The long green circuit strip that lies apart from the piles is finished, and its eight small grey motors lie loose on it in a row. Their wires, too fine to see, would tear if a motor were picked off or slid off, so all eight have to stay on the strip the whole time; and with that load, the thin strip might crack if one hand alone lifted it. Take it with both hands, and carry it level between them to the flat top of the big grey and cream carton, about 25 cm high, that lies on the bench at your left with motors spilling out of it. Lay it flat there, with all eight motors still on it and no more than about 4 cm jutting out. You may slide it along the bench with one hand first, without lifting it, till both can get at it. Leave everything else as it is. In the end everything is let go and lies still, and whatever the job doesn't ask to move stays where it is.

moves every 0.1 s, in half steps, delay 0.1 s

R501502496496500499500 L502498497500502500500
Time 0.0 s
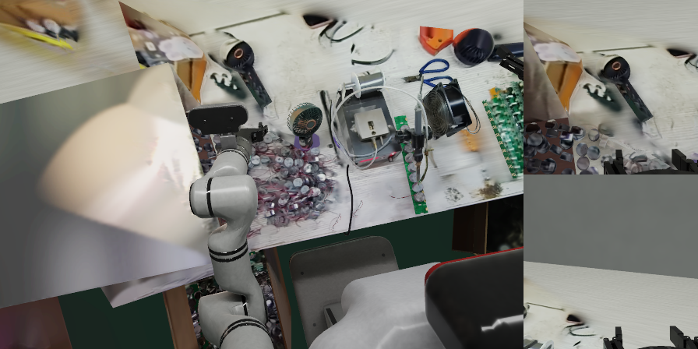C579 R606649337456527585588497547064e623641219 L475680308500582557600497505065e478640216

R503504490492502497500 L502494494499506502500
R507508480486504495500 L505490486496512502500e454488497
R509512475480504493500e543482480 L505486484495514504500e441482498
R510510477483504492500e550480481 L499486484496514505500
R517510478484504488500 L502486484496514505500
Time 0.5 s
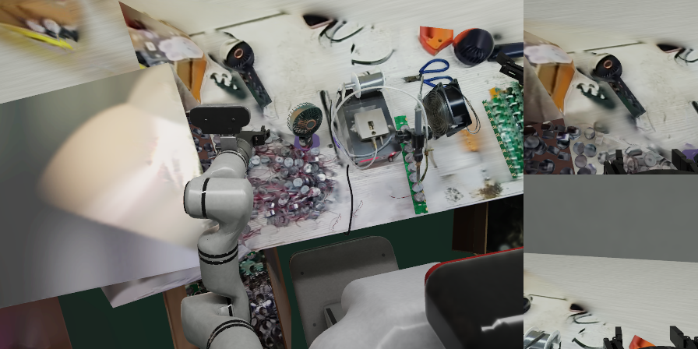C579 R606651333458536583589502545064e626640218 L476678306503583556600498498065e472639216

R515512474480504490500 L509484482495516504500
R511512473480504490500 L509482482495518504500e458480503
R508506483488502493500 L504486488498512503500e462482501
R506506482488502493500e528486506 L504488485496514505500
R508510476482504494500e531484512 L510488480495516504500
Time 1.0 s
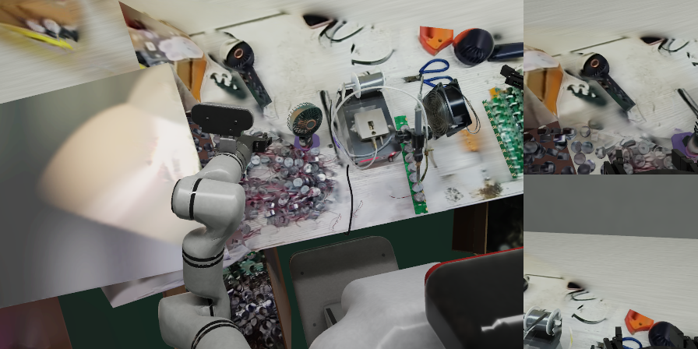C579 R609653327465552578592502540064e634637218 L478675301508585552599501484065e464635217

R511512473480504490500 L513484480495518504500
R508506483486502492500 L505488486498512503500
R505506484488502493500 L507488488498512503500
R508510476482504494500 L512488481495516504500
R508512473479504491500 L515484481495520504500
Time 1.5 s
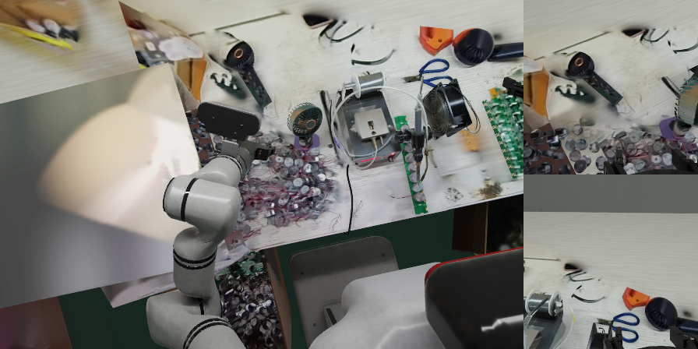C579 R611656322470564571593504536064e640634221 L480672297511587547596503472065e461633218

R507506485488502493500 L510488487498514503500
R505506484488502493500 L510490487498512503500
R505512476480504493500 L516490482495516504500
R507512475479502491500 L517488481495518504500
R505506484488502493500 L511492489498512503500
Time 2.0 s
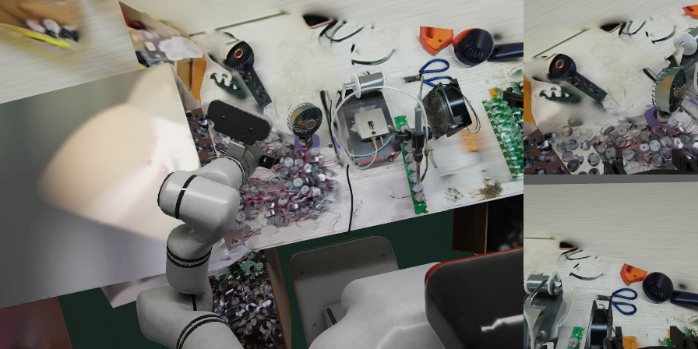C579 R612659315477577559595505531064e645630230 L485669292516590541590504457065e458630221

R503508487491502495500 L511494489499510502500
R503510482490502497500 L518492483498510503500
R505510481488502496500 L520492480498512503500
R503512480486502495500 L523492480498512503500e485486509
R503512480489502494500 L521494479496512502500e483482509
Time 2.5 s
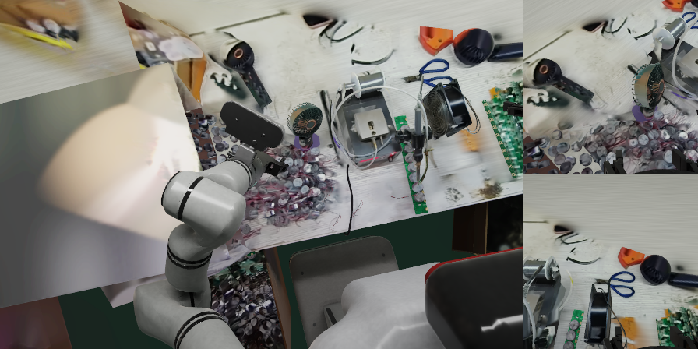C579 R613661311481584551596505528064e647628235 L489667288518591538586504449065e457628223

R504508485491502495500 L515492487498510503500
R503510482492502497500 L516496489498508503500
R501514478492502497500 L519498489499508502500
R502518474490502497500 L520498487497508500500e488486506
R502518474490502497500 L521498486497510500500e484482508
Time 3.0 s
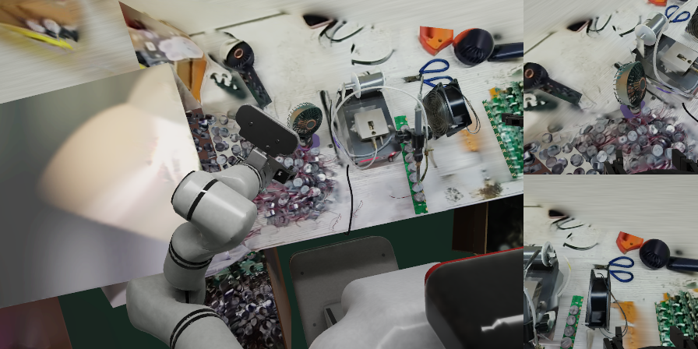C579 R614664306485588544596504526064e647627237 L494666284519592534581505442065e455626225

R501518476491502498500 L517496488498510503500
R499516474492502497500 L518498486498508503500
R501518473491502495500e512490494 L520498487499508502500
R500514480494500498500e516488495 L517500491499508502500e490486507
R505512484494500498500 L519500489499508502500e488482509
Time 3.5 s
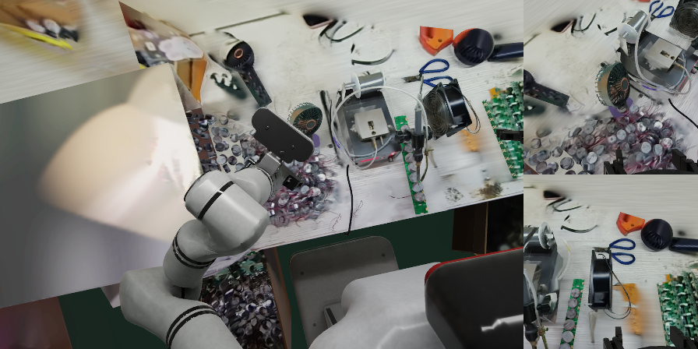C579 R613669299488592537597503524064e647627237 L498666281520593531577505436065e454624228

R501518478491502498500 L516498492499508502500
R498520476490502497500 L520500490497508500500
R497520478491502495500 L521502489496508502500
R497518478492502497500e510492500 L523504487498508503500
R495518476491502498500e512488497 L523502487499510502500e495486514
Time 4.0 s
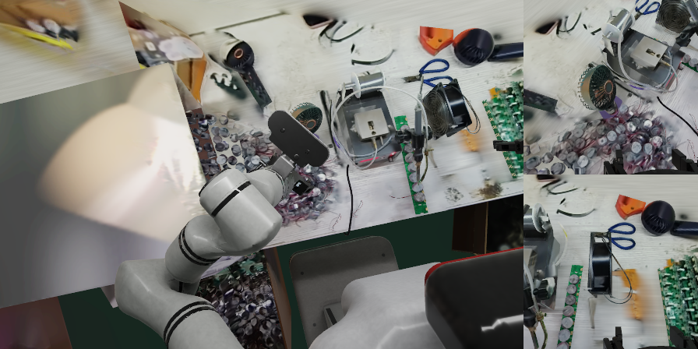C579 R614673294490594531597502523064e648627236 L502666279521594528573504432065e454621230

R501518478492502497500 L521502489499510502500e490482513
R501514483494502498500 L513500493499506502500
R496516482492502497500 L515500494499506502500
R491518478491502498500 L517502491499508502500
R489518479491502498500e507492508 L523504487497510500500
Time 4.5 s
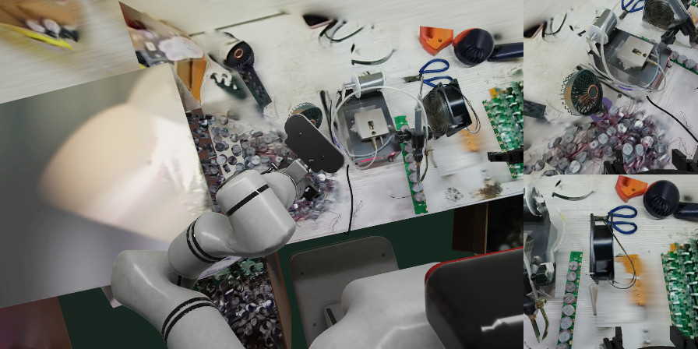C579 R613677289493596525598502521064e649626236 L507666277521594526569505427065e454619233

R491520478491504495500e508488509 L523504487496508502500
R496516482492502497500 L521506489496508502500e504488518
R495516481492500497500 L523504490499510502500e501486516
R493520477490502497500 L519504492499508502500
R492514484494502498500 L516502492499506502500
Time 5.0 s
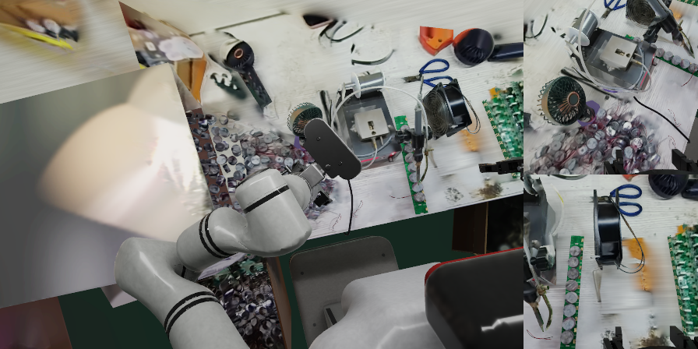C579 R610682283496598517598501518064e649626238 L513668274522595522562504422065e455618237

R490514487496502499500e506494505 L517504491497506500500
R485516483e506492505 L520506490499508502500
R488516483 L521508489498510503500
R488516483498500499500 L520508490498508503500e509492515
R483516482496500499500 L520508490497508500500e507492513
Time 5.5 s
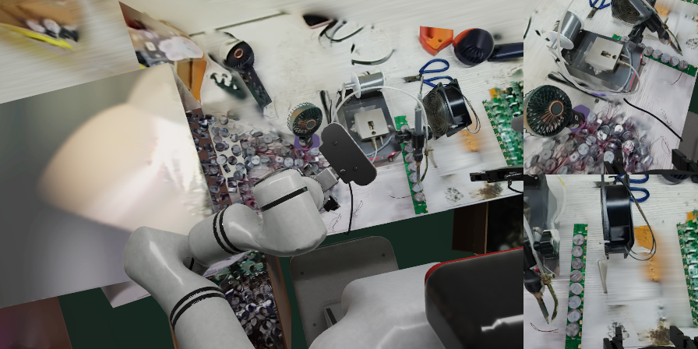C579 R608686279497599514598501517064e648626239 L517669271522596519558503418065e458618239

R483516482 L520506493497508500500
R483518482496502499500 L519506492499508502500
R487514485e499500504 L517506491499508502500
R485512486e500498507 L516508492
R484512488 L520510493499504502500
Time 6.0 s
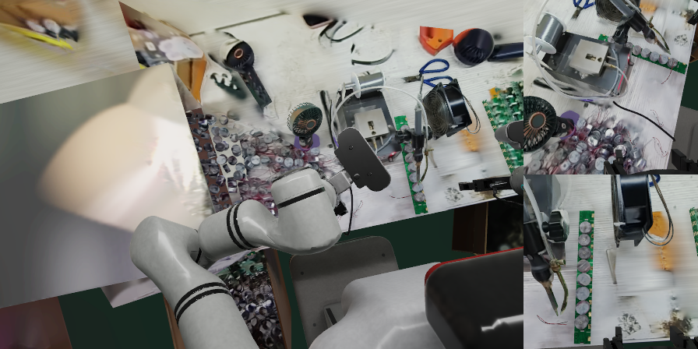C579 R603690274497599511599501516064e645628239 L522671269522596516552502415065e461617242

R480512487 L522512491499506502500
R475512486 L522512491499506502500
R477514485 L522512491497506500500
R478514483498500499500 L523512493498506499500
R479514484e488508506 L522512491500506500500
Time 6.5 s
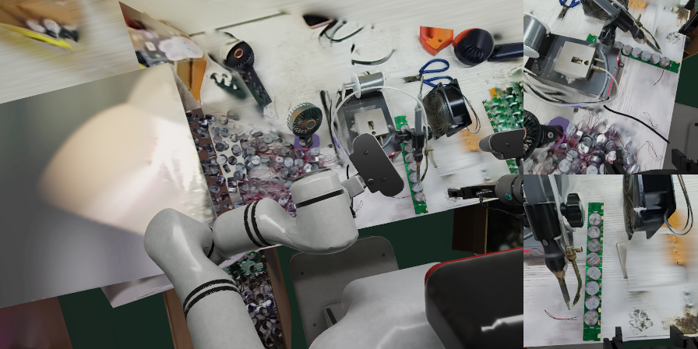C579 R599693271498599511599500517064e643630238 L526674267521597513548501413065e464618244

R483512489e494502508 L518508493
R485510493 L514508495499504502500
R483508492 L514510495
R482508491 L514510495500504500500
R485508491497500500500 L512508497
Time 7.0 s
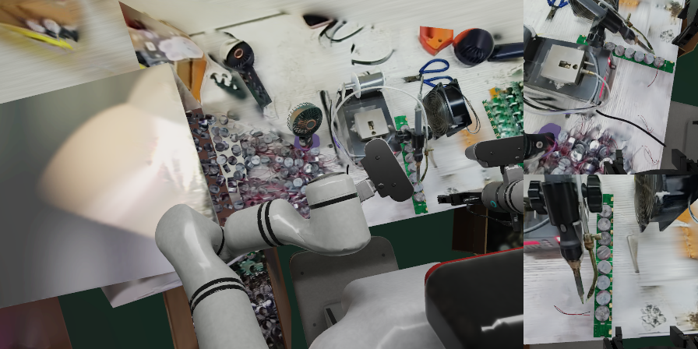C579 R594696268498599511599500517064e640632239 L530676265521597512545501411065e468620245

R488508493 L510508497498502499500
R488508493 L511508496
R488508493 L508508496499502502500
R489506494 L508508496
R491504495 L507506498500502500500
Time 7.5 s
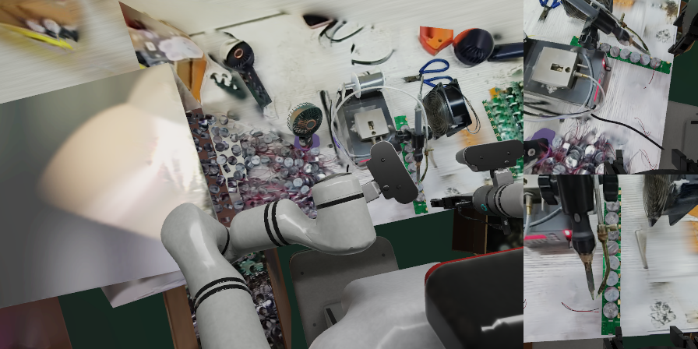C579 R591698266498600509599500517064e638634239 L532678265521597511543501410065e469621245

R491504495 L507504498
R491506495e497498510 L507504498500502500500
R491506495e499498512 L507506498
R496502499 L504504498
R496502499 L504504498499502502500
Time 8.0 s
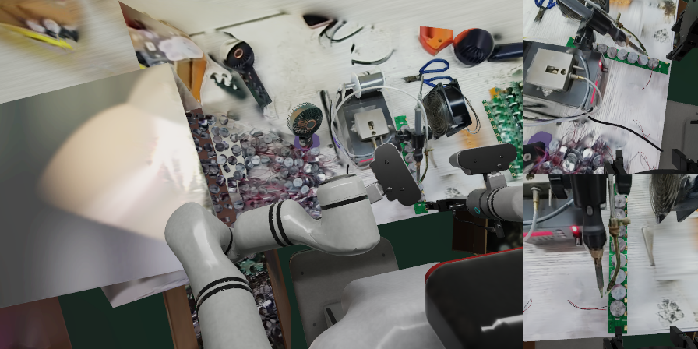C579 R589699265498600509599500516064e637634240 L533679264521597511542501409065e470621245

R495504496 L507506498
R494506495 L507506498
R492506494 L507504498500502500500
R491506495 L507504498
R491504495 L507506498500504500500
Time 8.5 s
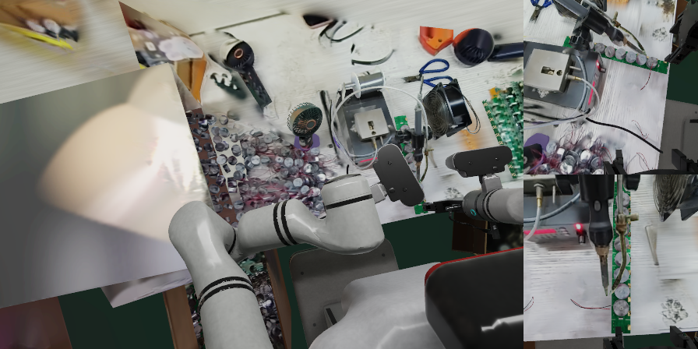C579 R587700264498600509599500517064e636635240 L535681264520597510541500409065e471621245

R495502496 L504504498e496492505
Le496492505
Re501496511
Re501496511
hold
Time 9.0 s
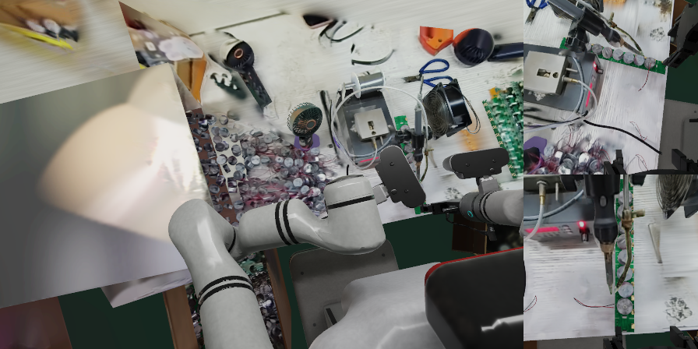C579 R586701264498600509599500516064e635635240 L535681263521597509540500408065e471621246

hold
hold
R487518500498502499484
R476532502498504499484
R477522500499502502489
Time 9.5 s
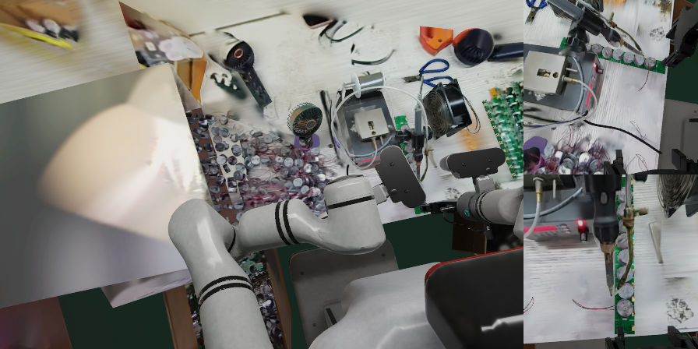C579 R586703264499600509599499515055e634635241 L535681263520597509540500408065e471621246

R483520499
R487524500500502500500
R487524497
R488518499e497498513
R491514498e501494518
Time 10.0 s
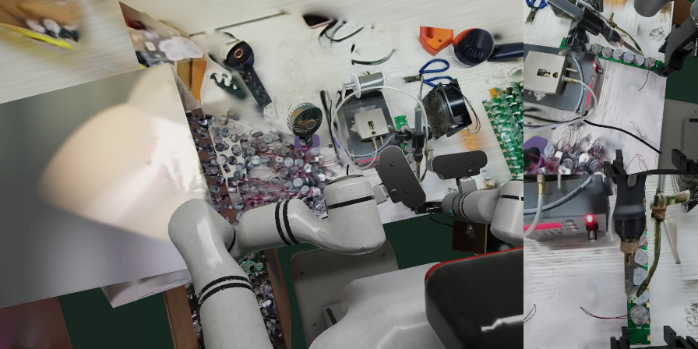C579 R582708264499600509599500514049e631637240 L535681263520597509540500408065e471621246

R496512502
R499512502
R500514503
R499510502
R500506500e505494514
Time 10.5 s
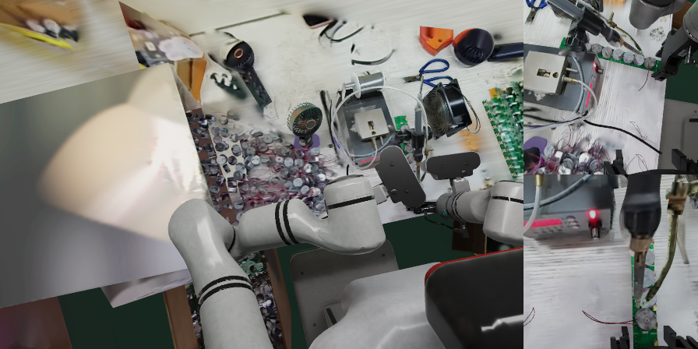C579 R581712264499600509599500514049e631636242 L535681263520597509540500408065e471621246

R498506499e503492515
R500504500500500500460
R500504500500502500460
R497500498500502500463
R501500498500500500471
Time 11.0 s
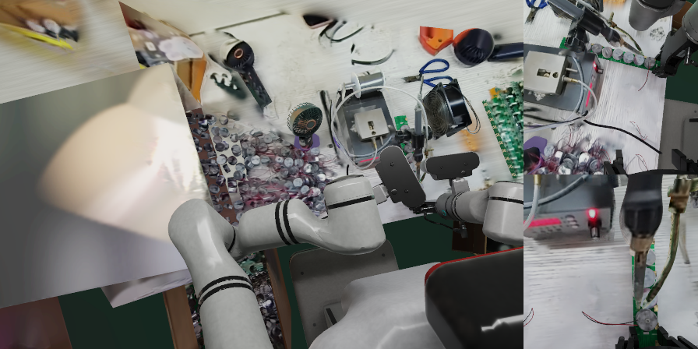C579 R581712264499600509599500514030e632635244 L535681263520597509540500408065e471621246

R501500498500500500471
R501500498500500500471
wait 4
R503498500498498499490 L502502501500500500484
R507498500500496500490 L502502501500500500484
R518498503500488500490 L503504500500500500489
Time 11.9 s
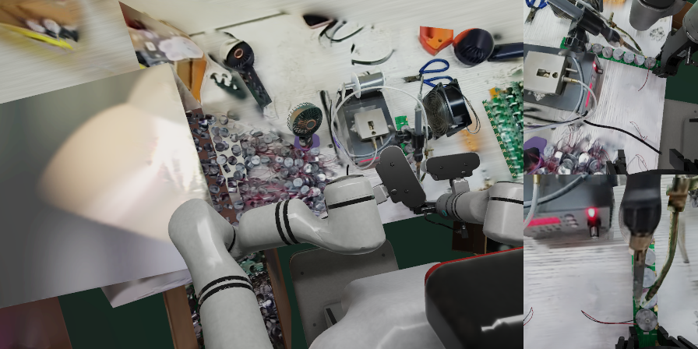C579 R581712264499600509599500514030e633635244 L535681263520597509540500408056e471621246

R525498507500484500490 L504504501
R520498507500490500490 L504504501
R520500507500490500490 L506504499
R524500508500486500490 L506506499499502502500
R531500509500484500490 L506506499
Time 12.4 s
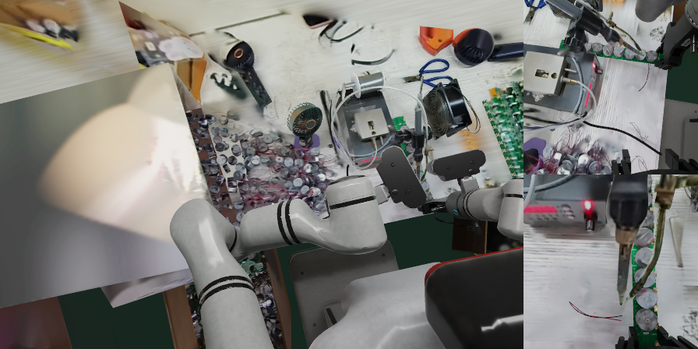C579 R586712265498600508597500526030e638631245 L536682263520598509540500408049e472621246

R527498508500486500490 L507504498
R527498508500486500490 L507506498
R527500508500486500490 L506506499e498492506
R531500509502486501490 L507506498500502500500e498490509
R530498508500486500490 L504506501
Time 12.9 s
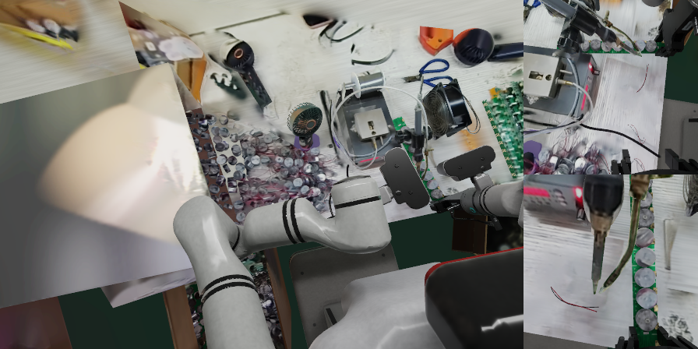C579 R593712267497600508592500539030e646626245 L537684263520598509539500408049e472620246

R525498507500488500490 L504506501
R524498508502488501490 L506506499
R528500509500488500490 L508506499500502500500
R530500508500486500490 L508508499499504502500
R530500510501486498490 L508508499
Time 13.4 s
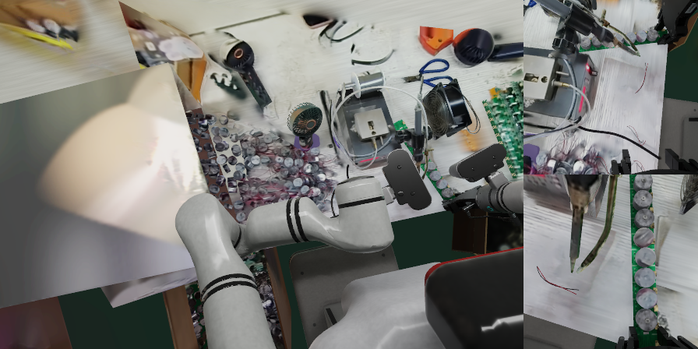C579 R599712267496600507587500549030e651620245 L538685263520598508538500407049e473620247

R527500508501488498490 L507506498
R525500507500488500490 L508508499
R527498508500486500490 L508510499500502500500e505490509
R533500510500486500490 L510510497e506488512
R531500509502486501490 L507508500500502503500
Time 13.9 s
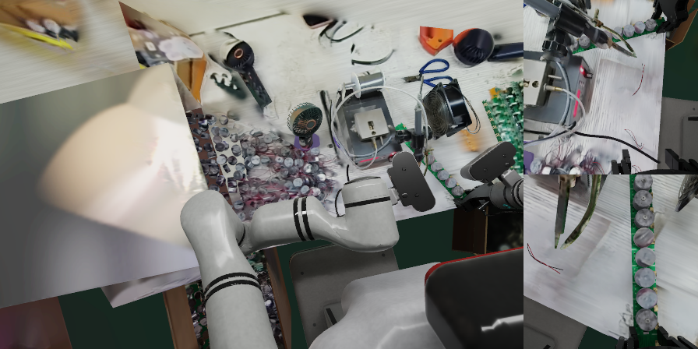C579 R606712269495600506579500562030e657613245 L540687262519598507536500407049e475620248

R528500506500490500490 L507508500
R525500507500488500490 L508508499500504500500
R525498509500484500490e512482494 L508510499
R530498508501484498490e513480493 L511512499499502502500
R530500508500488500490 L512514497e513492510
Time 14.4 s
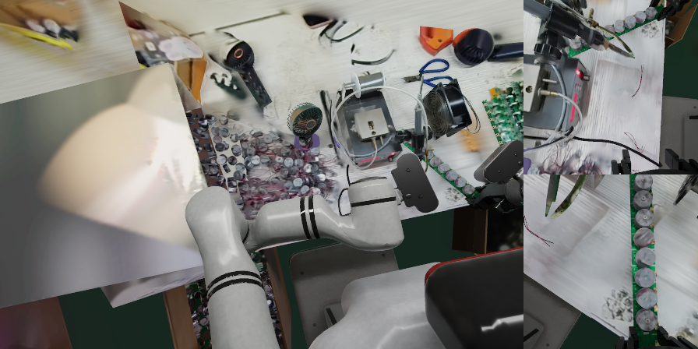C579 R613712270494600506570500571030e660607244 L542689262518598507534500406049e476619249

R521500506500490500490 L511508499e507488510
R522498507503488500490 L507508500499504502500
R522498507502484501490 L507512500
R532500507500484500490 L512514497499504502500
R527498508500486500490 L511512499
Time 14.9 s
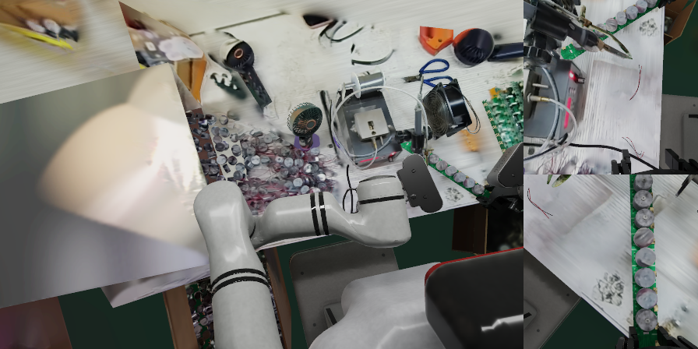C579 R620712271493600505559500581030e663601244 L544692262517598505532500405049e479618251

R524498511500482500490 L513514500502504501500
R524498511502474501490 L516518499e517490511
R523498510503480500490 L517516498499504502500e516486515
R517498508501478498490 L514516501
R512498507500470500490 L517522501500506503500
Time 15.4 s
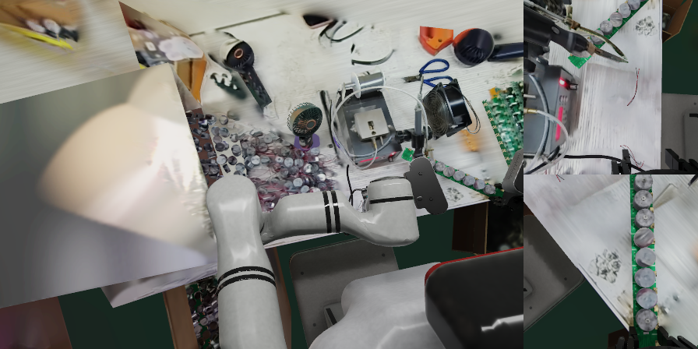C579 R626712272493600503542500591030e664596245 L547696262515599505529500404049e482617253

R510498507502482501490 L514516498
R501498508502482501490e499498502 L516514499499504502500
R492498507502470501490 L514520501499504502500e521486511
R482500504500468500490 L520520497499504502500e522484514
R471500505500468500490 L516518502499504502500
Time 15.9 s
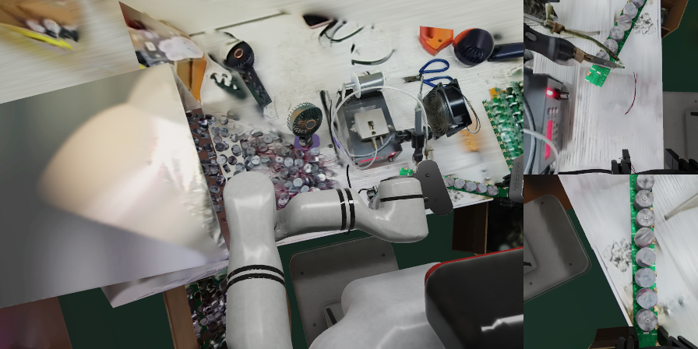C579 R627712272492600501519500598030e664594247 L550701262514599504525500403049e487616254

R465498506500472503490 L513514500500504500500
R466498504500478503490 L510510497
R469500504502484501490 L507510500499502502500e513486510
R474500505502486501490 L504508501e513482513
R476500505499488502490 L504504501
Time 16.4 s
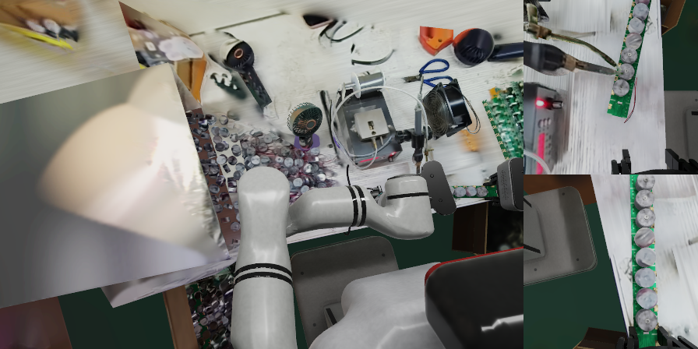C579 R621712273492600500500500600030e662595251 L553704262513599503523500403049e490615255

R476498505500490500490 L502504504502502501500
R476498505502490501490 L502504501
R478500503500490503490 L504504498
R482500504500492500490 L503504500e507482510
R484500505500494500490 L504504501e507478513
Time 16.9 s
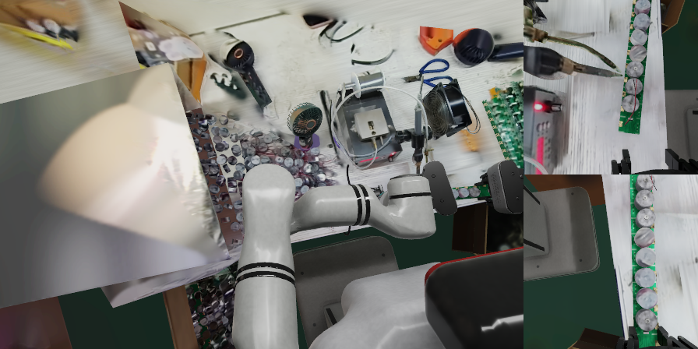C579 R617712273492600499490500600030e660597254 L553705262512599503522500403049e492613256

R483500502499492502490 L502500504
R483498502500494503490 L500502503
R486498505502496501490e497510500
R485500503500494500490
R484500501 L503502500e507486508
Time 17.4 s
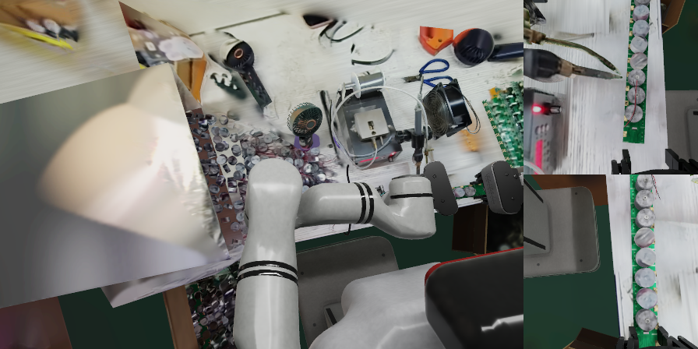C579 R614712273492600499485500599030e659598256 L554705262512599503522500402049e493611257

R485500503502496501490 L503504500e508482509
R485500503502494501490 L502502504
R484500501499494502490 L499502502500502500500
R489498501
R489500504500498500490 L500502500
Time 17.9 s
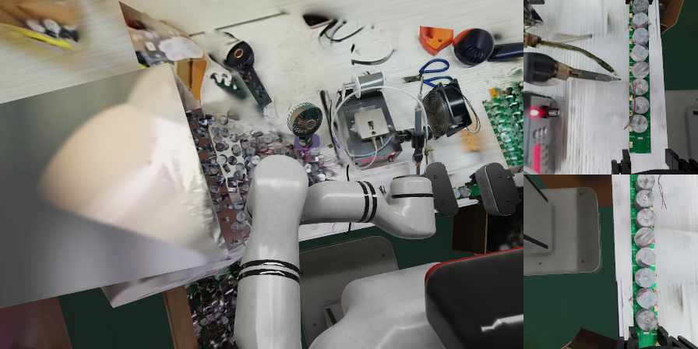C579 R611712273492600498482500598030e657599257 L554706262512599503521500402049e494609258

R488500503500496500490
R488500503 Le510486507
R493498502 Le508486506
R494500501 L499500504
R496500502
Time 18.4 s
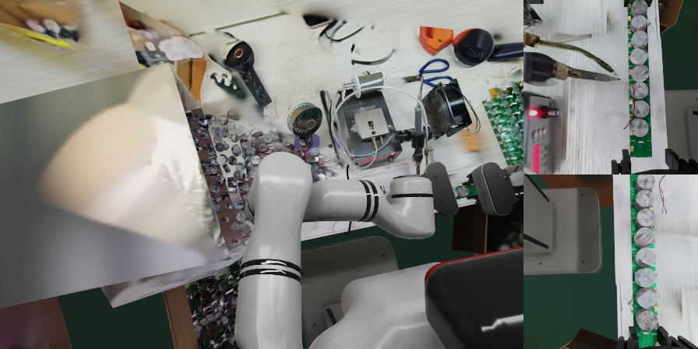C579 R610712273492600498480501598030e657600258 L554706262512599503521500402049e494607259

R496500502
R496498502
R495498504
R496500502
hold
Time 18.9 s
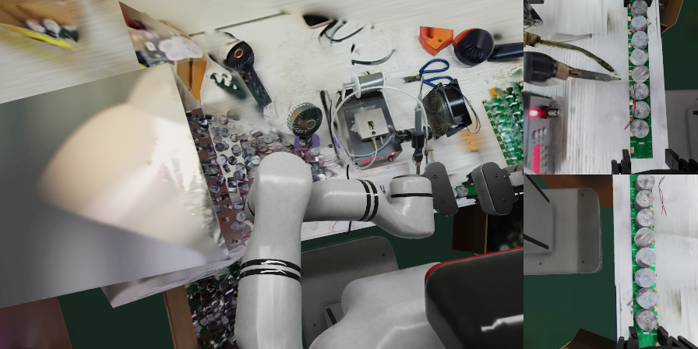C579 R610712274492600498480501598030e656600258 L554706262512599503521500402049e494607259

hold
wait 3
R500504500
R500504500500498500514
R500502500500498500513
R501500498500500500511
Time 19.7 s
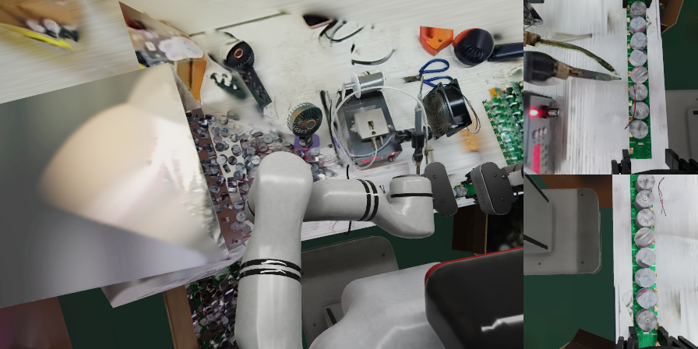C579 R609712274492600498479501598035e656600258 L554706262512599503521500402049e494607259

hold
hold
hold
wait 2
R503496500497500510500
R503490500496500522500
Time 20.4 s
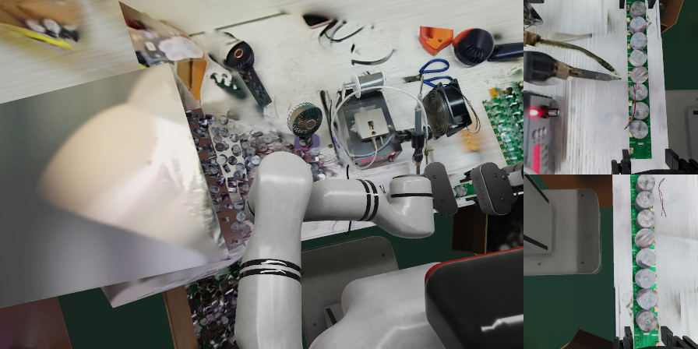C579 R609712274491600498479500598041e656600258 L554706262512599503521500402049e494607259

R508490503496504525500
R506496502495506524500
R506498502495506524500
R503498502495506524500 Le508490503
R503498500494506521500 L503504500e510494503
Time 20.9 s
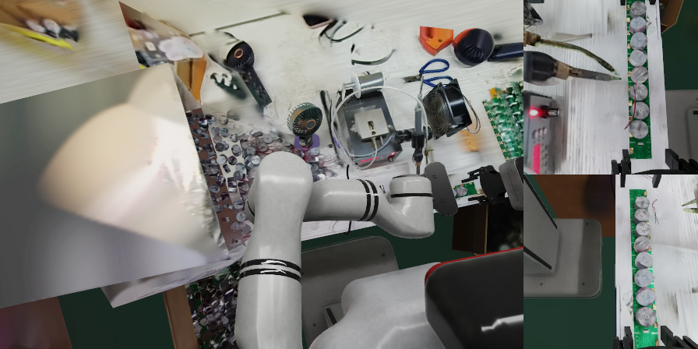C579 R610711274469595494477499597042e661596252 L554706262512599503521500402049e495607259

R498500496494506518500 L505508504
R496500495493504515500 L506512499
R495500496496502512500 L505508496
R494498498497502510500 L505508496
R494498498497502510500 L504510498
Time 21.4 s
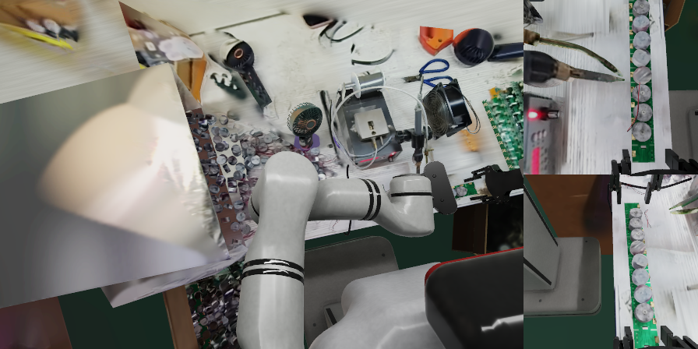C579 R611711274457590491479500598042e662600246 L555708263512599503521500402049e496607259

R496498499497502510500 L504512498
R496500499496502512500 L504510498
R496500499497500510500 L505510496
R494502498498500506500 L505510496
R496502499 L504510498
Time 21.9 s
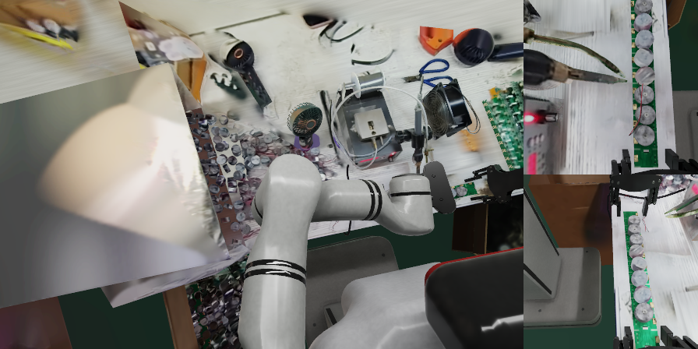C579 R611711274449586489480500598042e661604245 L555710263512599503521500402049e497608259

R497502500 L504512498
R496502502 L502508497
R494502501 L504506495
R494502501 L502508497
R496502502502500501460 L501506496499502502460
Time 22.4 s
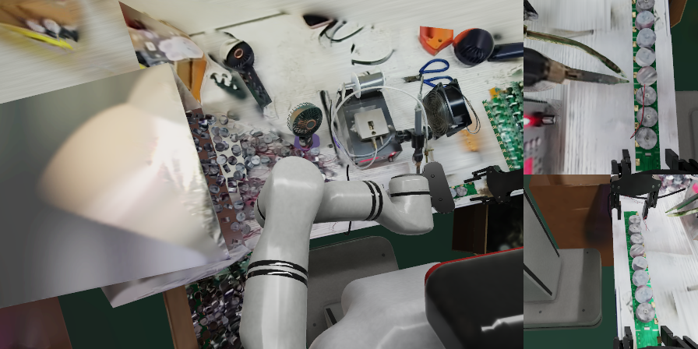C579 R611711273449585489480500598042e661605245 L556712263512599503521500402049e498609258

R496502502502500501460 L501504496499502502460
R497502500499500502471 L500504493499500502464
R498500499499500502472 L499502494500500500471
R498500499500500500472 L499502494498502499471
L499502494498502499471
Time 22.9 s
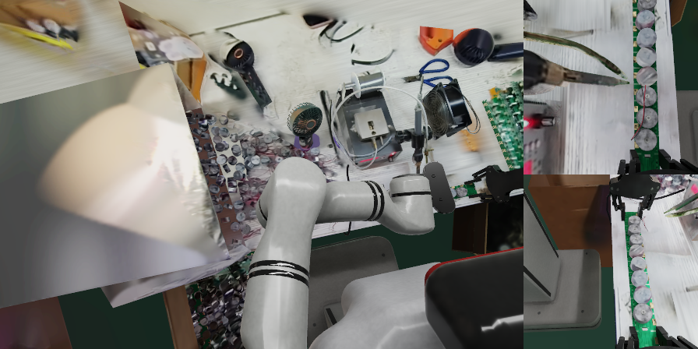C579 R610712274448585489480500598030e661606245 L556712264512599503520501402030e498609258

L501502496
L501502496
L501502496
L501502496
L501502496
L501502496
L501502496
L501502496
L501502496
L501502496
L501502496
L501502496
L501502496
R498492499 L501492496
R498484499 L501484496
R498474503 L498474499
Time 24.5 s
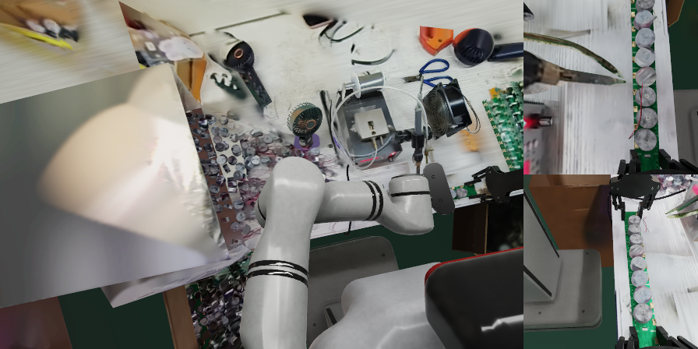C579 R610711273448585489480500598029e661605245 L556712263512599503520500402030e498609258

R496470505 L497470500
R495470504 L496470502
R495470504 L497470500
R498478506 L499478502
R493480502 L494480501
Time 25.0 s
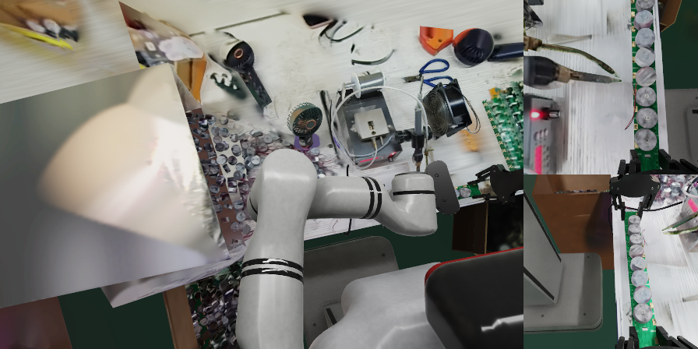C579 R609704273448585489480500598029e663600244 L554705262512599502520500402030e495605260

R487476500 L488478499
R484474501 L486474499
R484474501 L486474499
R484474501 L487474497
R484474501 L487474497
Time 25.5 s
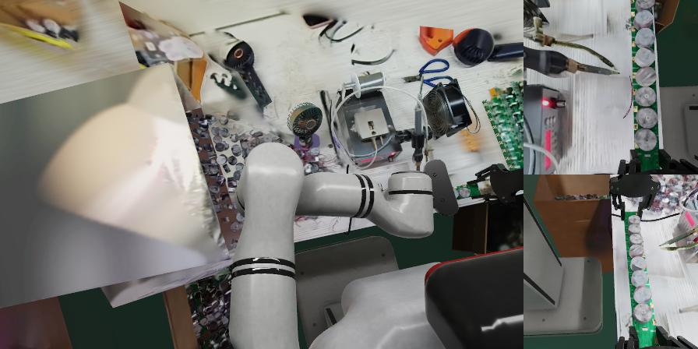C579 R605699272448585489480501598029e665596244 L551700262512599502520500402030e491602261

R488478503 L488480499
R485480503 L487480500
R482478501 L484478498
R482476501 L483478499
R482476501 L484478498
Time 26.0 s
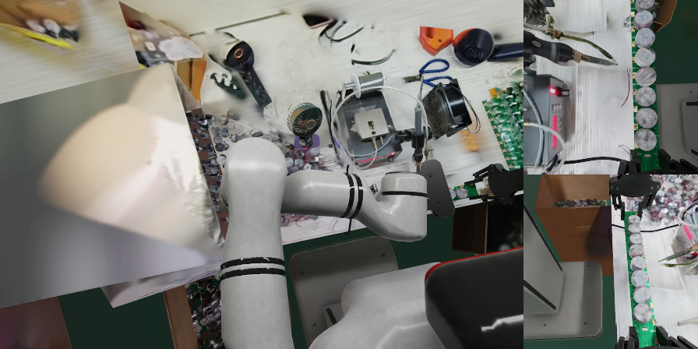C579 R601694271448585489480501598030e665592244 L547694261512599502520500402030e487598262

R479476501 L482476497
R479476501 L481476498
R482478501 L484478498
R482478501 L484480498
R480478503 L484478498
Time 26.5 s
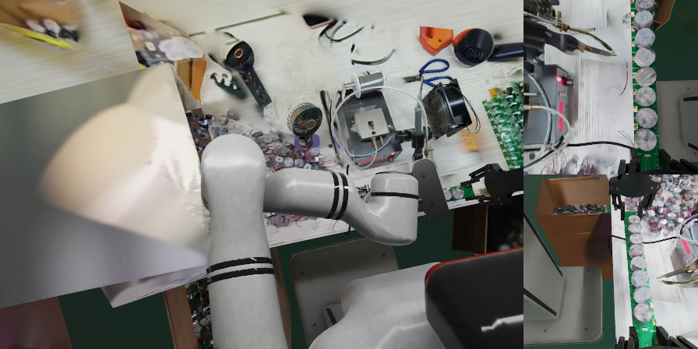C579 R596688270448585489480501598030e666588246 L542689260512599502520500402030e481594262

R480476503 L483478499
R479476501 L481478498
R479476501 L481476498
R478476503 L481476498
R480478503 L483480499
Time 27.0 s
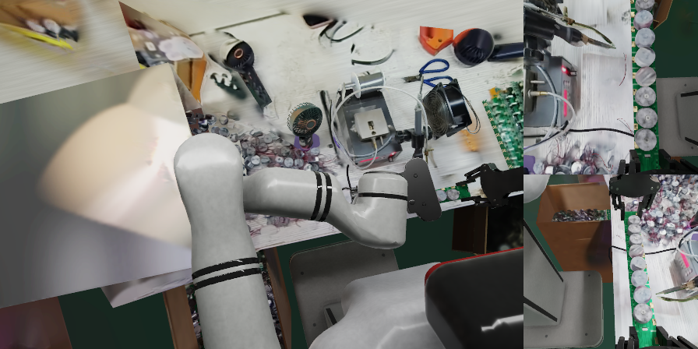C579 R591683269448585489480501598030e665584247 L537684259512599502520500402030e476591262

R480478503 L483480499
R480478503e498496506 L483478499
R478478503e498496506 L482478501
R478478503 L480478500
R478478503 L480478500
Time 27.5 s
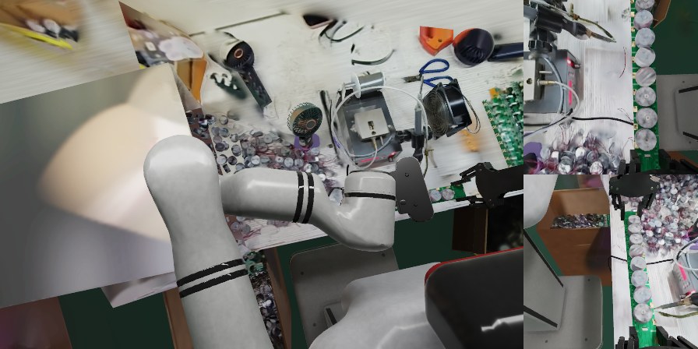C579 R586678269448585489481501598030e665582249 L532679258512599502520500402030e471587261

R478476503 L482478501
R480478503 L484480501
R479478504 L483480502
R476478505 L480478503
R476478505 L479478501e477494487
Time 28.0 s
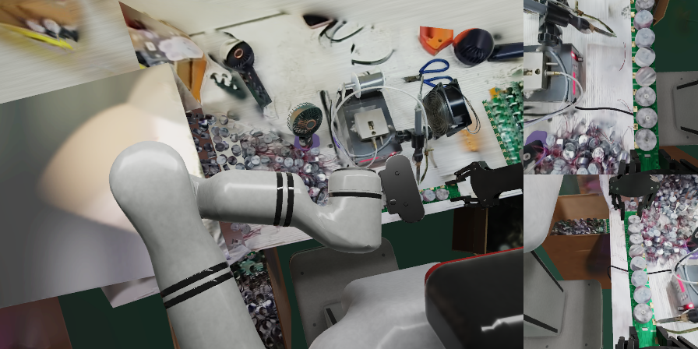C579 R581673269448585489481501598030e663579252 L527674258512599502520500402030e465583259

R476478505 L482478501e479494489
R479478504 L482478501
R478476503 L482478501
R479478504 L482480501
R479478504 L482480501
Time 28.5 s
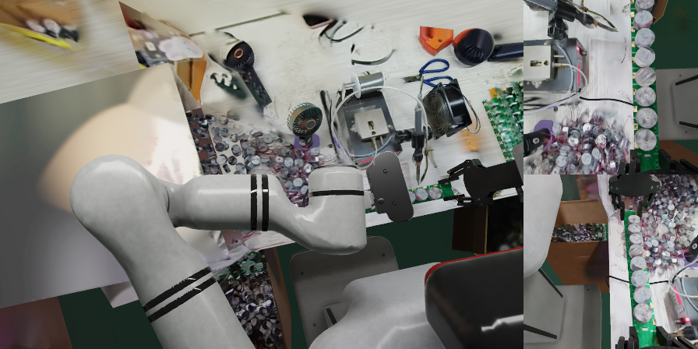C579 R576668269448585489481501598030e662577256 L521669258512599502520500402030e459580255

R478478503 L482480501
R478478503 L482480501
R478478503 L480478500
R476476505 L480478500
R476476505 L482478501
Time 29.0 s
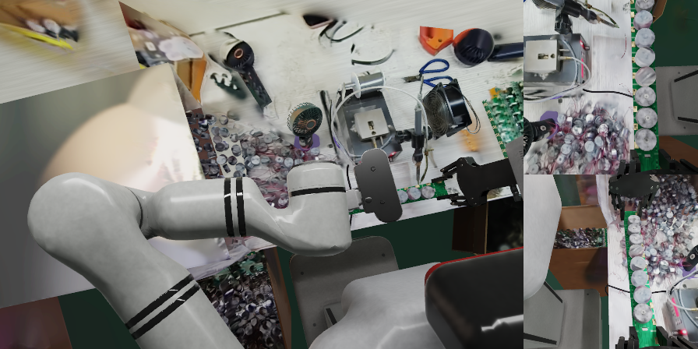C579 R570663269448585489481501598030e659575259 L516664258512599502520500402030e454575252

R478478503 L482480501
R479480501 L482480501
R478478503e489502514 L480480500
R476478502 L480480500
R474480501 L478480499
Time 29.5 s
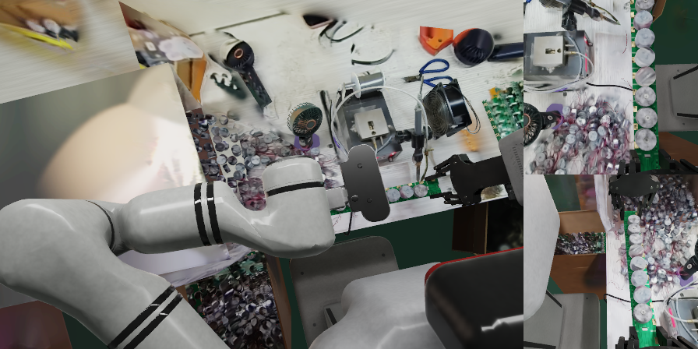C579 R565658269448585489481501598030e656574263 L511659258512599502519500402030e449572247

R474478501 L478480499
R476478502 L480480500e485494481
R477480500 L481482498e485496483
R476482499 L480484497
R473482499 L477484497
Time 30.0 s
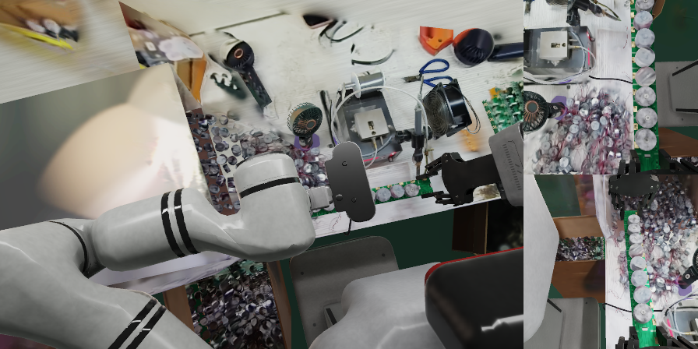C579 R560654268448585490481501598030e653572267 L505654258512599502519500402030e445569241

R472482501 L477484497
R473482499 L477484497
R472482501 L476484499
R472482501 L476484499
R474484501 L478486499
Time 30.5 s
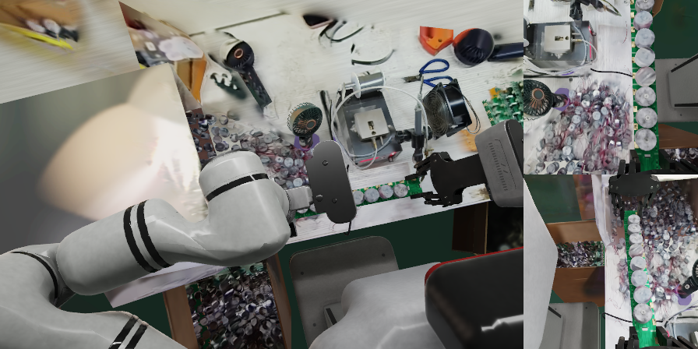C579 R554650268448585489481501598030e648571272 L499650257512599502519500402030e441566235

R473486499 L477488497
R471488498 L475490496
R468488498 L474490495
R468486498 L474490495
R468486498 L474488495
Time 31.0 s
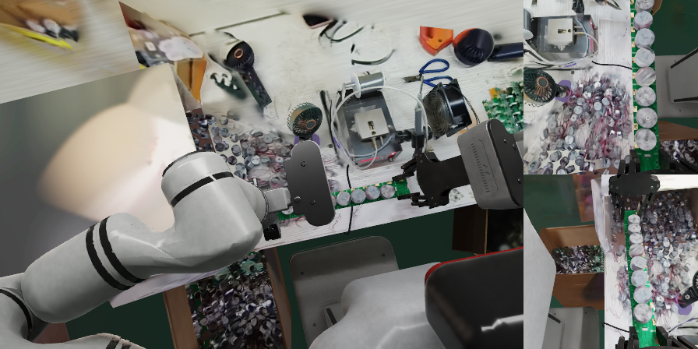C579 R547647267448585489481501598030e642570277 L492647257512599502519500402030e437564228

R470488497 L474488495
R471488498e474508518 L477490497e491500478
R471490498e472508516 L475494496e491502478
R470494497 L475496493
R468492496 L473496492
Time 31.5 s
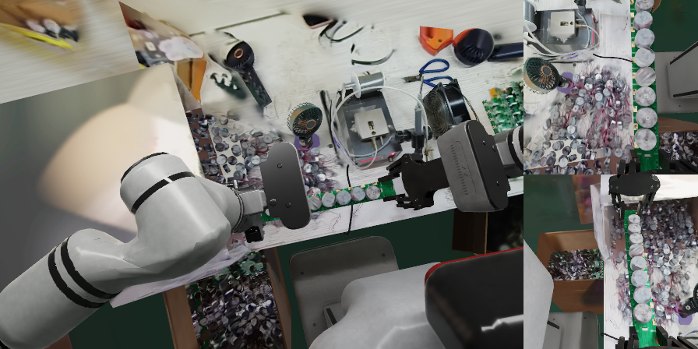C579 R541645266448585490481500598030e636571281 L486645256512599503519500402030e435563221

R468492496 L474494495
R468492496 L474494495
R468492496 L472494494
R470494497 L475496493
R471496495 L476498495
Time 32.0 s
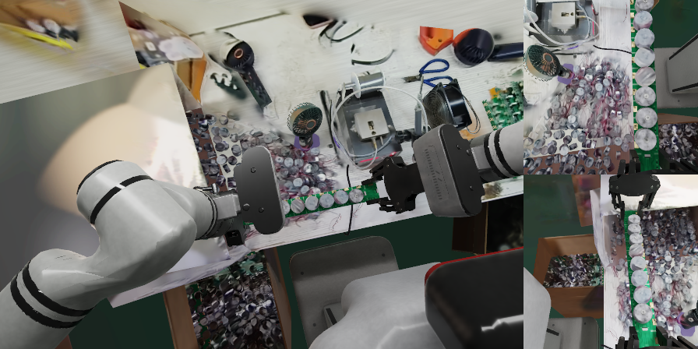C579 R533644265448585489481501598030e627570285 L478644254512599502519500402030e433561213

R471496495 L475500493
R468496496 L475500493
R468498496 L473500492
R466498494 L473500492
R466498494 L473498492
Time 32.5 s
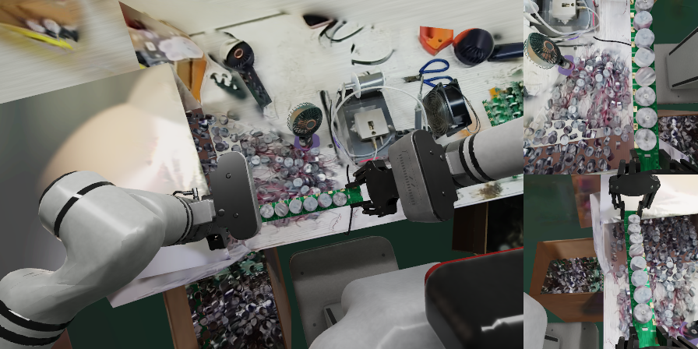C579 R526644263448585489481500598030e619570287 L471644253512599502519500402030e433559207

R471496495 L476498495
R471496495 L476500495e498504483
R471498495 L475500493
R469500494e466512504 L475502493
R469498494e466512504 L473500492
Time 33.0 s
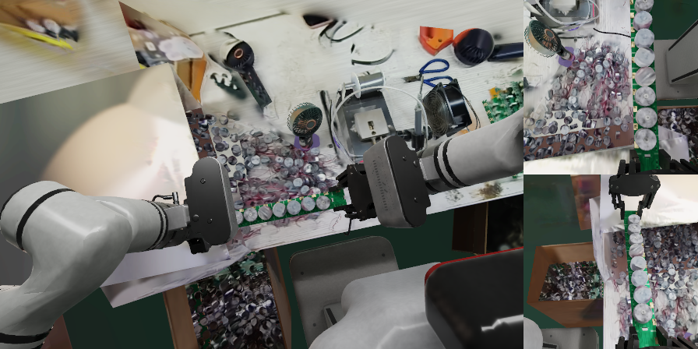C579 R519644262448585489481500598030e611570288 L464644251512599503519500402030e433559201

R468498493 L473500492
R469498494 L473500492
R471498495 L476500495
R471498495 L476500495
R469498494 L475500493
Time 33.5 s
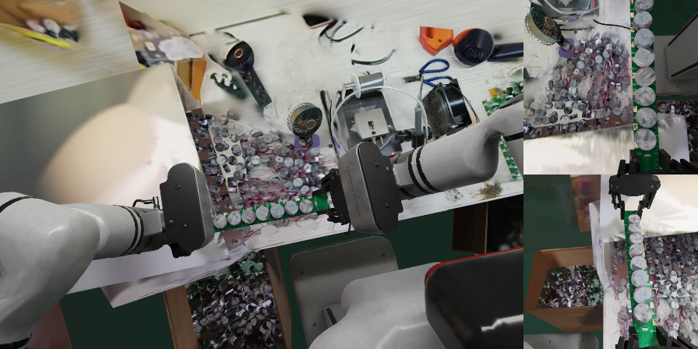C579 R512644260448585489481500598030e603572288 L457644250512599503519500402030e433558197

R468498493 L473500492
R468498493 L473500492
R470498492 L476500492
R470498492 L476500492
R470498492 L476500492
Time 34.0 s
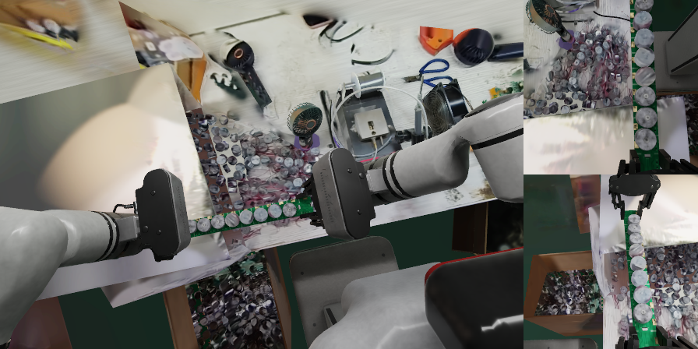C579 R504644259448585489480500598030e596572288 L449644248512599503520500402030e434558194

R470498492 L475500493
R469498494 L475500493e498512493
R469498494 L475500493
R470500492 L475502493
R470500492 L475502493
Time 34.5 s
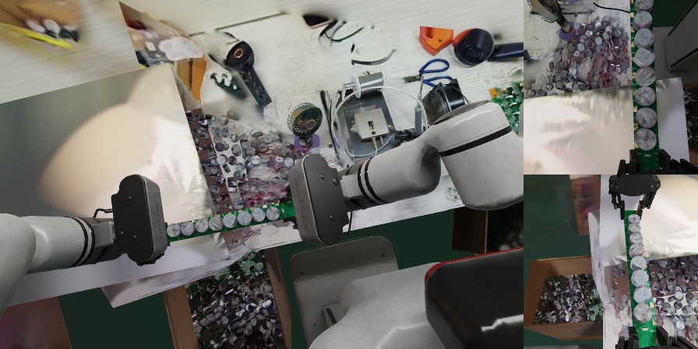C579 R497644257448585489480500598030e589572286 L442644247512599503520500402030e433559192

R469500494 L475502493
R472498494 L476500495
R472498494 L478500493
R470498492e470512490 L476502492
R469500491e470512490 L475502493
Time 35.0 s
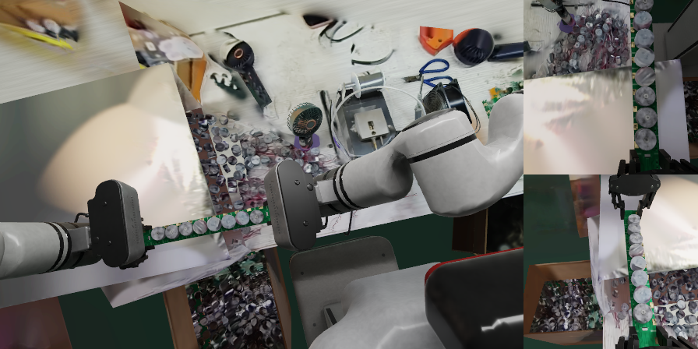C579 R490644256448585490480500598030e582572284 L435644245512599503520500402030e433560191

R469500491 L475502493
R470498492 L475502493
R470498492 L476502492
R473498492 L478502493
R472500491 L478502493
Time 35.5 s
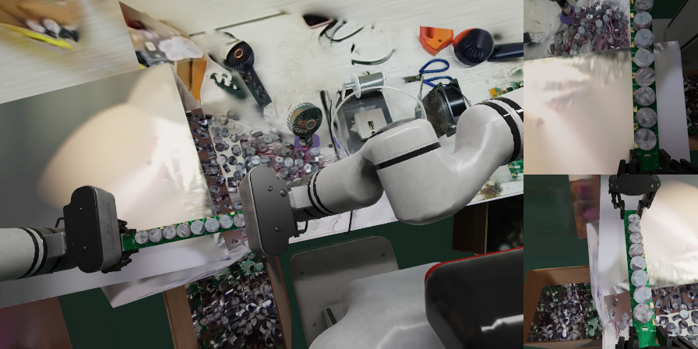C579 R483644254448585490480500598030e575574281 L428644244512599503520500402030e433562191

R470500492 L475502493
R470500492 L475502493
R470500492 L478502493
R473500492 L479502494
R476498492 L482502494
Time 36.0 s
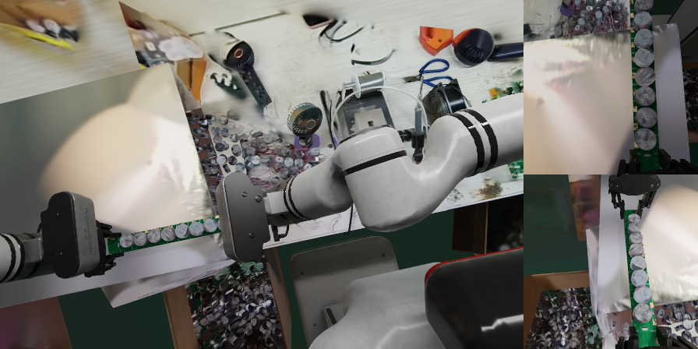C579 R476645253448585490480500598030e569575277 L421645242512599503520500402030e432563192

R479498494 L484502495
R482498494 L488502496
R484500495 L490504497
R484502495 L490504497
R485502496 L490504497
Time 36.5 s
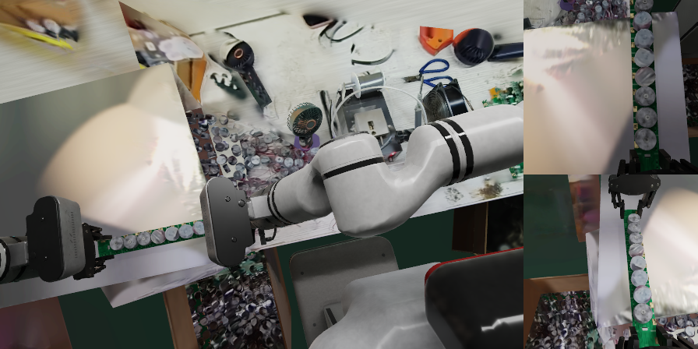C579 R472645252448585490480500598030e565575274 L417645241512599503520500402030e432565193

R485502496 L491504498
R487500497 L493504500
R488500496 L494504498
R488500496 L494504498
R488500496 L494504498
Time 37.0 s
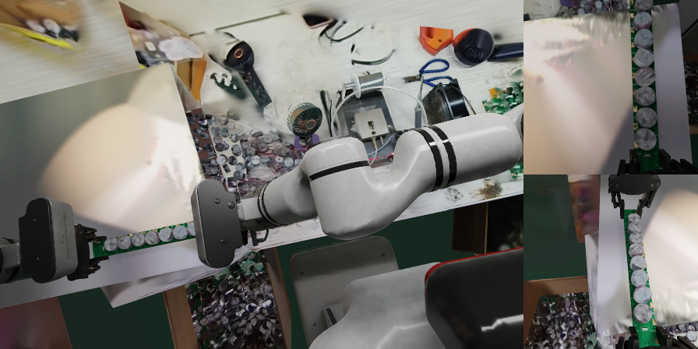C579 R469646251448585490480500598030e562576272 L414646241512599503520500402030e431566194

R490500497 L494504498
R488500496 L494504498
R490500497 L494504498
R490500497 L496504499
R490500497 L496504499
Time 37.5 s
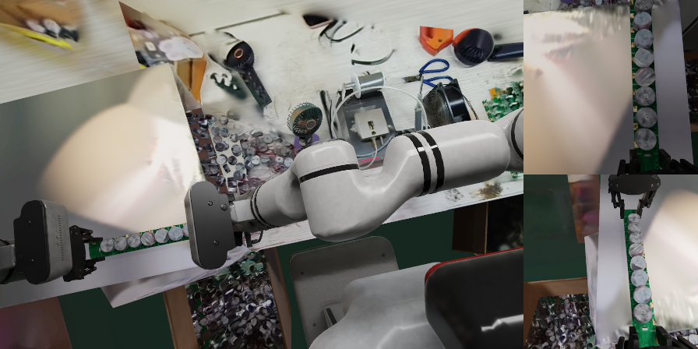C579 R466647251448585490480500598030e561577271 L412647240512599503520500402030e431567194

R488500496 L494504498
R488502496 L494504498
R492500497 L497504498
R497498498
R497498498
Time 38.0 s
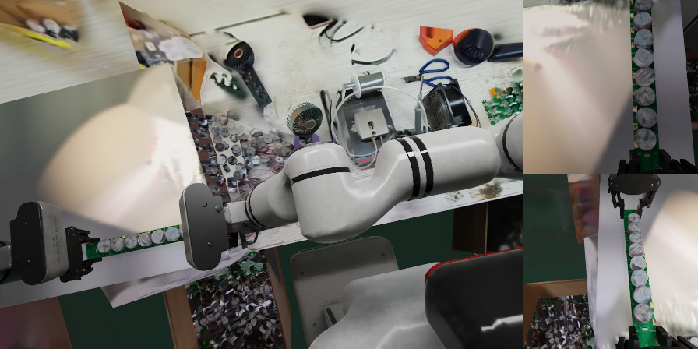C579 R465648251448585490480500598029e559577269 L410647240512599503520500402030e431568195

R497498498
R497496498
R498496499
R498496499
R497498500
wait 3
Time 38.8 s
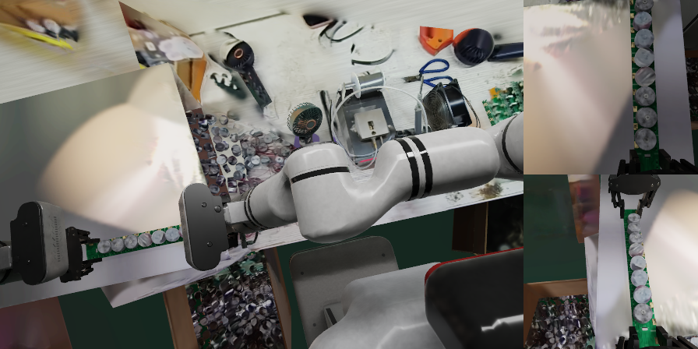C579 R465648250449585490480500598029e559577269 L410648239512599502520500402030e431568195

hold
R498502499 L502504501
R500504497 L502508501
R498504499 L502508504
R497506498 L500508503
R497506498 L500508503
R500504497 L500506503
R498504496 L502504501
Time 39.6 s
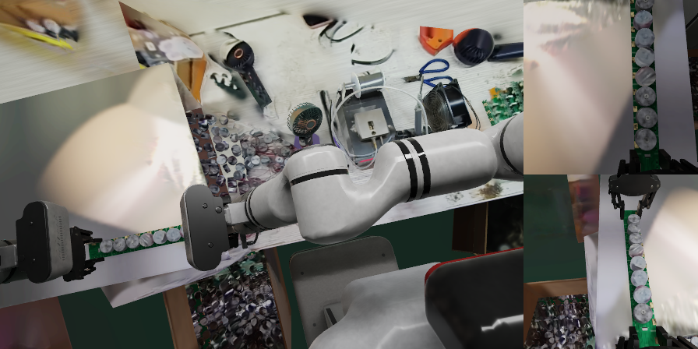C579 R465649250449585490481500598029e559578269 L410650239512599502520500402030e431569195

R497504498 L500504503
R498504499e500490500 L500504503
Re502488501 L502504504
L502502504
L502500504
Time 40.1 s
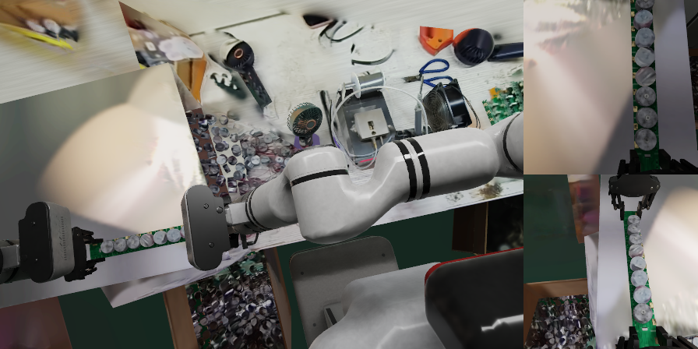C579 R464650250448585489480500598029e559577269 L410650239512599502520499402030e431569195

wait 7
R500502497502500501520 L502500501500502500520
R500502497502500501520 L502500501500502500520
R501502498500500500517 L502500501500500500516
R508506503502500497505 L492500497
R505504504 L491500495
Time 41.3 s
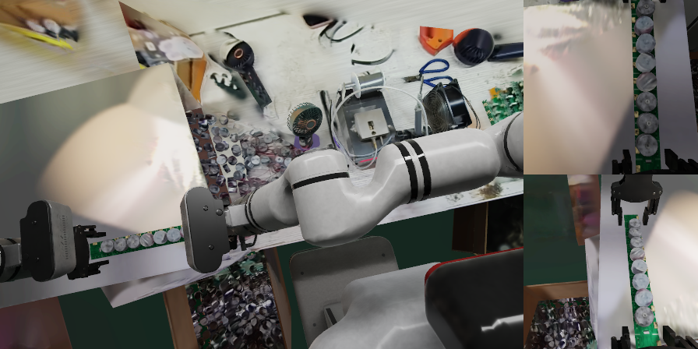C579 R464649250447584490481500598048e559577269 L411650240513599503520500402047e430569195

L492500497
L492500497
R502492501 L495490496
R502482501 L497480498
R506472499499500502510 L498474499500500500511
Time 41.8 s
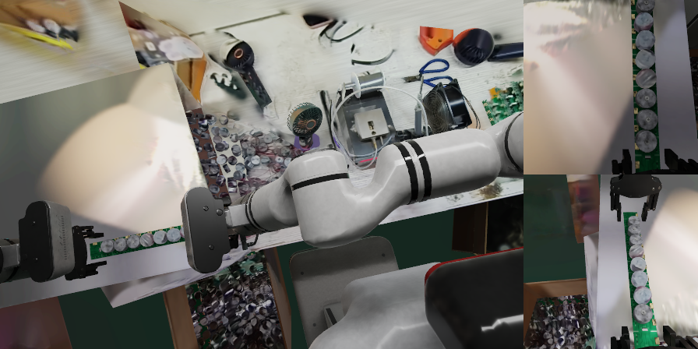C579 R464649250448585490481499598048e559576269 L410650240512599502520500402047e431569195

R510470500499500502510 L500470503501502498511
R513472503500500500507 L502470504501502498507
R512472504 L502470504
R510474503 L502474504
R513476503499500502507 L500474503500500500507
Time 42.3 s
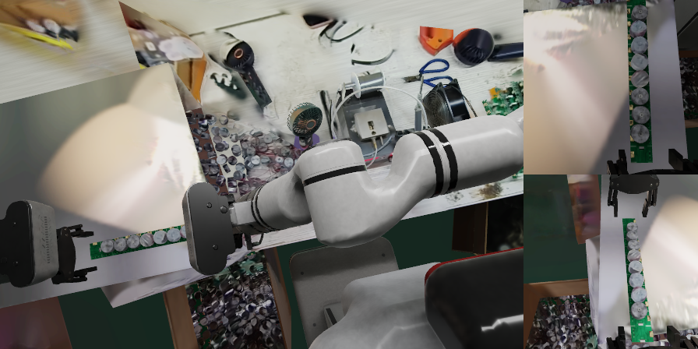C579 R467642251448585490481499598058e561572271 L409643239512599502519500402058e431566196

R517478501499500502507 L502474504500500500507
R519476505500502500505 L502474501
R518474503 L500476500
R518474503 L500476500
R515480504 L502478501
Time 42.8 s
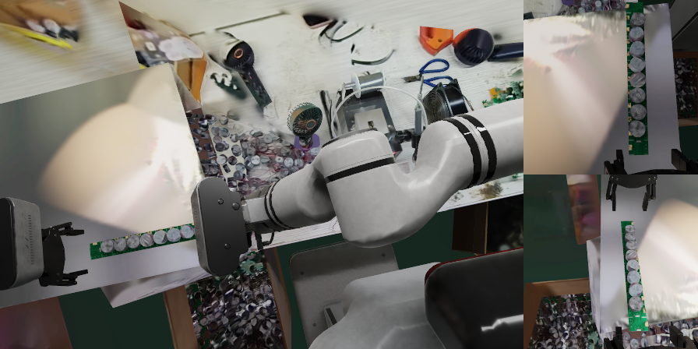C579 R471637251448585491481499598064e565568273 L408638239511599502520499402064e432564198

R516480505 L502478501
R518478503 L500478500
R512482501 L500482500
R504492501 L502490501
L502496501
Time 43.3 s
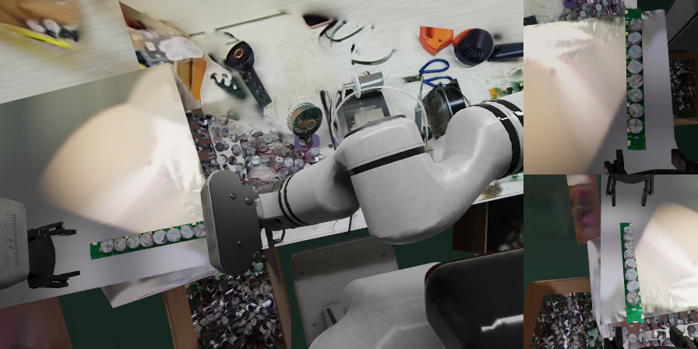C579 R475632252448585491481499598064e568565275 L408634239511599502520500402064e432562199

hold
hold
hold
hold
hold
hold
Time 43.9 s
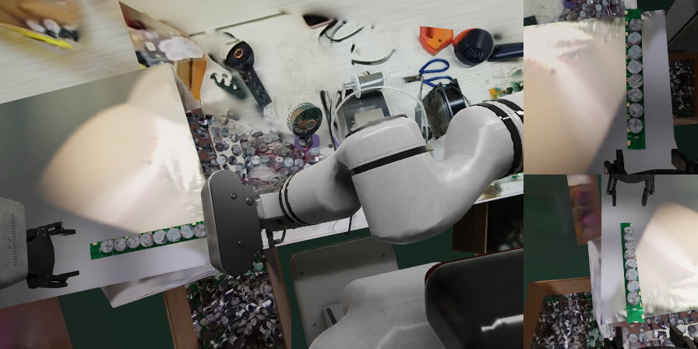C579 R475632252448585491481499598064e569565275 L408633239511599502520500402064e432562199

hold
hold
hold
hold
hold
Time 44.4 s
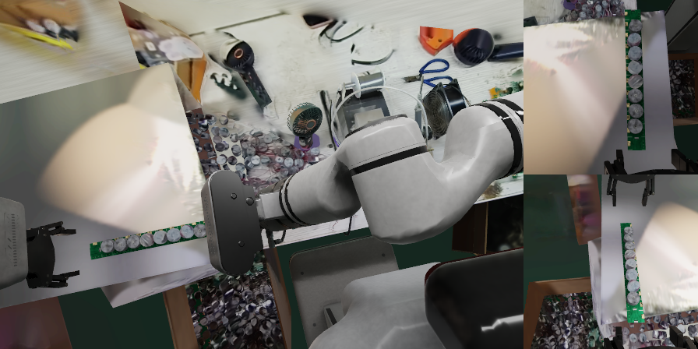C579 R475632252448585491481499598064e569565275 L408633239512599502520500402064e432562199

hold
hold
hold
hold
hold
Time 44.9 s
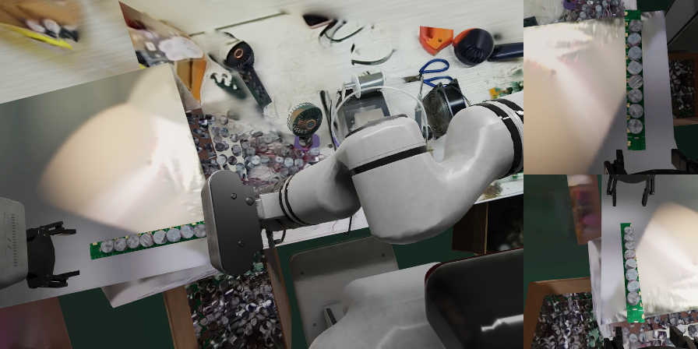C579 R475632252448585491481499598064e569565275 L408633239512599502520500402064e432562199

done
